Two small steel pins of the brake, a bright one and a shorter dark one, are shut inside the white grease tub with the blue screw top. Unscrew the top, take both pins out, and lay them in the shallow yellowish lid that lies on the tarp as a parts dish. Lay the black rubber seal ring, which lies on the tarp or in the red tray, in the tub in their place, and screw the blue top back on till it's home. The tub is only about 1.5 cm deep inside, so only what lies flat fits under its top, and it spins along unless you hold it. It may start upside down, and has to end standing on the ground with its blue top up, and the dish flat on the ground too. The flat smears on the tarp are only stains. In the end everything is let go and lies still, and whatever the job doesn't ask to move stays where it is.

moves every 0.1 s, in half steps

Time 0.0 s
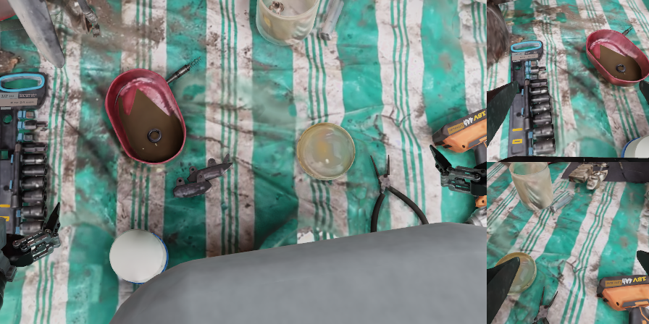C578 R583742314469558575593501538102e622653180 L419741290511558581599498488101e426658149

L515512490489510507500
L531524480478520513500
L541524477474524515500
L541524477474524515500
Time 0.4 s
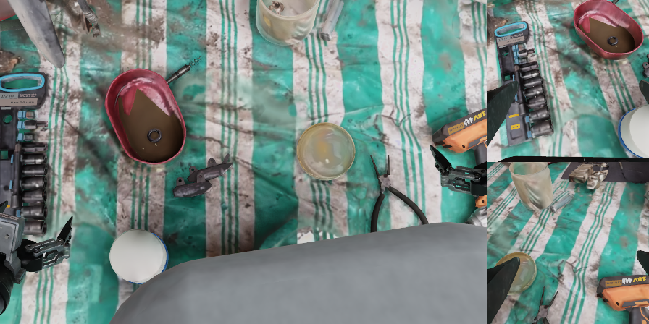C578 R583742314469558575593501538102e622653180 L424747286515571569597504475101e419655152

L541522477474524515500
L541522477474524515500
L543520481476524515500
L542522483476524515500
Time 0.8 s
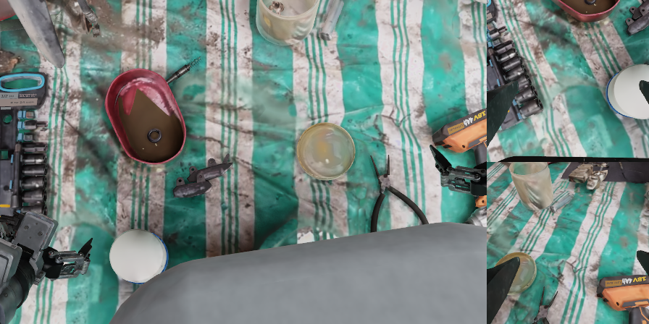C578 R583742314469558575593501538102e622653180 L431753280516585550590508458101e407653159

L542524483476524515500
L540524483476524515500e428500576
L543526481474524513500e345432667
L539526480474526515500
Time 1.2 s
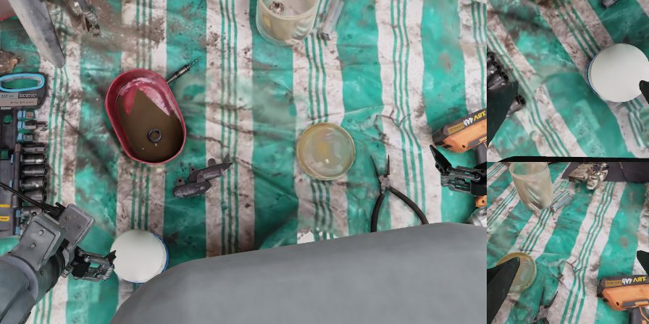C578 R583742314469558575593501538102e622653180 L441757277515593534582507444101e390650179

L524534467471530521500e372406762
L517542458467530524500e423422773
L502548454462530530500e456426797
L480552449459532535500e483414822
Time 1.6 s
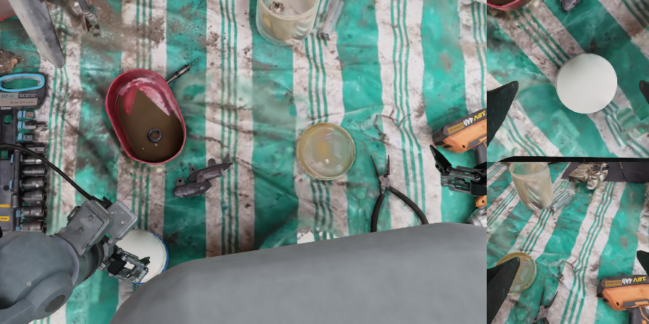C578 R583742314469558575593501538102e622653180 L454761276519595524575501434101e378646206

L450548450461530540500e495412793
L423548452466528544500e506412765
L400546460472524547500e515414729
L391542471479520544500e522422688
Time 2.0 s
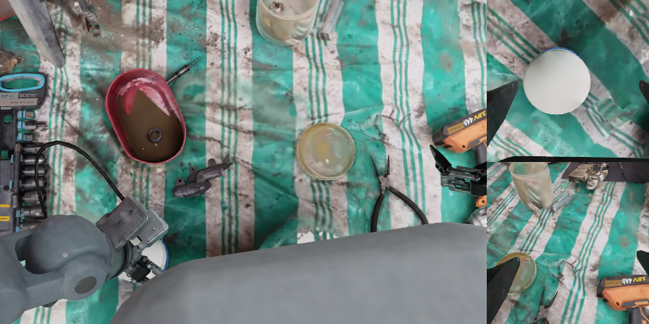C578 R583742314469558575593501538102e622653180 L460767269514599507567496426101e378643237

L401532486486516537500e523438640
L437520501493510521500e522464585
L484512502497506508500
L503512494496504503500
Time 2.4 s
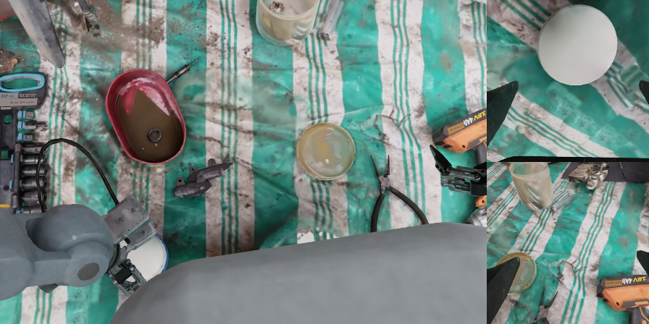C578 R583742314469558575593501538102e622653180 L451771267501600501562500422101e382636255

L504512497e521498545
L502510496e521488547
L496502502
L494500501
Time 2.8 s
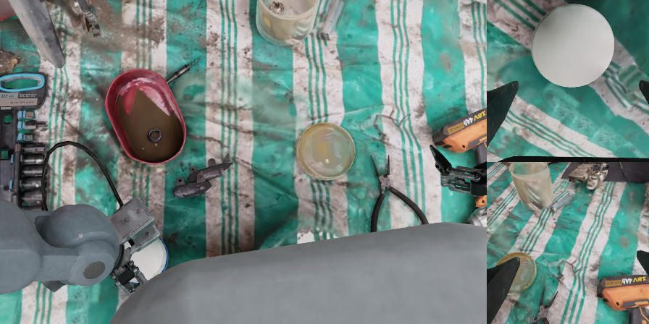C578 R583742314469558575593501538102e622653180 L451773267500600500562499422101e385635261

hold
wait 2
L498530504
L498556504
L494562497e535526543
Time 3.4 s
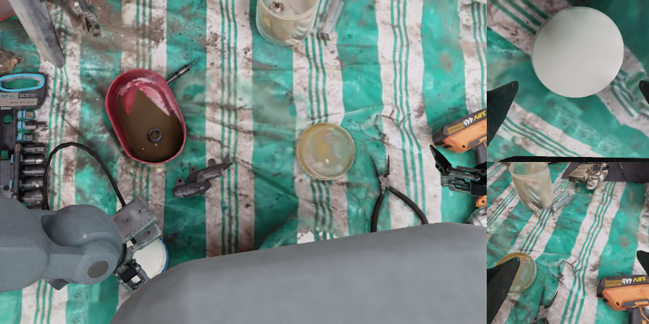C578 R583742314469558575593501538102e622653180 L451779268501600500562500422101e387638263

L495552495e535518545
L492528499
L498522504
L508522503e527510529
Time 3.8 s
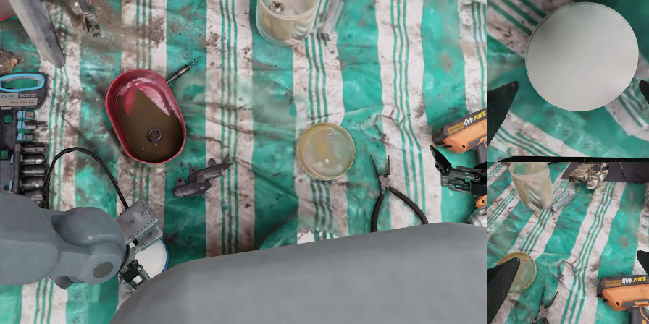C578 R583742314469558575593501538102e622653180 L451786268500600500562500422101e392640269

L510524503e532508536
L503518506
L500514504
L506514503
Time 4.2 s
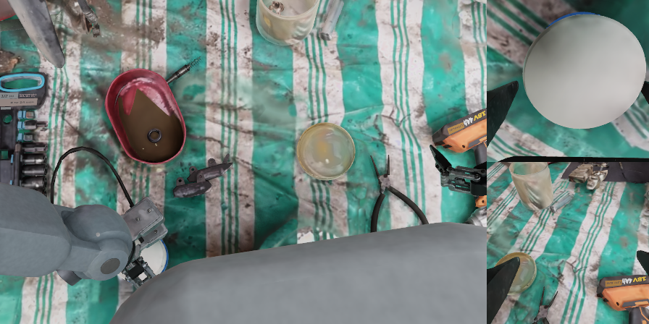C578 R583742314469558575593501538102e622653180 L452789269500600500562500421101e396641274

L508514499e523504523
L510512503e527502527
L503510504
L500506504500502502460
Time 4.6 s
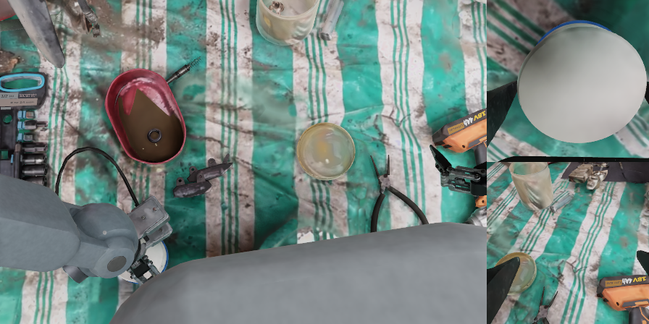C578 R583742314469558575593501538102e622653180 L454791270500600500562500421097e400642277

L500502500498500502460
L500500496498500500460
L500500498500500500460
L500502496500500500460
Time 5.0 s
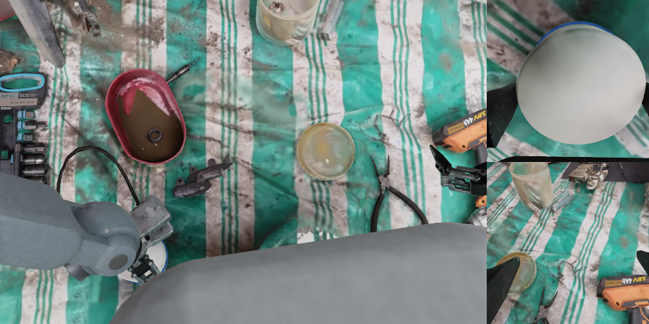C578 R583742314469558575593501538102e622653180 L454791270500600500562500421092e400642277

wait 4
L502470498
L504440500
L507438505
L517436512503504490490
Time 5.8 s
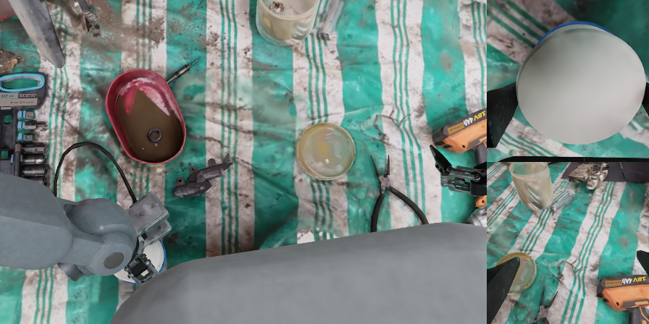C578 R583742314469558575593501538102e622652180 L454782270500600500561499421092e397636276

L519430510506504485490e471434488
L515444510506502487490e481446494
R476494497503486506500 L521452511509506479490
R455488492507472513500 L526448515514510469490
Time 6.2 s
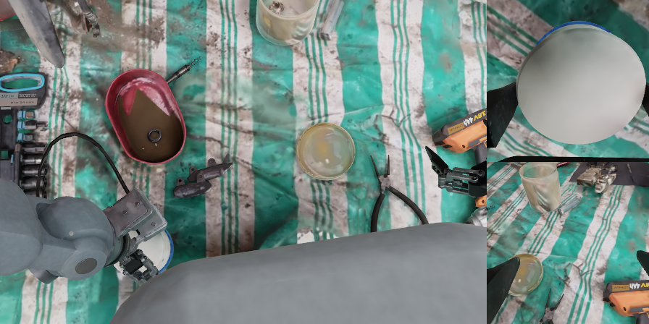C578 R580740314462555574590503544102e623652182 L458771273515599505558496418092e391625272

R451490490508468513500 L528444519514508465490
R453492490508468513500 L534446522514508465490
R451492490508466515500 L537450527514508467490
R453490492508466515500 L539450527514510467490
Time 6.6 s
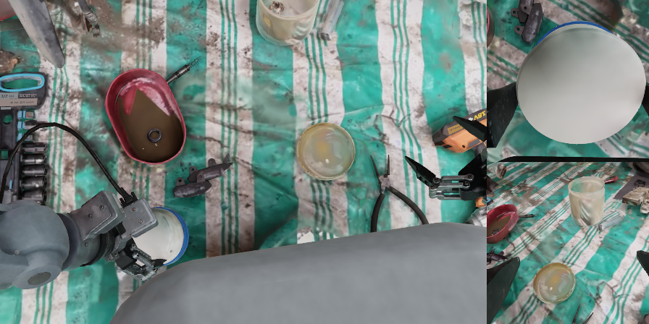C578 R568737312439545565575509565102e628653189 L466761276539591513550491414092e383618262

R453492492508468513500 L539452529516510466490e472492446
R451490492508468513500 L536456533516508466490e474500449
R449490492508468515500 L536458533514506465490
R450490494508468515500 L541458531514508465490
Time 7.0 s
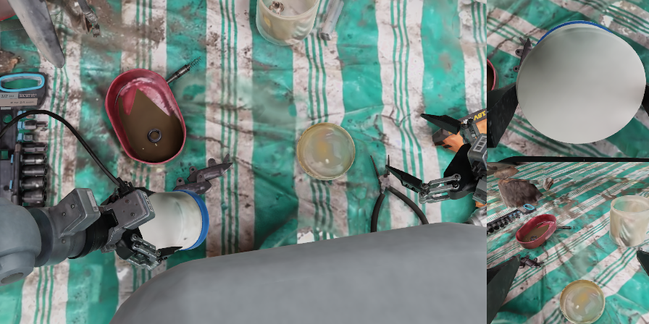C578 R557734309420533550556511582102e631658199 L474751282562576519542488410092e379618254

R450490494508468513500 L538458533516510466490
R452490494510466513500 L539458531516510466490
R450488494510466515500 L536460533516508468490
R452490496508468515500 L539460531514508467490
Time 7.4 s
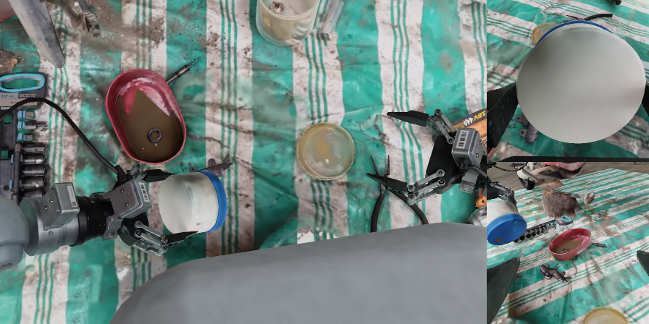C578 R546732307407521531533510594102e630665210 L482743287580557521533489406092e379622254

R450490496508468515500 L541458529514510465490e504540498
R448490494508468515500 L541458531516510466490e505550495
R448490496508468515500 L538458533516508466490
R448490496510468515500 L538458533516510466490
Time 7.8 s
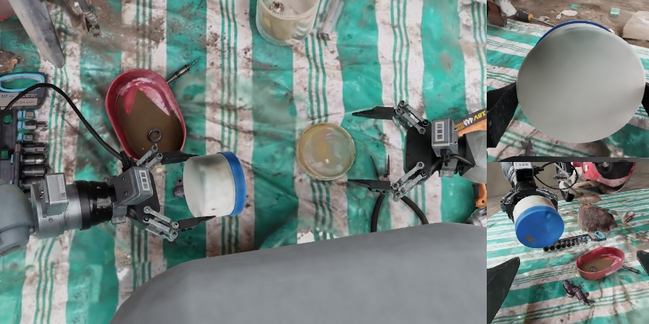C578 R536729305401510508508506599102e626675223 L490734292593533520523492403092e381631254

R448492498510470515500 L539458531516510466490e512568487
R452494496507472513500e478524578 L535464528514508469490e501590444
R468496500505482509500e494506564 L521474525511502479490
R476502497504488502500 L513480524508500485490
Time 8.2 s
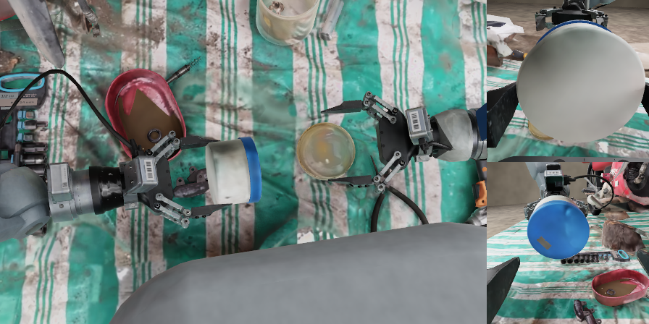C578 R527727304400502492492501600102e621680235 L497728296598514516517496401092e383645249

R474504495502492502500 L512478518506502487490
R472500495 L512480516505500489490
R476500495e508492521 L512482514505500491490e507538473
R482498498500496500500e513486524 L511484509505502491490e509534477
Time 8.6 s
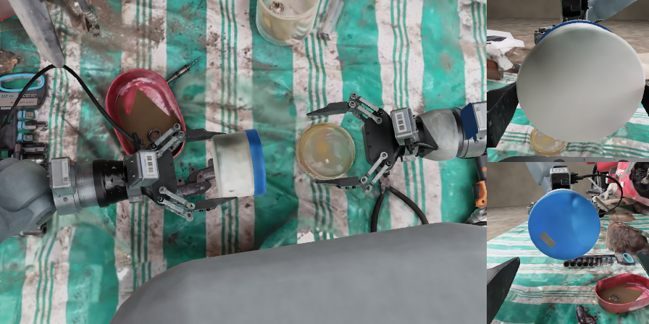C578 R522728303401500489489501599102e621680238 L499725298599507515515497401092e384652244

R487498494 L509486511505502491490
R486498498502496502500 L509486511505500493490
R484500496 L509486511503500492490
R482498498e502496516 L509486507503502492490
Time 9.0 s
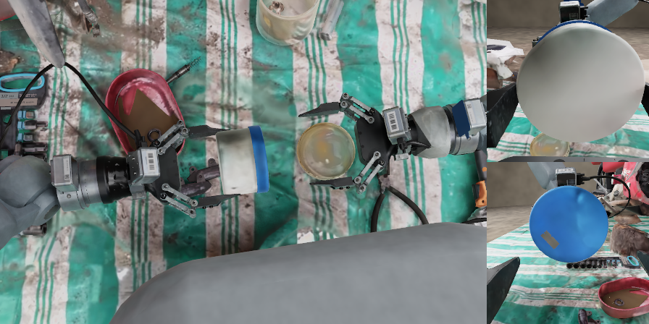C578 R520727303401500487487500599102e621680241 L500724298599502514514498401092e385656242

R490500499e507492513 L507490509
L503492508
L502492504
L502492502
L502492502
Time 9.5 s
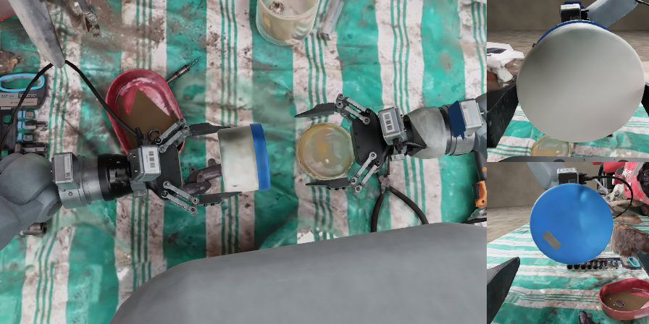C578 R519727302401500486486500599102e621679242 L500724299599501514514499401092e386658241

L502494502
L502496500
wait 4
R472502495
R449502490
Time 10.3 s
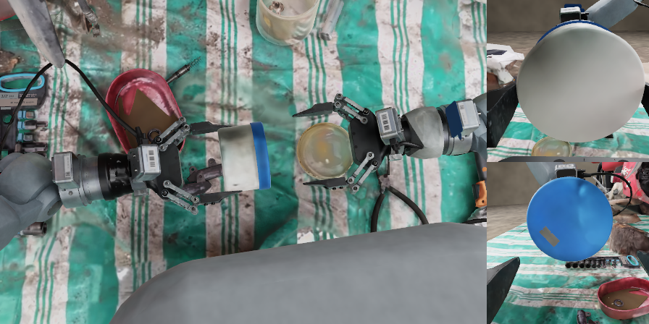C578 R516728303401500487487500599102e621680242 L500723299599501514514499401092e386658241

R439500485
R451500486
R463500489
R465490492
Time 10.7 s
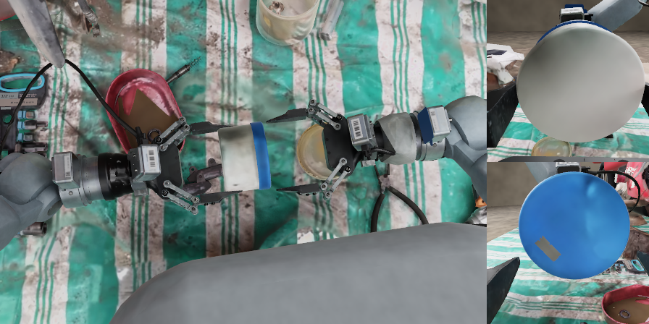C578 R508728301401500487487500599102e618682242 L500723299599501514514499401092e386658241

R465480492
R477474493
R487474494
R496486498500498500460
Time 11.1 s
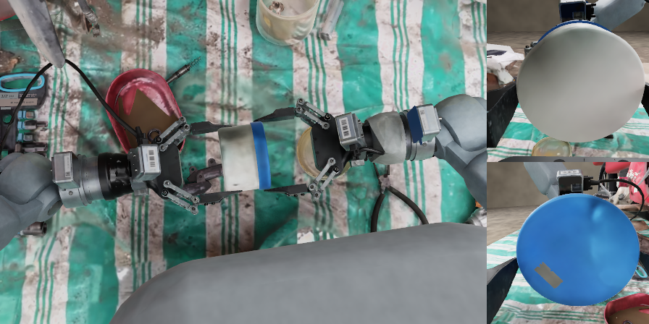C578 R503724300401500486486500599099e618682241 L500723299599500514514499401092e386658241

R498494500500498500460
R498498500500500500460
R498498500500500500460
R498500500500500500460
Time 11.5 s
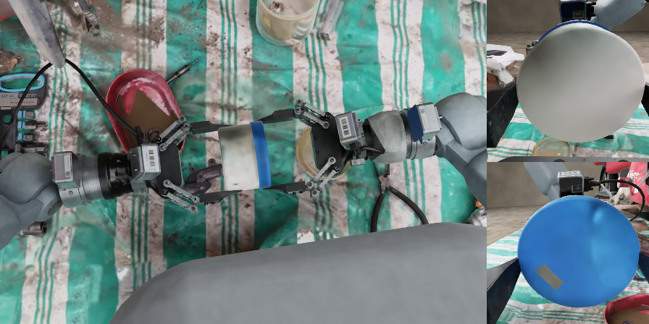C578 R503724300401500486486500599096e618682241 L500723300599500514514499401092e386658241

hold
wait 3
L500500500500500500514
L500500500500500500509
L500500500500500500508
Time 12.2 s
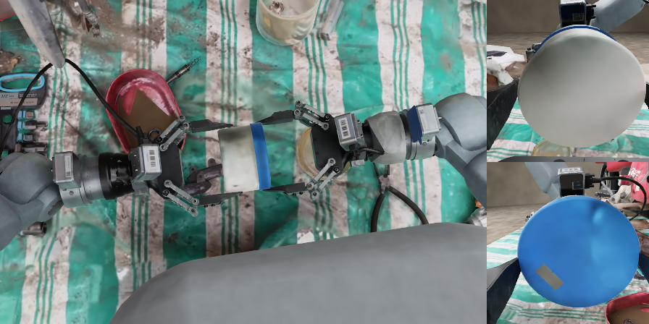C578 R503724299401501486486500599096e618682241 L501722299599500514514499401099e386658241

R500496502
R500496502 L498504502
R500496502
hold
L472502497
L449500492
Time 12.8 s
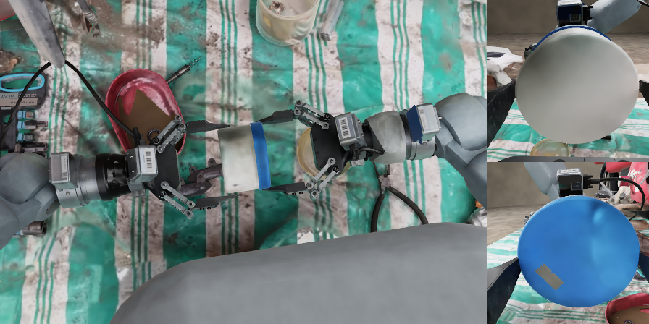C578 R503724299401500486486500599096e619682241 L498722298599500512512499401100e386658239

R504520498497504492490 L438528493499496506500
R508542497496508481490 L447548490499494508500
R509538493496504481490 L465542490497496506500e507526459
R507532493495506477490 L461538491497496506500
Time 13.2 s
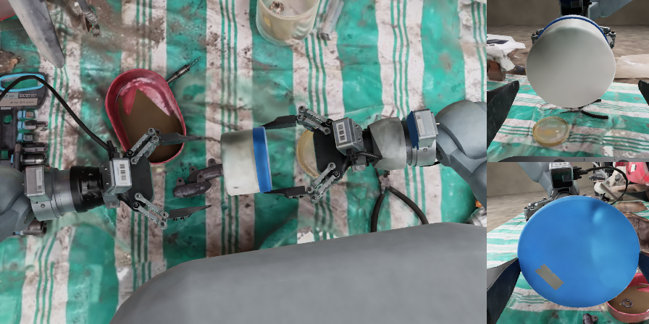C578 R504730300401511490491504600096e621680239 L489729296599504515515499401100e385661231

R507538495494510469490 L452538494499496506500
R509542489492510465490 L455546491499496508500
R507538491494510465490 L463548491497494510500
R505538491494510465490 L487544492497494508500
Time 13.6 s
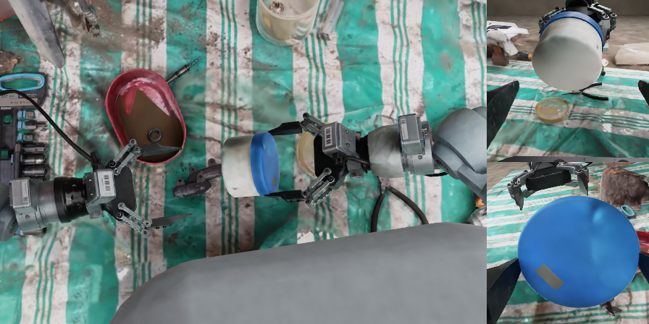C578 R506740300406535498502510599096e627675237 L482738294598509517517499401100e386663226

R505540489492510467490 L502544496497494508500e515528474
R505538489494510467490 L512544497499496508500e522534470
R507540489494510465490 L512542499499494506500
R507538489494510465490 L510542499497494508500
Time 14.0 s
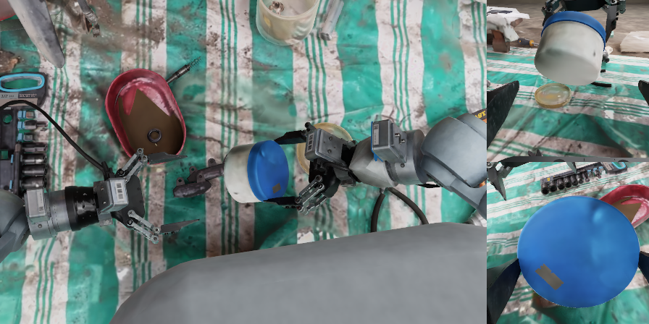C578 R508749299419558503514514598096e628673236 L484747293597515520520499402100e390668223

R507538491492510465490 L511544495497496508500
R505538493492510467490 L513542495497496508500e521526478
R501534494494510467490 L515544494497496508500e523530473
R503536494494510465490 L512540497499494508500
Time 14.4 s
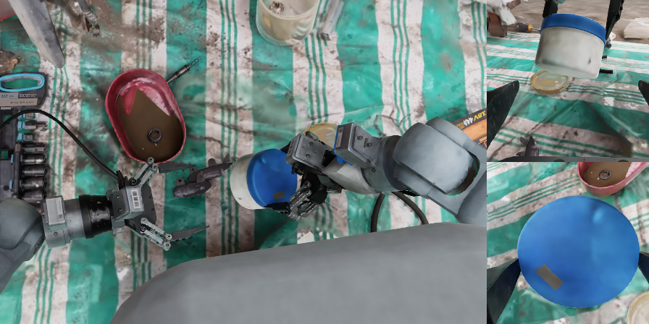C578 R511758297437577505526515595096e626674240 L487756292595521521522499402100e393673220

R503536494494510467490 L512540499499494508500
R502538496494510467490 L515540496497494508500
R518544498497506461490e498394735 L515542494497496508500e522524483
R530554500495508455490e457402726 L525546495497496508500e530532482
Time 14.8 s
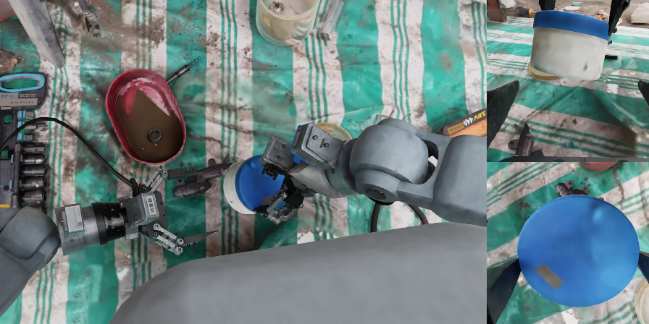C578 R508764296452588505537515592096e624666267 L490764291593527524525499403100e397676218

R540562499494510449490e424420698 L534546502497494506500
R542560505496508449490e400444663 L538546503497494506500
R529552512497506455490e393466620 L538550503497496508500
R521546513497508461490 L538552501497496508500
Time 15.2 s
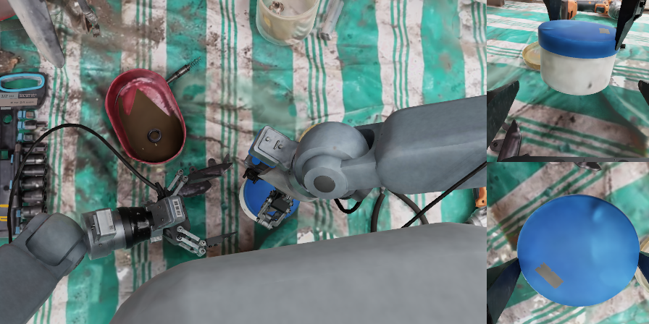C578 R513775294482598501548507587096e606657296 L498774291591532526528499404100e403682217

R515542512498508466490 L536548502499496508500e537530494
R511528511501504478490e428488546 L522530501499498506500e527520489
R509528511501502488490e452486530 L512526503
R510530513501500492490 L505532505500496502500
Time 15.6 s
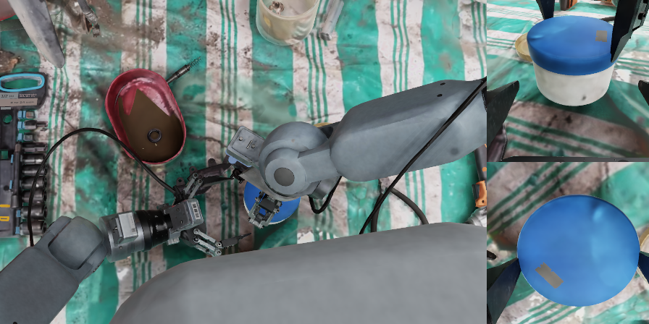C578 R514781295495600500552502585096e592656305 L503781291590535527530499404100e409687217

R509530509 L508532503
R507524505500500496490e470488518 L506526503500498504500
R508522503e463480524 L503522504
R507516509 L503516506
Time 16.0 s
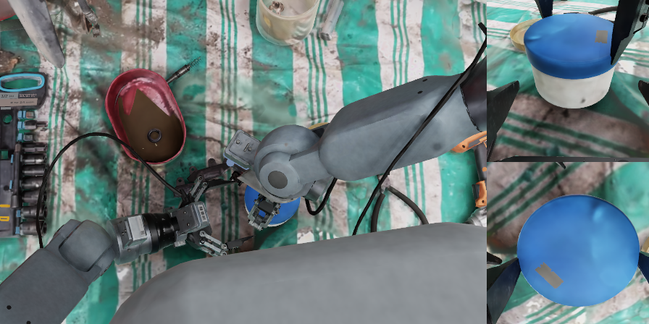C578 R514785294497600500552502585096e586654308 L504786291589537528530499405100e412689218

R509514511502500496490 L503514504
R507514507e468484516 L502516504
R504516502500500496490e459478521 L503514504500498502500e517510496
R507512509 L502512504e515508494
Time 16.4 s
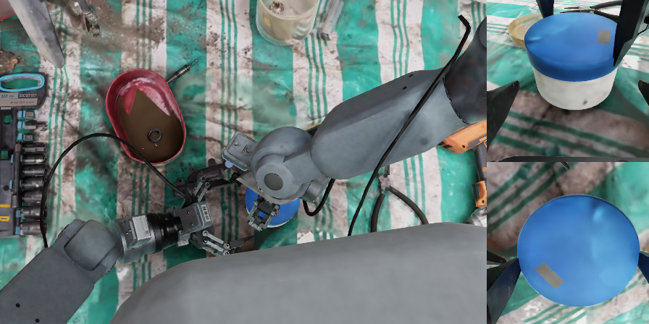C578 R514788294499600499553501585096e581652310 L505789292588538528531500405100e414690218

R507508511 L502506502
R505502507e493492505
R503502504e493492505
R503500504
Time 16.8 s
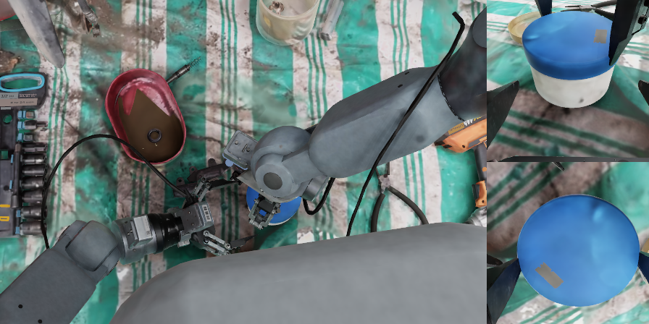C578 R515788295499600500553500585096e580651311 L505789292588538529531499405100e416691218

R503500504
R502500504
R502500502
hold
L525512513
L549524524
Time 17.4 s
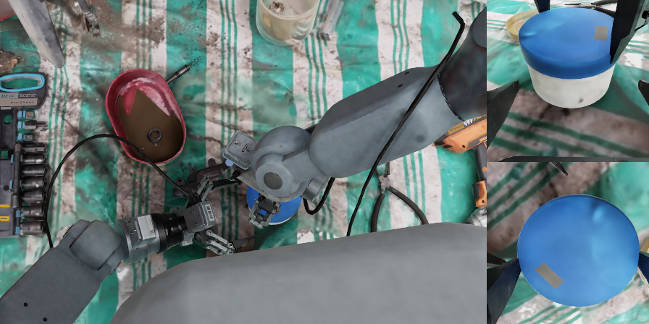C578 R515788295500600500552500585096e579651311 L508791293588538528531499405100e418692219

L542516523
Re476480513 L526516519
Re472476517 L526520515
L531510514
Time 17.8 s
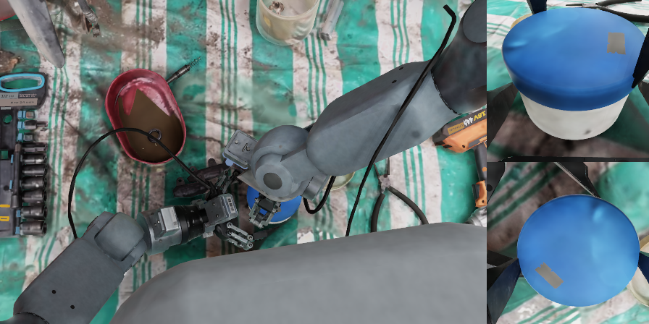C578 R515788295500600500552500585096e577649313 L516794296588537529531499405100e424695223

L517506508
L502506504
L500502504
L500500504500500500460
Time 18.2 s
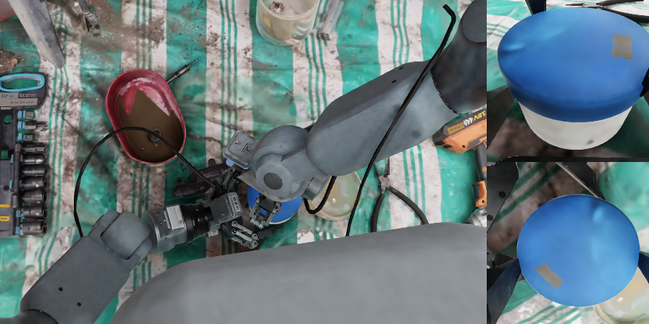C578 R515788295500600500552500585096e577649313 L517795297588538529531499405097e426696224

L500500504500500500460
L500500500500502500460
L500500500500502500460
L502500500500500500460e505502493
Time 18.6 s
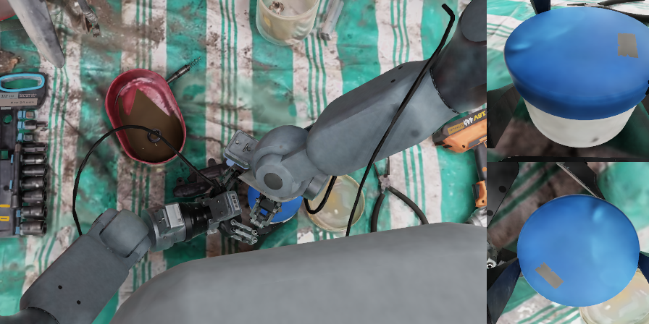C578 R515788295500600500552500585096e576648313 L517795297588538529531499405093e426696225

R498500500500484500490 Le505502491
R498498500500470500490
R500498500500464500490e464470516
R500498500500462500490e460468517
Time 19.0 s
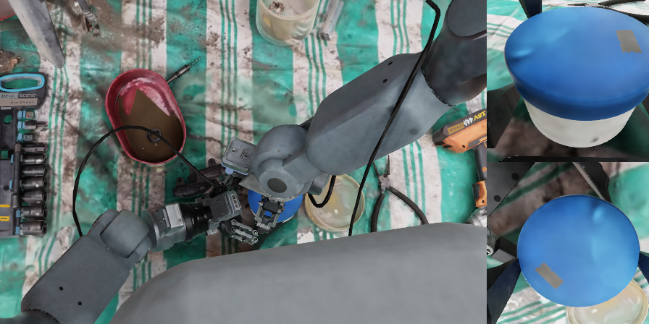C578 R516788295500600500534500594096e572645315 L517795297588538529531499405093e427696224

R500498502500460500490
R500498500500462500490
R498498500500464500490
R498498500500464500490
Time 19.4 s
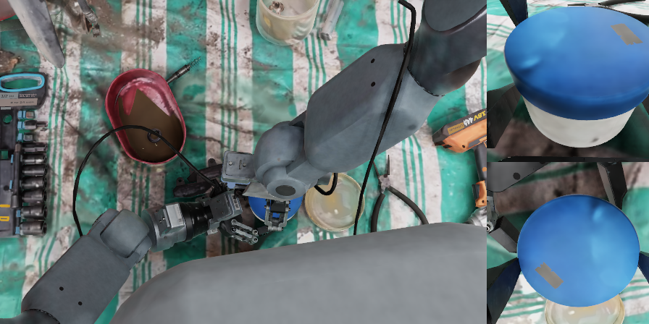C578 R516788296500600500507500600096e565640317 L517795297588538529531500405093e427696224

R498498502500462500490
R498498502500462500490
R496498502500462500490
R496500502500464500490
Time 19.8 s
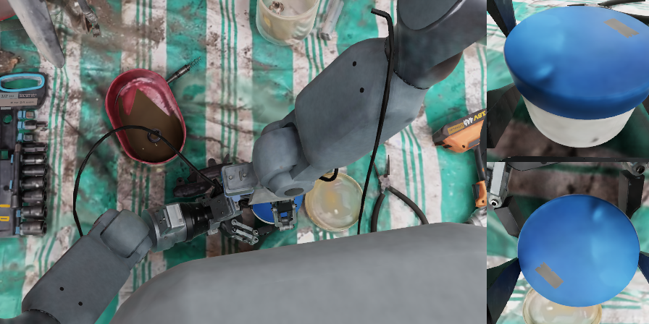C578 R516788296500600500480500598096e558636318 L517795297588537529531499405093e427696224

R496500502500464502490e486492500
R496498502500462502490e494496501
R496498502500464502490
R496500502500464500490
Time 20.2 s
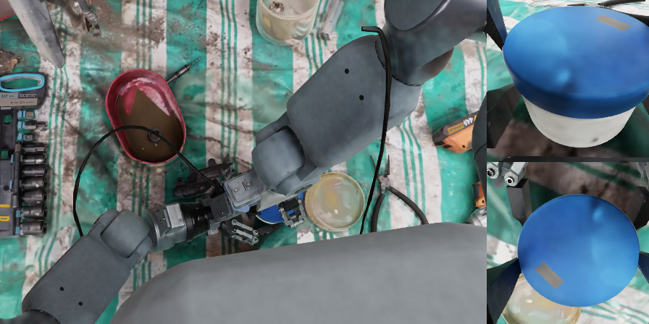C578 R516788296500600499454501589096e555634318 L517795297588538529531499405093e427696224

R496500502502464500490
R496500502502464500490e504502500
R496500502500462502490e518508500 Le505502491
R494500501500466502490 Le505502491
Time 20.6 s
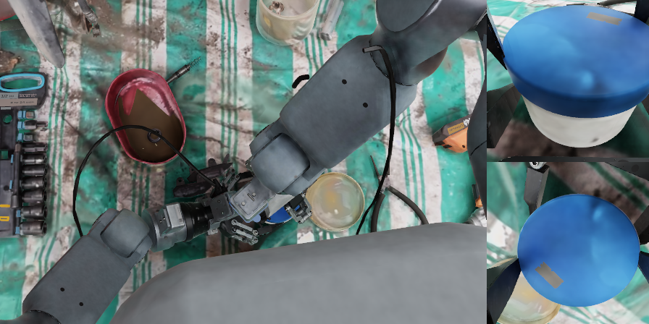C578 R516788296500600500431500573096e553633318 L517795297588538529531500405093e427697223

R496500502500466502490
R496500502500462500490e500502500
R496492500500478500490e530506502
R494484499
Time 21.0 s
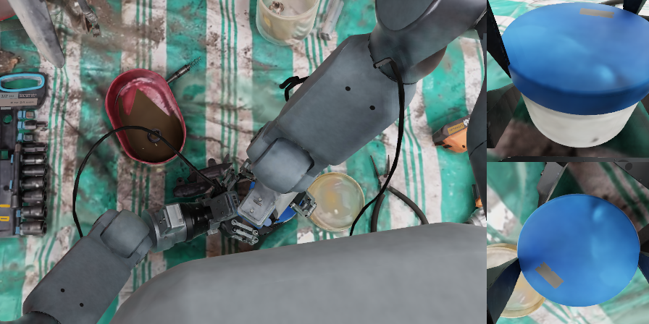C578 R516787296501600500419501558096e554632318 L517795297588538529531499405093e427697223

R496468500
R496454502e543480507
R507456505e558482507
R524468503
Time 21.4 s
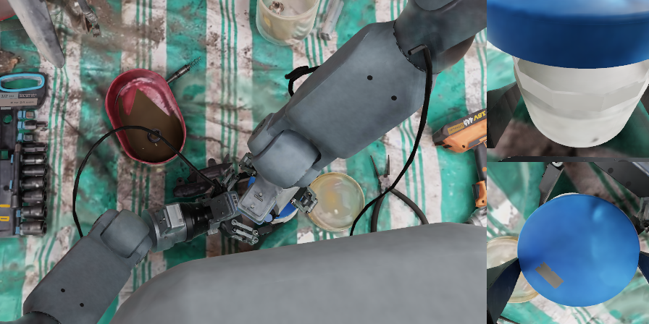C578 R516779297500600500419500558096e560628320 L517795297588538529531499405093e428697223

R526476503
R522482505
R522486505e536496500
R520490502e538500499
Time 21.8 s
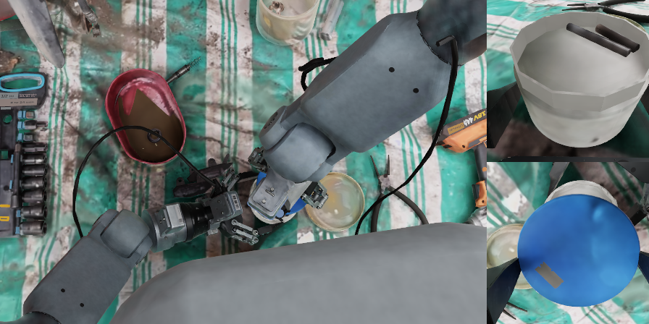C578 R519775298500600500418500558096e565625320 L517795297588538529531499405093e428697223

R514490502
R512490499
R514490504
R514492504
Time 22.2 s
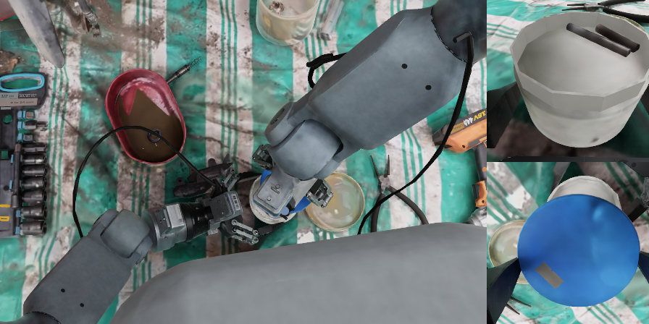C578 R520773298499600500419500558096e568624320 L517795297588538529531499405093e428697223

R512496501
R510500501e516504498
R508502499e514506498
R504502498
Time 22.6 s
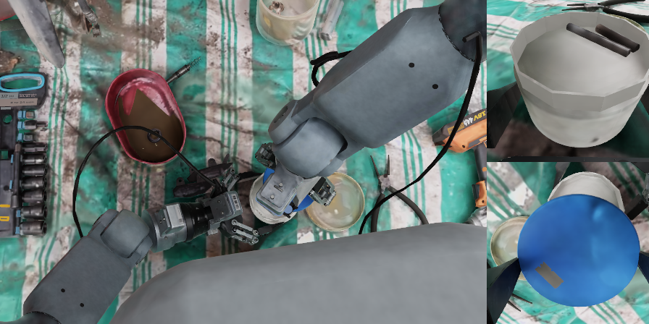C578 R521773299500600500418500558096e570624320 L517795297588538529531499405093e428697223

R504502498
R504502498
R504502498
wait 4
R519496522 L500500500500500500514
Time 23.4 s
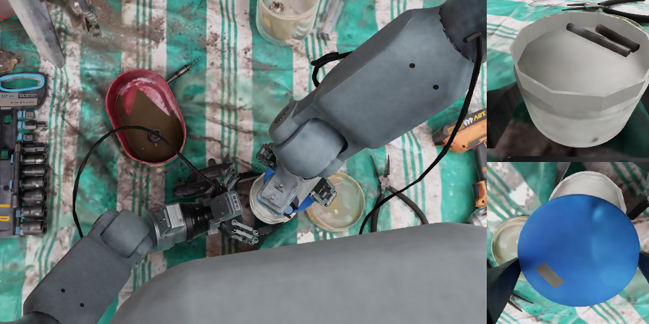C578 R522773299500600499419500558096e571623320 L517795297588538529531499405093e428697223

R537492547 L500500500500500500509
R548488566 L500500500500500500508
R530490548
R531492544e533486496 L490478499
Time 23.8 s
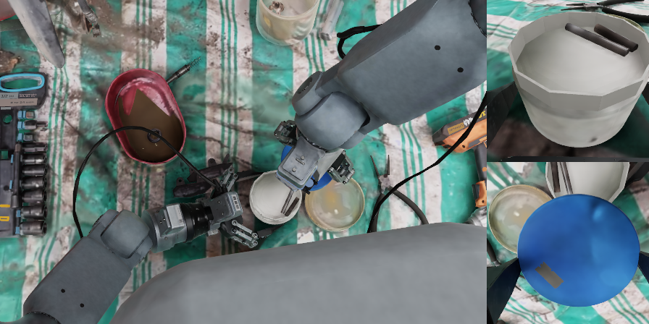C578 R530771308500600500419500558096e576618319 L517794297588538528531499405100e427696222

R536490549e541484493 L480458496
R546488566 L474448495
R528490548 L488462497
R533492546 L490454497499500510500
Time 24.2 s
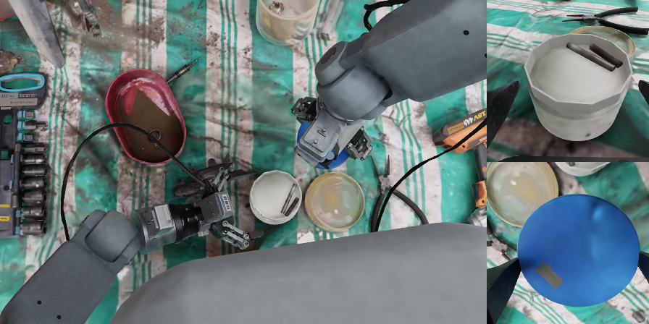C578 R536769317500600499419500558096e583615318 L513787295587540528531499405100e419693217

R538490551 L484440496494500519500
R550488567 L486418498496502520500
R532490548 L500436502499502510500e467476474
R531492546 L508464501497494508500e491490473
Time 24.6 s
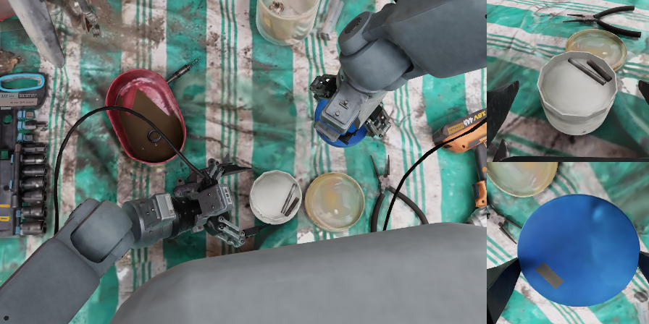C578 R544767326500600499419500558096e587612317 L510777295581551527532499405100e410687211

R536490551 L506488499491484511500
R550486567e531492490 L508486497490482513500
R534490548e525496491 L506488499495490507500
R531490546 L508488499495490507489
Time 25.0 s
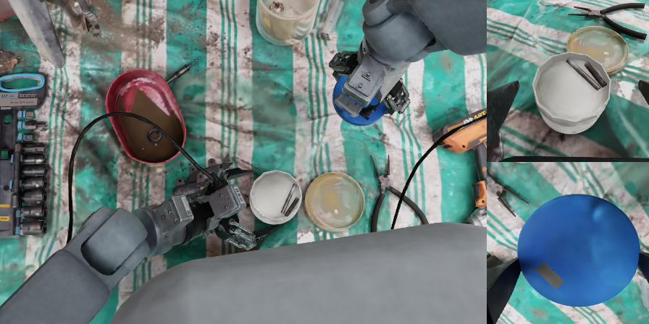C578 R551766335500600499419500558096e591611316 L511776294574559531541495409099e410686206

R530490550 L502498500490484513489
R539488559 L510490497493486509492
R534490548 L512490499495488507500
R519494526 L510494499490482513482
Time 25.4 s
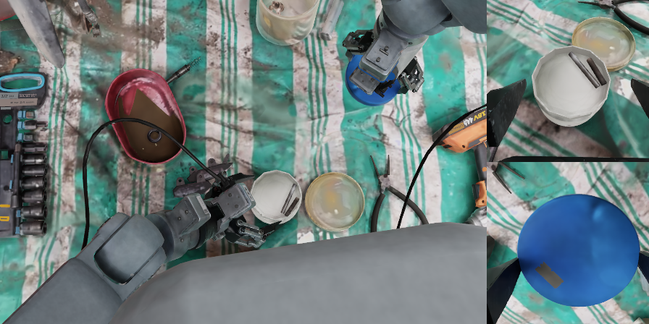C578 R557764344500600500419500559096e593610315 L512776293565568534552494415088e412687203

R508498513 L514494498486476518482
L523488495484472518469
L523488497484472518478
L521492496484472518468
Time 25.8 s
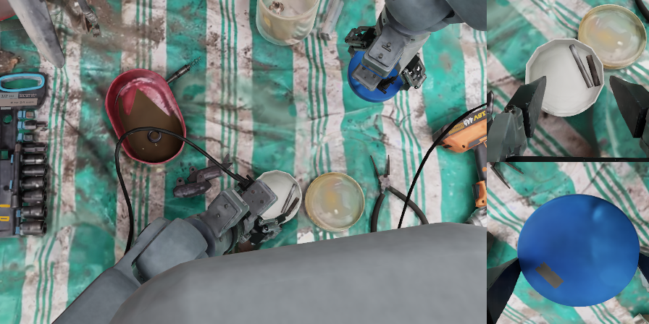C578 R558764345500600500419500559096e593610315 L515776293547581536569493428053e420691201

L518492498483472520478
L515494496490486513487e421480654
L493504495489486523486e433474671
L493508491487482525489e483488641
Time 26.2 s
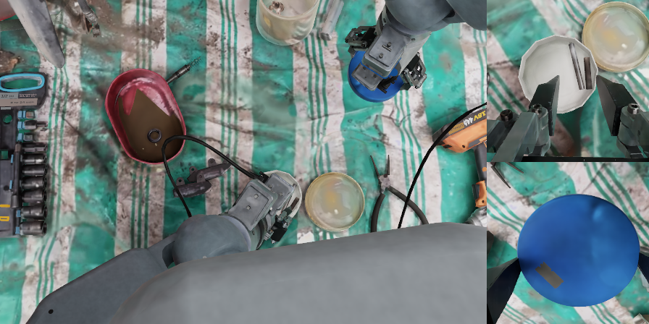C578 R558764345500600500419500558096e593610315 L517775291533588534580493440030e415691221

L506498497492488517492
L512496501492488515500
L508502499486480516500e546514556
L511498505492484513500
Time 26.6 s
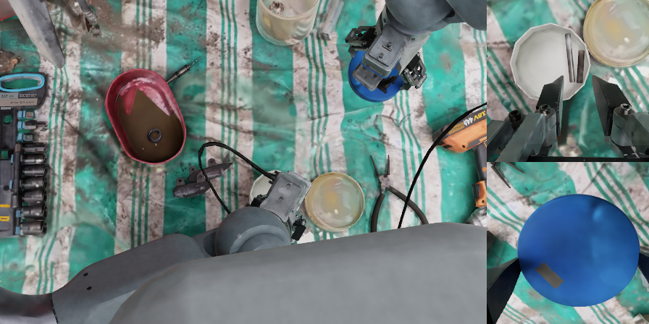C578 R558764345500600500419500558096e593610315 L520775290519594530587498450025e421692234

L501498508499494508500
L496504500e501498512
L494502501e494494513
L493500505
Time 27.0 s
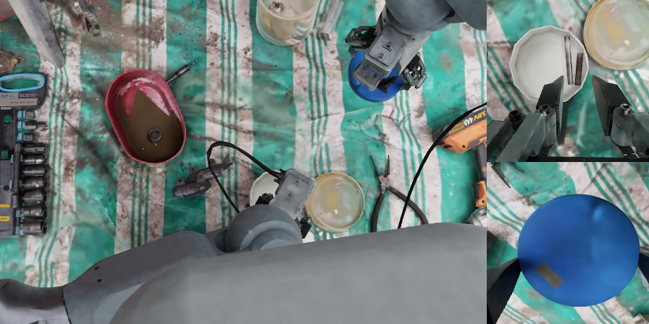C578 R558764345500600500419500558096e593610315 L520775290517594529588499452025e423693236

L493502505
L498500504
L498500502
hold
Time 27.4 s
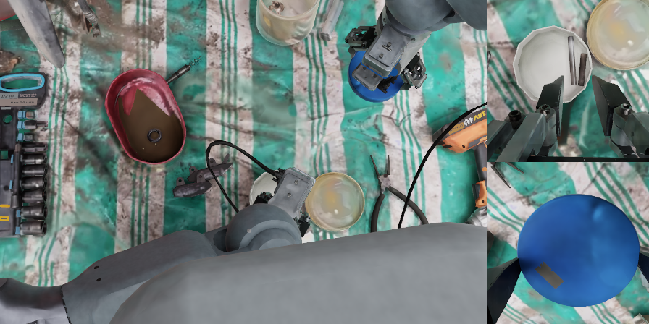C578 R558764345500600500419500558096e593610315 L520775291516594530588500452025e423693237

hold
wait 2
L501516506494504503500
L503530512485510508500
L503536523485512510500e515466613
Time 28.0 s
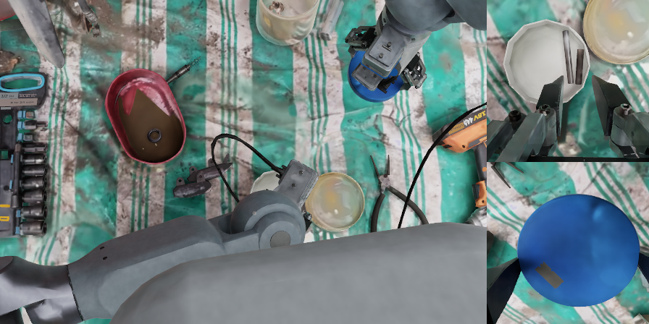C578 R558764345500600500419500558096e593610315 L520779291515597521586498448025e424691245

L498532530489512511500
L496522520493508507500
L499520510e507478545
L502520500e503478541
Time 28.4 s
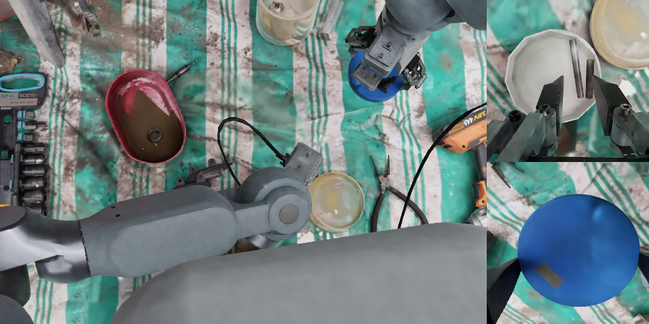C578 R558764345500600500419500558096e593610315 L520784294512598517584499445025e427686258

L500516500
L504510497
L511508493e510484531
L511504493e509476541
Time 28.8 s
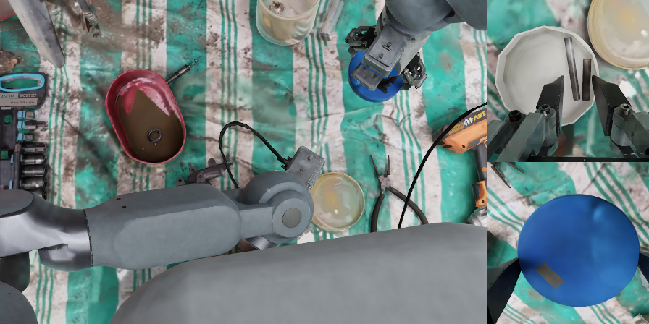C578 R558764345500600500419500558096e593610315 L521786293512598517584499445025e427683263

L502508502
L502512502
L500512500e509482529
L502506500500500500474e507482529
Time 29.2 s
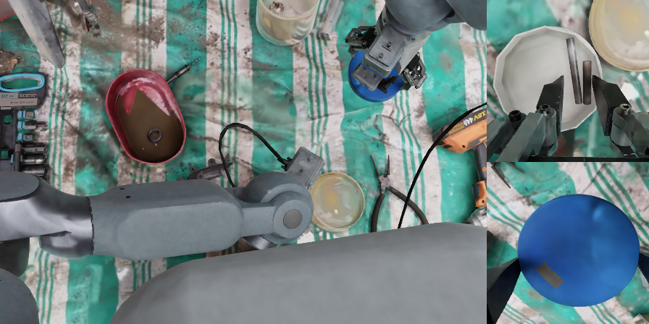C578 R558764345500600500419500558096e593610315 L521787294512598517584499445020e428681268

L500502502500502500474
L502502498500502500485
L502502496500500500486
L502502498500500500486
L502502498500500500486
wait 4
L502466498
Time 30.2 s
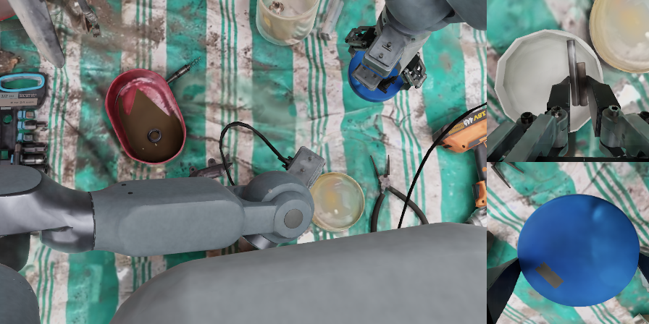C578 R558764345500600500419500558096e593610315 L521787293511598517583500445014e429679269

L506430499498498500490
L529430508499484492490
L547450514501470488490e511498509
L552478504499466488490e526512501
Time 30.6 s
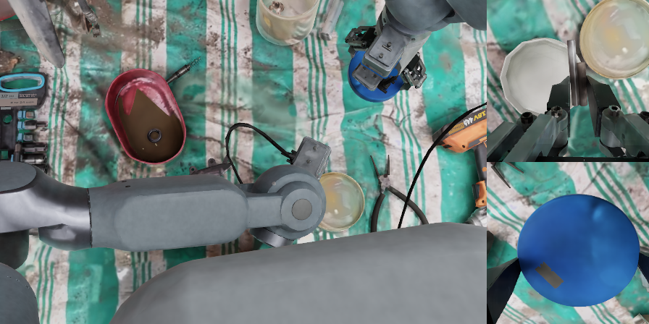C578 R558764345500600500419500558096e593610315 L526777294513598518591495458014e429680270

L558486507499468488490
L551502508497464488490
L550512506497464488490
L540528505497464490490
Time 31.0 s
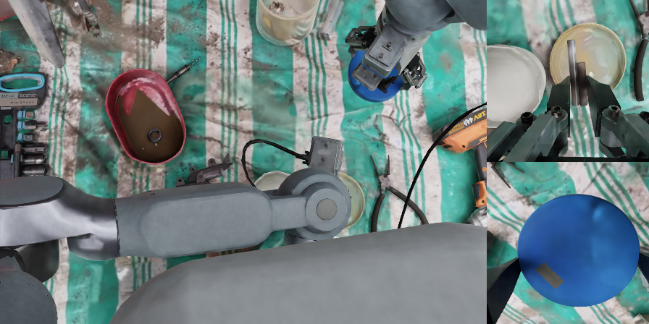C578 R558764345500600500419500558096e593610315 L537778296517596521597487482014e436685266

L534540504497464490490
L524544503497468490490e528536451
L516540502497474492490e522532454
L510532501497476494490
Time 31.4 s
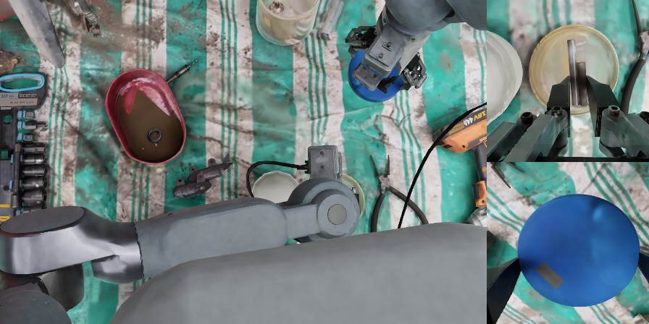C578 R558764345500600500419500558096e593610315 L541786296518596523598481503014e442691258

L508516503498486496490
L506512503498490496490
L505514505498488496490
L506514503498488496490
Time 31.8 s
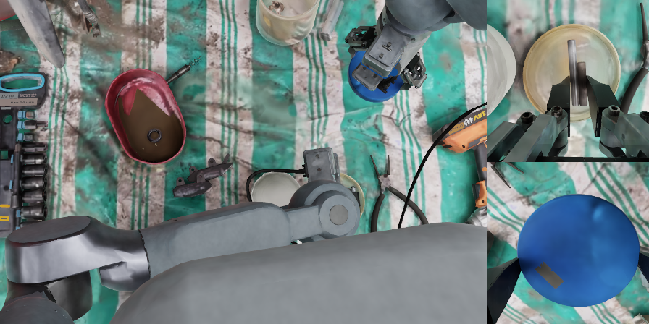C578 R558764345500600500419500558096e593610315 L542789296519595523597478511014e443693255

L506512501500490496490
L506512501500490496490
L506514501498490496490
L506510503498492496490
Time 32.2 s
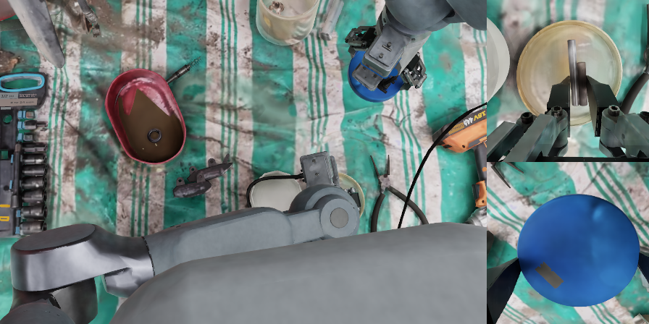C578 R558764345500600500419500558096e593610315 L543792296519595524596476517014e445694253

L502504504
hold
L504498502
hold
L502498502
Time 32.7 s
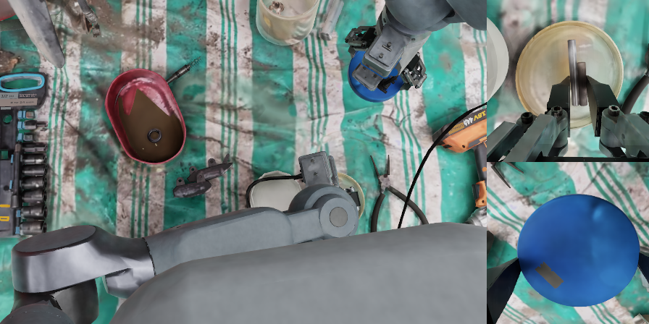C578 R558764345500600500419500558096e593610315 L543793297520595524595475519014e445694253

L502498500
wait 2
L500516502
L500536502
L496536500
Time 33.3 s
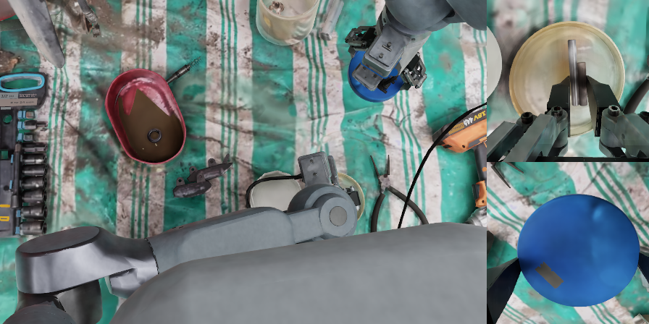C578 R558764345500600500419500558096e593610315 L543796297521595524595474519014e446695253

L494526497
L500510500502500502514
L500504500502500502513
L500502498500500502511
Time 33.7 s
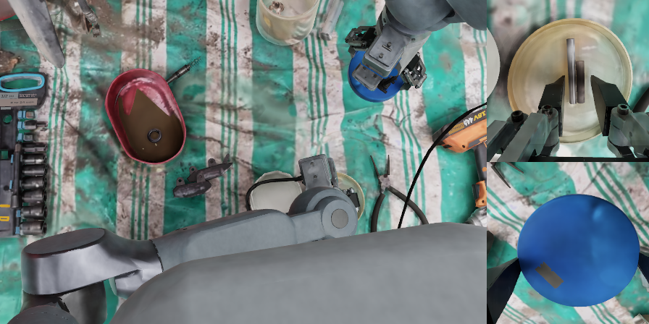C578 R558764345500600500419500558096e593610315 L544798297520595525595475519024e447695252

L496502498
L496504500
L496502500
L496502500
L492462501
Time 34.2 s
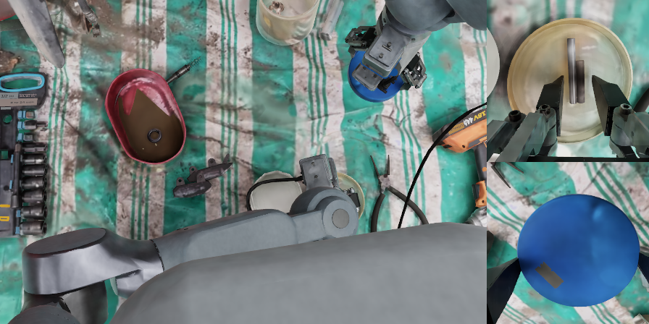C578 R558764345500600500419500558096e593610315 L543797297519595525595476520025e447695252

L488422503
L476394517506504501500
L463390526508506503500e445486503
L447426526507506505500e446488496
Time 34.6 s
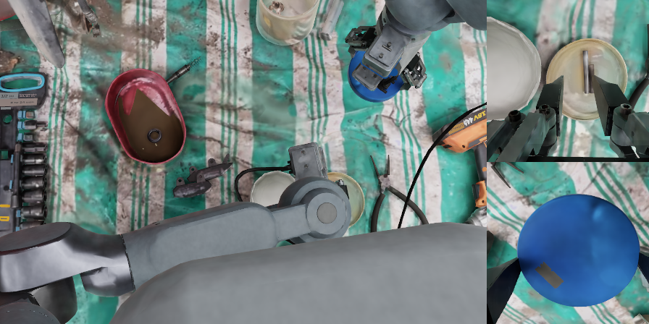C578 R558764345500600500419500558096e593610315 L534781299515595526597480517025e437692254

L447456526506504501505
L437476523504504502505
L459480521
L461484521504502502500
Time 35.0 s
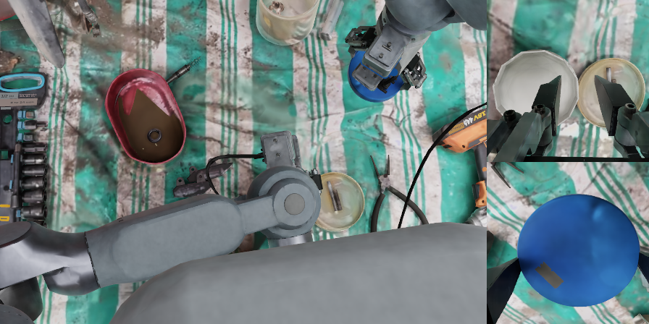C578 R558764345500600500419500558096e593610315 L523777303514595528597482514030e428689253

L447490522505504505500
L430494526505502505500
L457494519
L457494519504502502507
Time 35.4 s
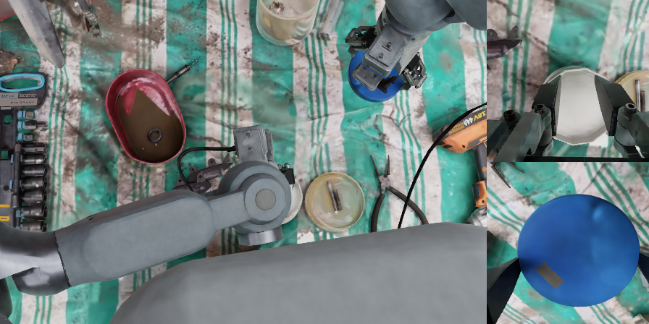C578 R558764345500600500419500558096e593610315 L511777306511595530598485513031e420686252

L447492524506504503507
L432494528505504505505e458482481
L457494519e474492483
L460494515504502502505
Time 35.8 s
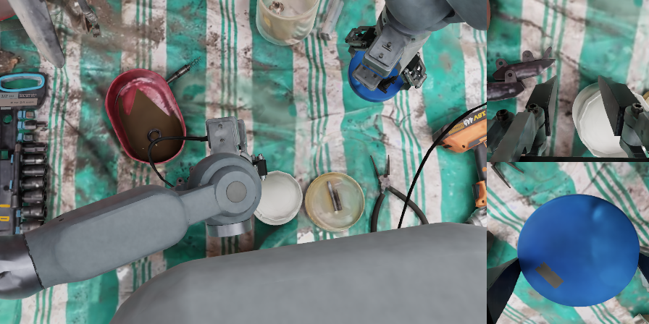C578 R558764345500600500419500558096e593610315 L500776310508594532599488510037e413683250

L447496518504504502505
L431496524503504504500
L455494521
L459492521506502503500
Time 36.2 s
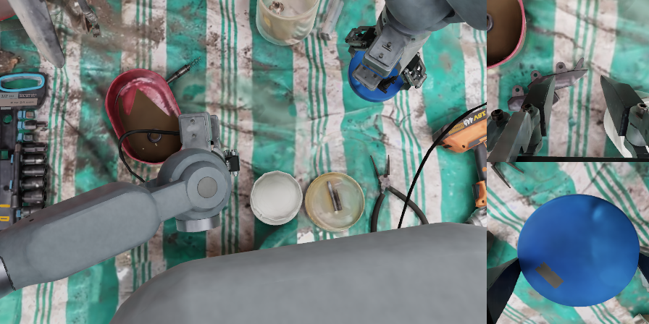C578 R558764345500600500419500558096e593610315 L488776313506594534599491508041e406678248

L447494524506502503500e472484483
L430496528505502505500e466480478
L455496519
L458506515502502502500
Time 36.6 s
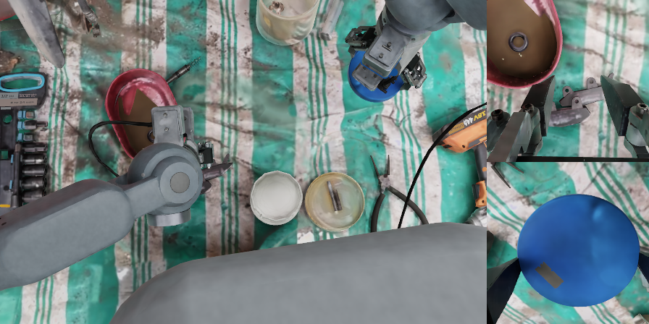C578 R558764345500600500419500558096e593610315 L477776317504593536600493506041e401675245

L447512520503504504500
L430514526505502507500
L452510516
L466516512502502502500
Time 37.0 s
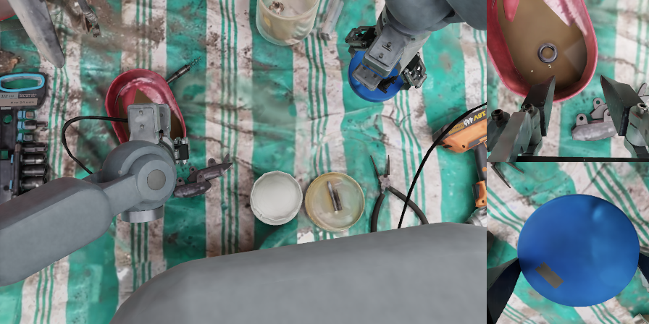C578 R558764345500600500419500558096e593610315 L467779320502592538600496505041e398672244

L474520513502504502500
L472520513
L476516511504500502500e501504490
L481512510e501506490
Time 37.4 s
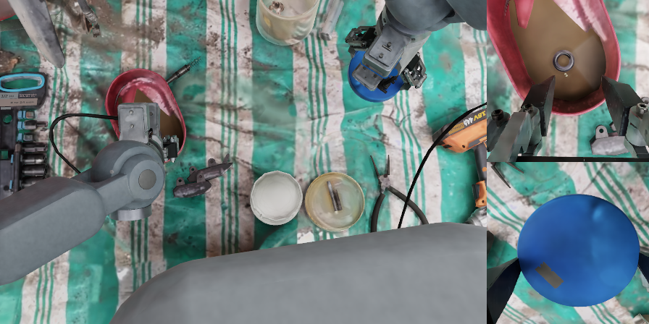C578 R558764345500600500419500558096e593610315 L461783322500592540600498503041e397672243

L490512503500500500500
L491508505
L491506507502502500500
L491508507
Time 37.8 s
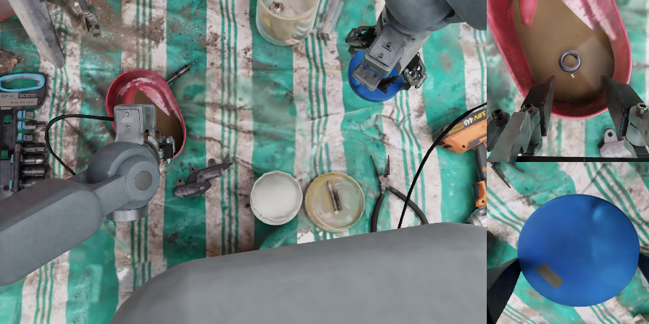C578 R558764345500600500419500558096e593610315 L459785323500592540600499503041e397672243

L489508505
L493504505
L498500504
L502498504
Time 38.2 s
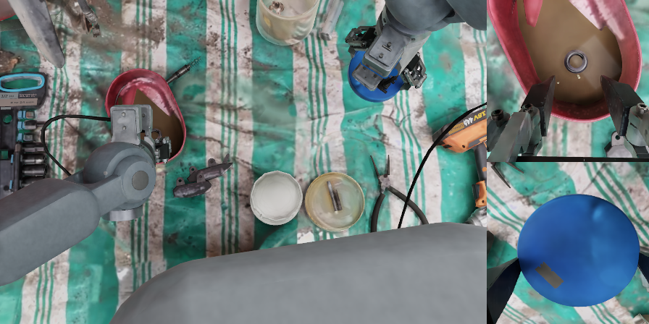C578 R558764345500600500419500558096e593610315 L458786323500592540600499503041e397672243

L503498504
L504498502
L504498502
L504498502
L502498502
hold
L500516514
L501532522
L495536524
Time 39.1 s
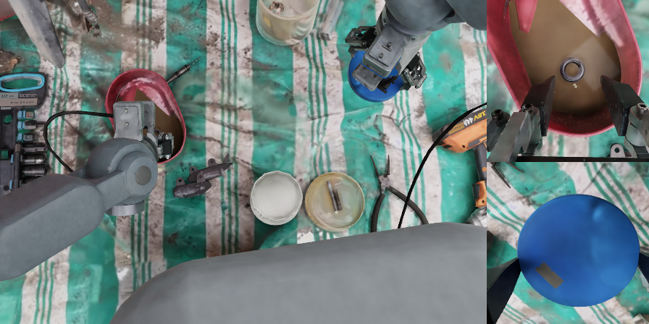C578 R558764345500600500419500558096e593610315 L459790326501591540600498502041e399674244

L492530519
L492524515
L497520508
L498518502
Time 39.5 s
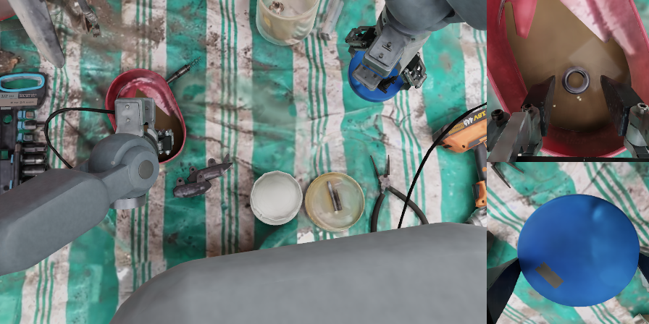C578 R558764345500600500419500558096e593610315 L458794328500591540600499502041e402675246

L498518500
L498518498
L498520496
L499518494
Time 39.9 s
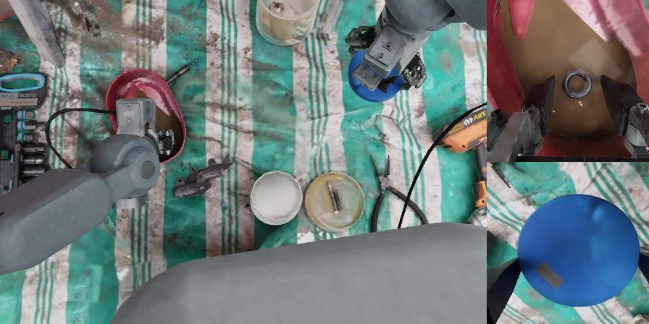C578 R558764345500600500419500558096e593610315 L458797329500591541600499502041e403676247

L499512494500500502460
L500506496500500502460
L500504496498500502470
L498504496498500500473
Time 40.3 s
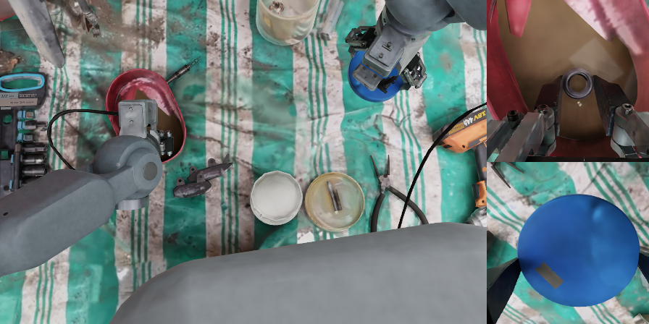C578 R558764345500600500419500558096e593610315 L458798329500591541600499502027e404677247

L498504496498500500473
L498504496500500500473
L498504496
L498504496
L498504496
L498504496
L498504496
L498504496
L498504496
L498504496
L498504496
L498504496
L498504496
L498504496
L498504496
L503464494498502500490
L507426491498506500490
L533398492502522498490
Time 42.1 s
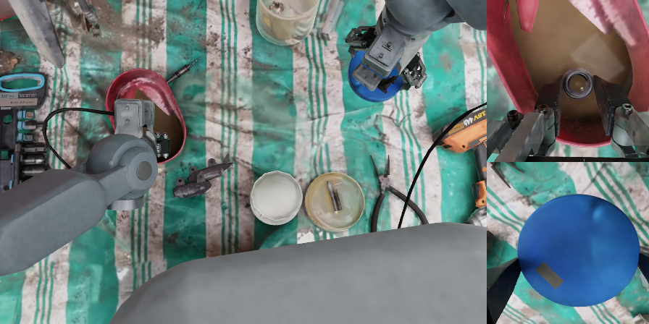C578 R558764345500600500419500558096e593610315 L458790326501592539600500498027e400674246

L560392487504534498490
L570426474502534498490e478478495
L574458469502530498490
L571476464500526498490
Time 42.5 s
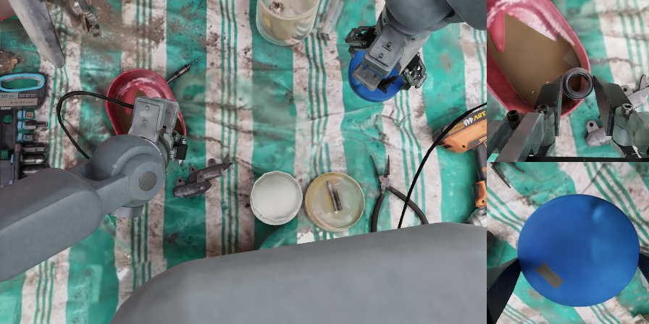C578 R558764345500600500419500558096e593610315 L470777321509592539597500477027e396669245

L546486473498516498490
L549490480500516498490
L557494475502522500490
L575494463500526498490e513498530
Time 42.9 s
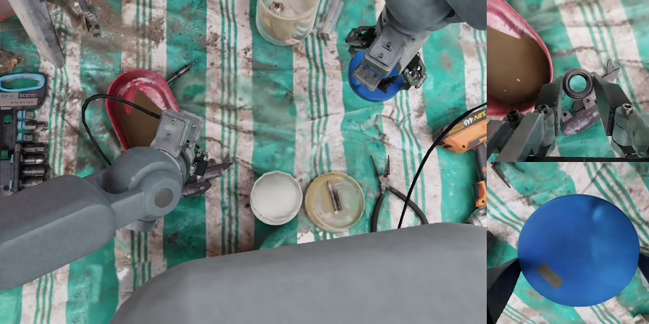C578 R558764345500600500419500558096e593610315 L481776315515592537593500464027e397670247

L549494478500518498490e506490531
L547494481502518498490
L555496474502522500490
L573498461498526498490
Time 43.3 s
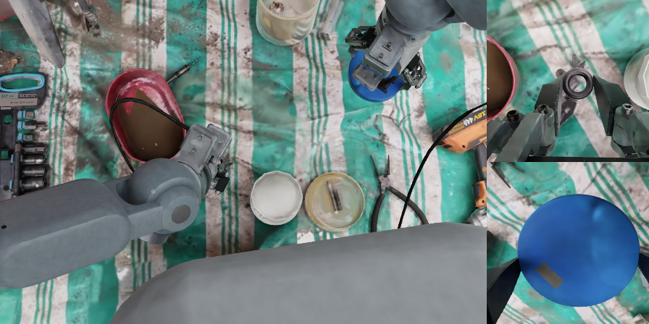C578 R558764345500600500419500558096e593610315 L491776310520592535587500450027e399670252

L549496478500516498490
L545498481500516500490e516492536
L556502472500522500490e523492547
L564502471502524500490
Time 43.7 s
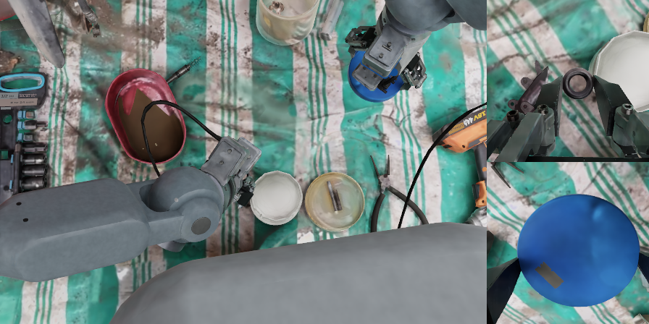C578 R558764345500600500419500558096e593610315 L502777304525592531579499439027e403670258

L539504479502516500490
L532506484500514500490
L530510485500514500490e520490537
L532510488500512500490e523488541
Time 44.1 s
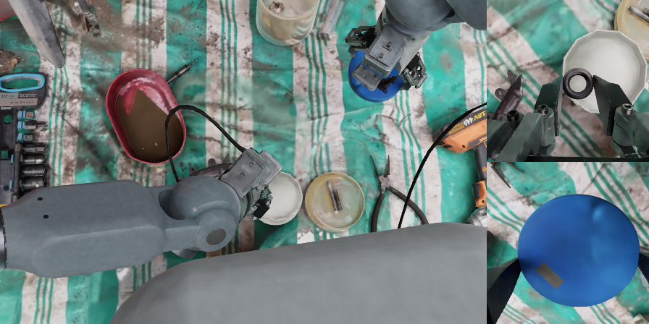C578 R558764345500600500419500558096e593610315 L509778300528592528573499431027e407670263

L521508490502510500490
L517506494502508500490
L515506492500506500490
L515504496500506500490e515488528
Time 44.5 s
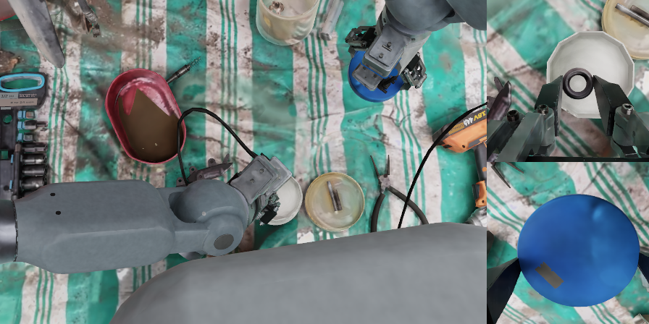C578 R558764345500600500419500558096e593610315 L513780298529592527569499428027e410670266

L515504496500506500490e514484532
L512502499502506500490
L513502495500506500490
L508502497
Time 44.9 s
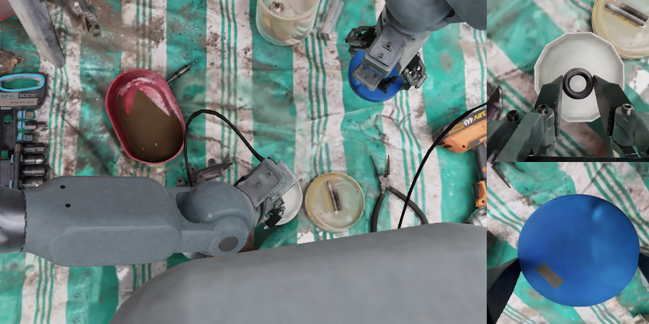C578 R558764345500600500419500558096e593610315 L515781296530592526566499425027e412668270

L504498502e506490515
Le505490513
L502498504
hold
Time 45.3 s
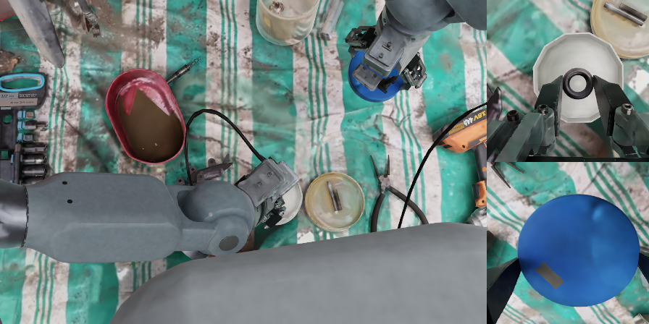C578 R558764345500600500419500558096e593610315 L515781296530592526566499425027e413668272

L502498502
hold
L504518500
L506538501
L501538494
L497526494
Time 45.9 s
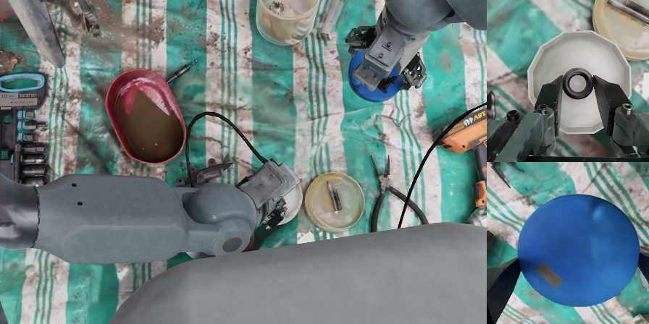C578 R558764345500600500419500558096e593610315 L516786297530592526566500425027e416669272

L498512498500500500515
L500506496500500500515
L501504494500500500513
L501502494
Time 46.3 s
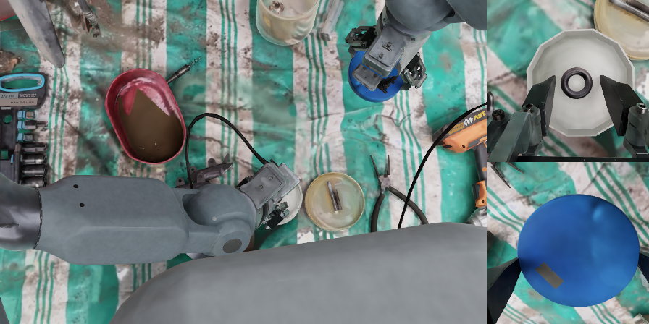C578 R558764345500600500419500558096e593610315 L516787297530591527566500425040e416670271

L500502496
hold
hold
L500474498
L500448500
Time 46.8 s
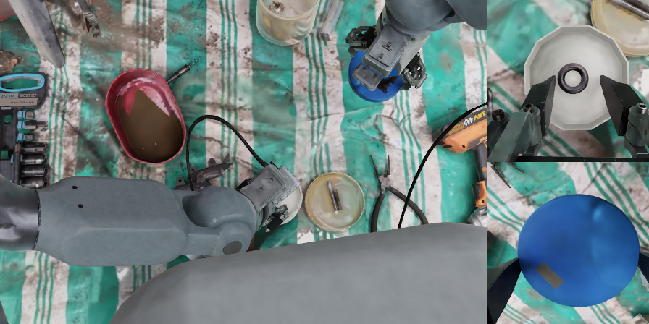C578 R558764345500600500419500558096e593610315 L516785296530592526566500425041e414669271

L490444501506506487506
L480456498513514475506e434452482
L458478485515516476524
L462482481515516474521
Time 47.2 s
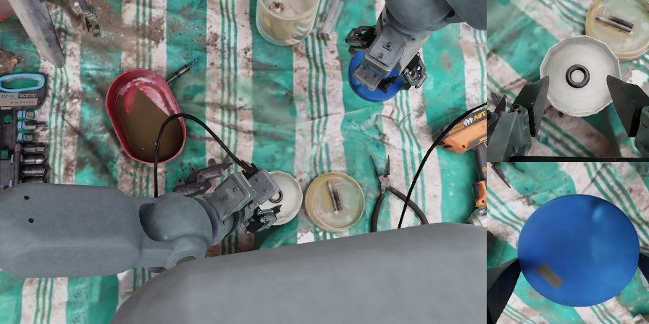C578 R558764345500600500419500558096e592610315 L512776295547582531558497419057e403661267

R481508478 L461490485511512477534
R461516457 L465498490508510483524
R447520437 L468498496510510485515
R461514453 L474502499507506491500
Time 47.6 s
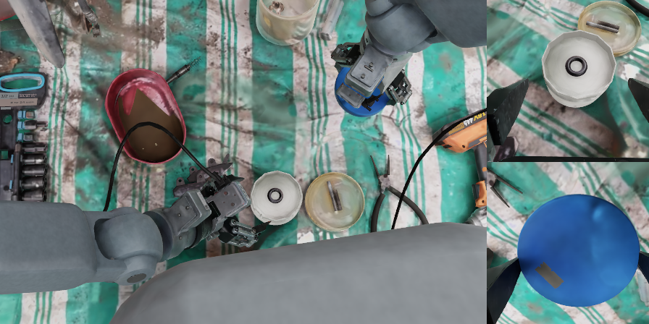C578 R552766338500600500419500558096e590612316 L506775293560573532552495414086e396657261

R463516455 L474506497505504491515
R457518453 L478502495508508485514
R447522439e490530503 L465512492510508487510
R463514455e496524502 L470512494505506493500
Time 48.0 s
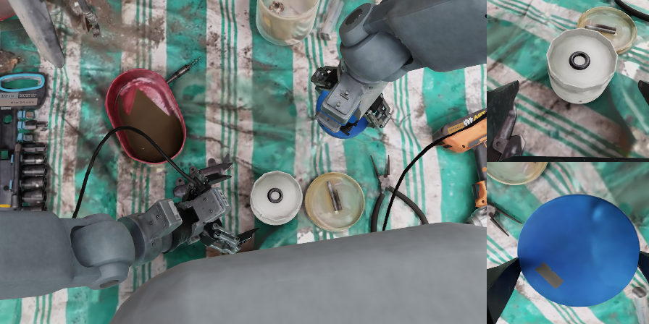C578 R544770329500600500419500558096e587616317 L502775292569565533546496412100e393657258

R463514455 L483518494505506491500e496514479
R459518453 L490520499510508485500e504524480
R447522439 L480532498508508485500
R463516455 L484526500505506491500
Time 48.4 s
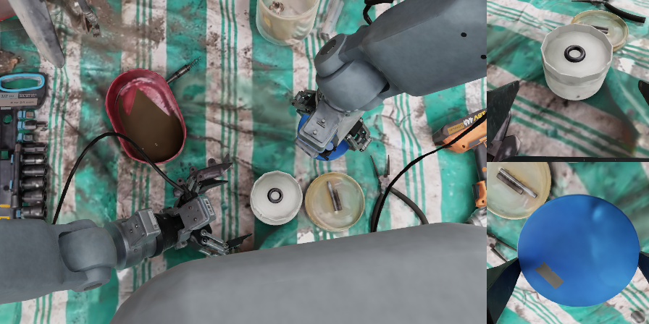C578 R536773320500600500419500558096e583621318 L500779291577555532541496409100e395661255

R463514457 L493524505507506491500
R459518453 L505522505510508487500
R451520442e482540500 L503530504510508487500
R465514455e490534497 L498526504507506491500e521538480
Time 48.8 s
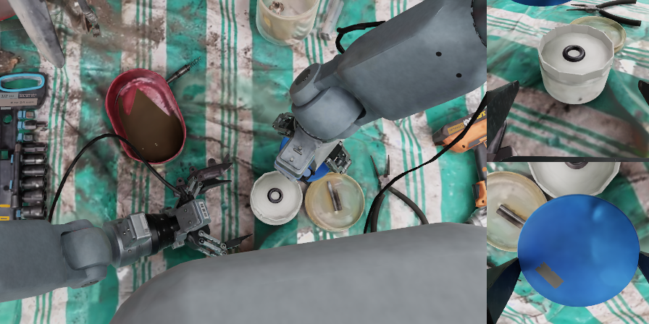C578 R528777311500600500419500558096e579627318 L502782291584546530535498406100e399667255

R470514464 L499526506505504495500e517536474
R473514471 L503522508503502494500
R473514471 L507518507503502494500
R481512478 L503516506502502496500
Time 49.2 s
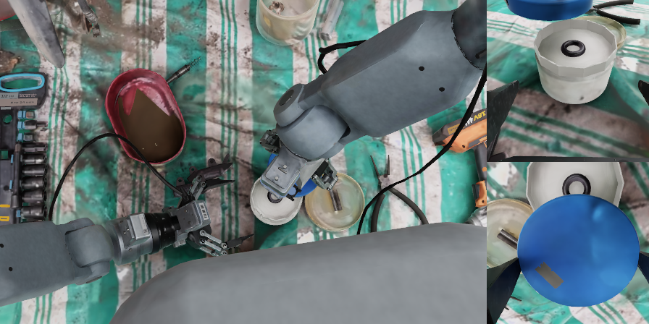C578 R523779306500600500419500558096e576631318 L503786291586541529533498406100e403673252

R484510484 L502514504502502498500e511522477
R488508486 L502512504e508522471
R489506489 L499510506502500498500
R489506489 L500510504
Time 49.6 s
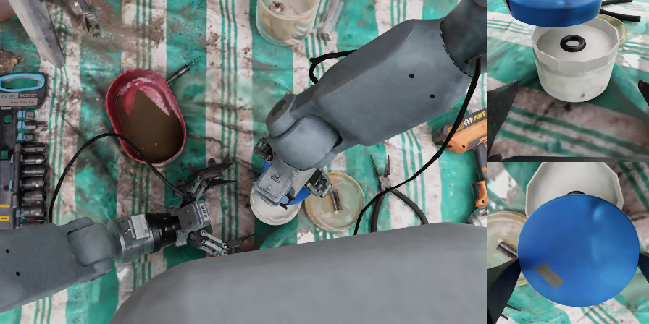C578 R521781303500600500419500558096e574634318 L504788292587540529532499405100e405677249

R489506491e504516497 L502508504502500498500
R489506491e505516495 L504506502500502496500e509518477
R495504491 L500506500e505518472
L497504508
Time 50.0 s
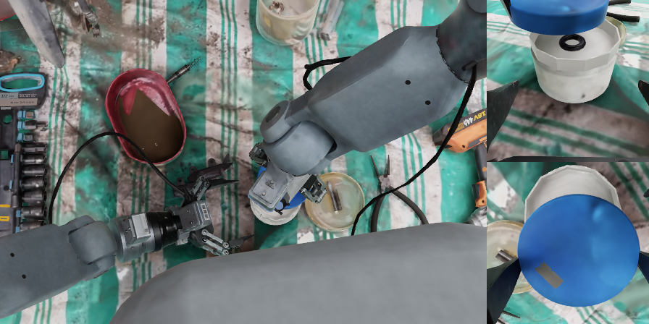C578 R519782301500600500419500558096e574636317 L505789292588538528530499405100e407680246

hold
hold
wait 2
R490506483 L523510507
R484512470 L541518513
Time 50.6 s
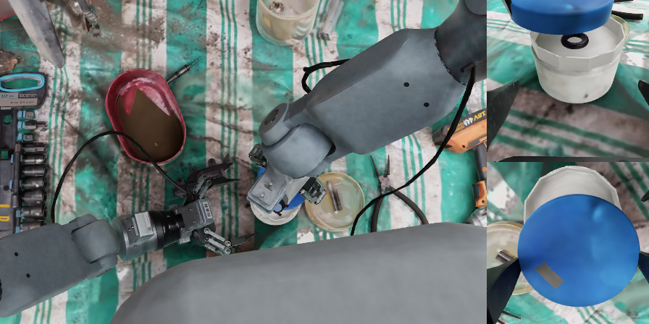C578 R518782300500600500419500559096e574637317 L507790293588538528530499405100e408681246

R478512463 L546516516
R485508474 L527514513e524524485
R492510487 L519514510e519522478
R497512494 L517510510
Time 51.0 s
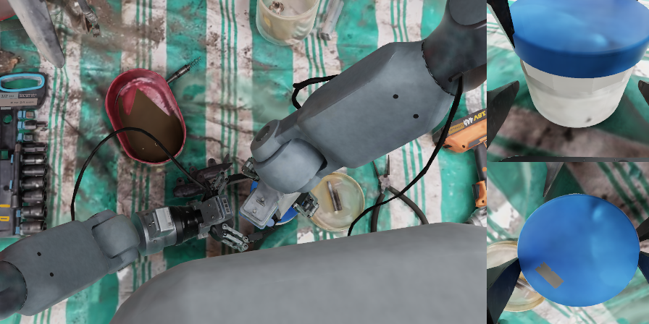C578 R516784296500600500419500558096e572641316 L514793295588538528530499405100e414685245

R498512500e507516495 L519508508
R498510500e509516493 L513508508
R500508500 L509506505
R500510500 L506504503e506510483
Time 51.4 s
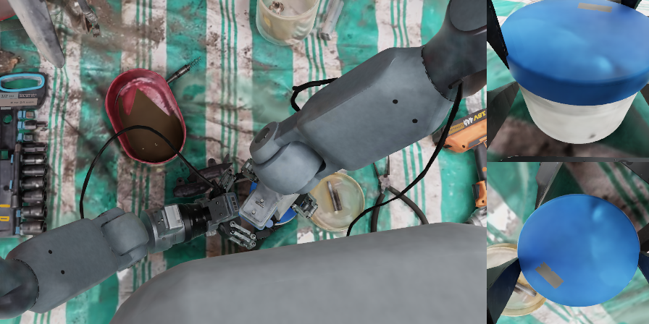C578 R516786296500600500419500558096e572643315 L517794296588538528530499405100e417687245

R500512498 L504502502e507512479
R500514498 L505502505
R500514500 L505502505
R498508500 L504500502502500500460
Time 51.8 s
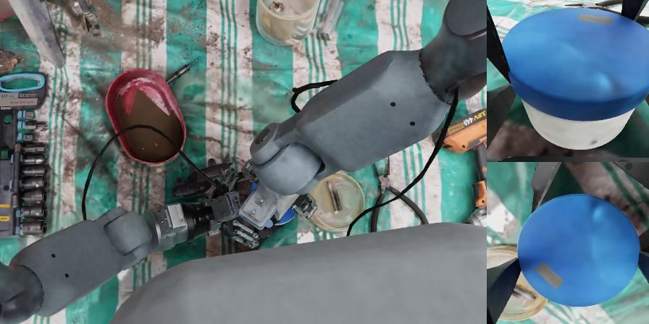C578 R516788296500600500419500559096e572645315 L518795297588538528531499405096e418688243

R498504498 L500500500500500500460
R498504498 L500500500500500500460
R500504500 L500500500500500500460
R500504498 L500500500500500500460
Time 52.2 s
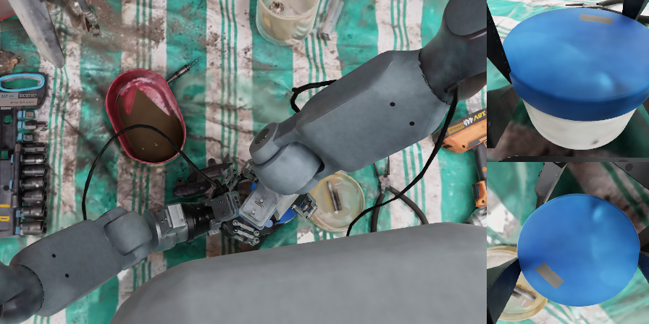C578 R516788296500600500419500559096e573645315 L518795297588538528531499405093e418689243

R498504498
R498504500
R500504498
R500504498
R498504498
R498504500
R500504500
R500504498
R498504498
R498504498
R500504498
R500504500
R498504498
R500502498500516502490
R500502498500532502490
R500502498500538500490
R498502498500538500490
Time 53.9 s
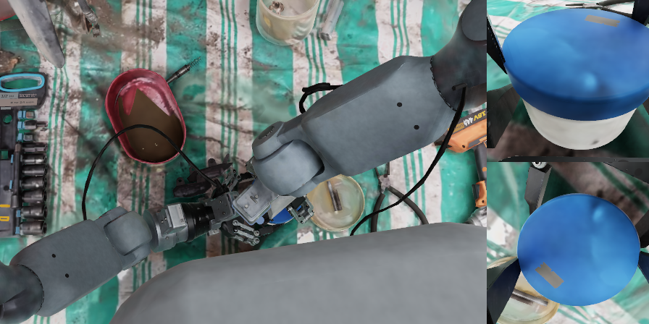C578 R516788296500600500433500575096e576648313 L518795297588538528531499405093e418689243

R498502498500538500490
R500502498500538502490
R500500500500532500490
R500500498500534500490e472478513
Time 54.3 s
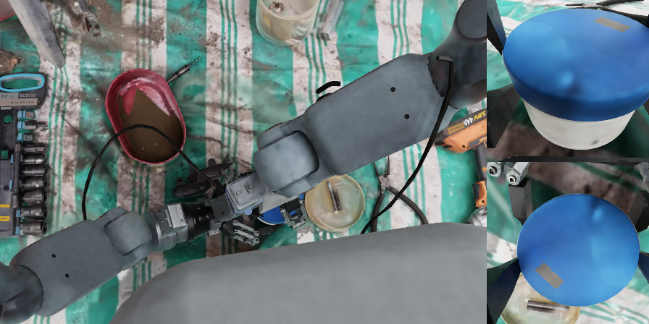C578 R516788295500600500457500590096e575646314 L518795297588538528531499405093e418689243

R500500498500534500490
R500500500500534500490
R500500498500536500490e498498502
R500500498500536500490e500500500
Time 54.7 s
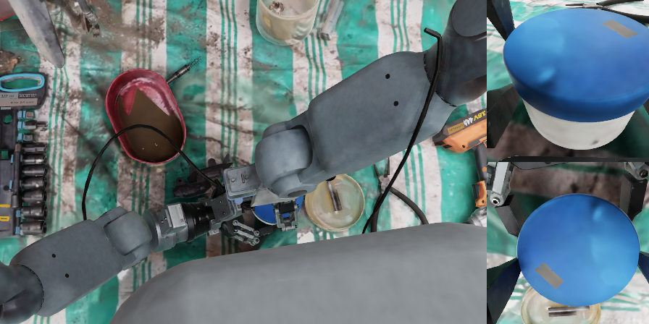C578 R516788295500600500483500598096e574646314 L518795297588538528531499405093e418689243

R500500498500536500490
R498500498500536500490
R498500498500538500490e513510493
R498500498500538500490e508506497
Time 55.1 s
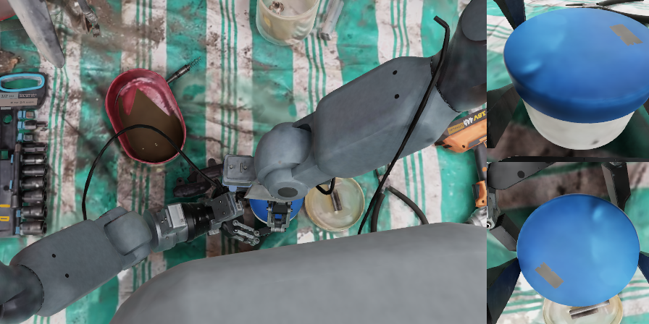C578 R516788295500600500510500600096e577648313 L518795297588538528531499405093e418689243

R500500498500536502490
R498500498500536502490
R498500498500538500490e504504497
R498500498500538500490e494496503
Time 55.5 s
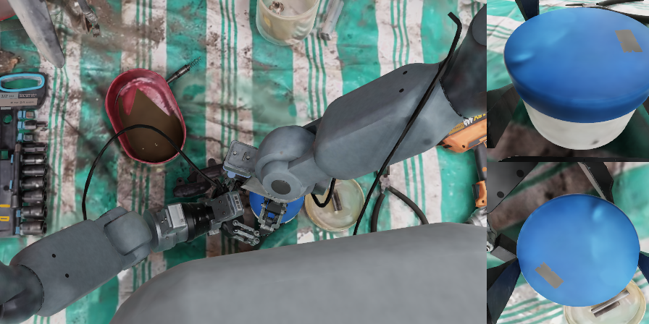C578 R516788295500600500536500593096e580650311 L518795297588538528531499405093e418689243

R498500498500536500490
R498500498500536500490
R498500498500538502490
R498500498500538502490e506504497
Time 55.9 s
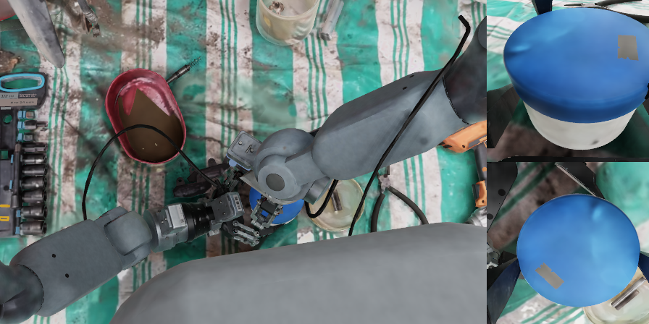C578 R516788294500600500559500581096e581652310 L518795296588538527530499405093e418689243

R498498500500524502490e498496502
R500500502500506500490 L498500504
L498500504
hold
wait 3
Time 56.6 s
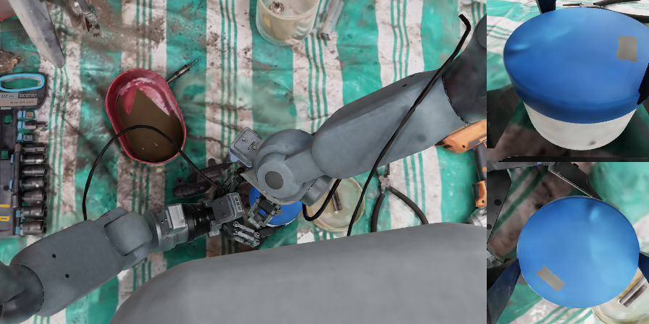C578 R516788294500600500563500577096e581652310 L518795296588538527530499405093e418689243

R500500500500502500514 L500500502500498500514
R500500500500502500507 L500500502500498500508
R500500500500500500506 L500500500500500500507
L501500494
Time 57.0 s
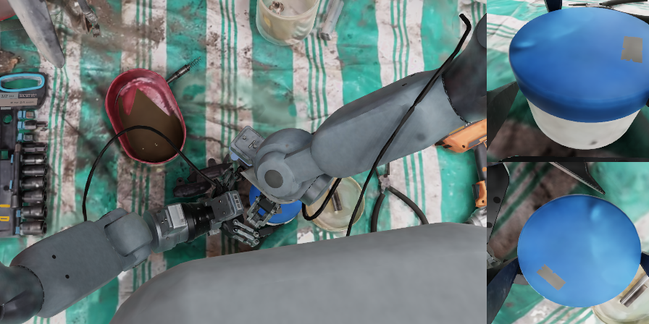C578 R516789295500600500565500576101e581652310 L517795297588538529532499405100e418689243

L503500492
L500500496
hold
R500482498 L481492492
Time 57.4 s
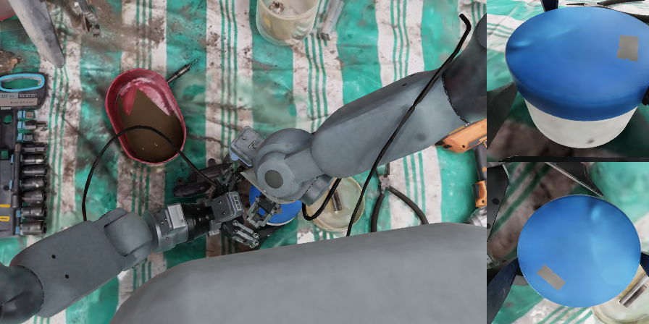C578 R516788294500600500564500577101e581651311 L517794297588538529531499405100e417688242

R500468500 L463482486
R498436502 L442460481
R498412502 L438436476
R496394500 L448410482e414444447
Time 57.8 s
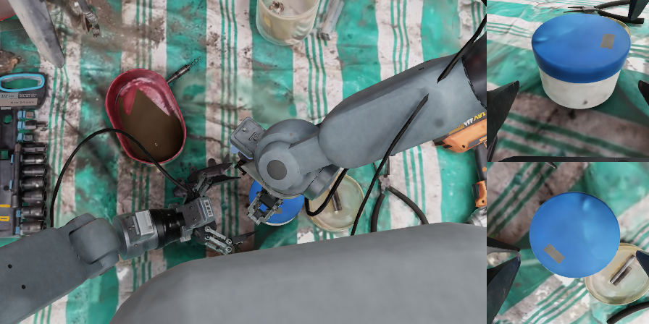C578 R517775295500600500565500576101e585644313 L504786293587539528531499405100e405681238

R496388498e520422519 L464392484e416440442
R496432498e507446513 L491422493
R496476502 L509468493
R504500498 L513494492
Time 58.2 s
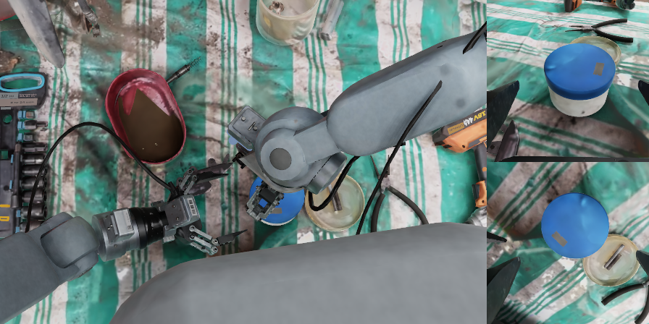C578 R516763294499600500564500577101e587635315 L500774292588538529531500405100e395674232

L505500495
L502502496
L502502496
L502502496
hold
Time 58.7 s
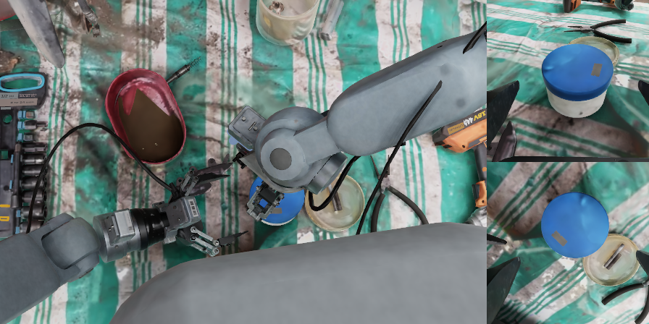C578 R516763294499600500564500577101e587635315 L501775292588538529531499405100e396674232

hold
hold
hold
hold
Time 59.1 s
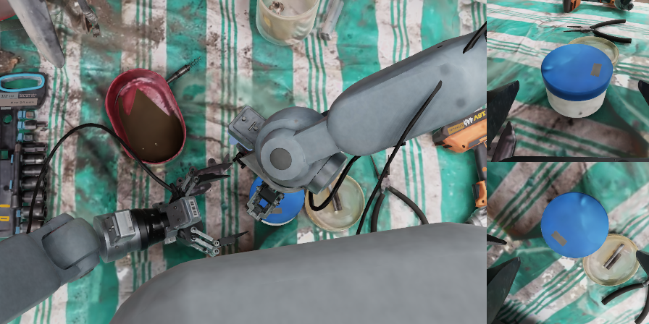C578 R516763294500600500564500577101e587635315 L501775291588538529531499405100e396674232

hold
hold
hold
hold
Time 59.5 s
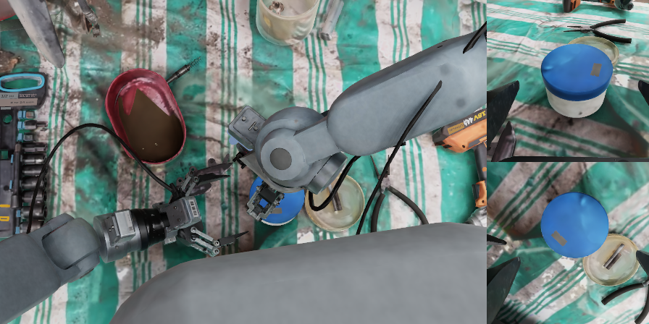C578 R516763294500600500564500577101e587635315 L501775291588538529531499405100e396674232

hold
hold
hold
hold
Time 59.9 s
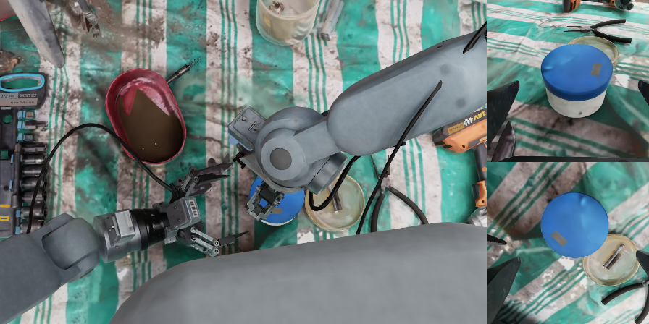C578 R516763294500600500564500577101e587635315 L501775291588538529531499405100e396674232

done
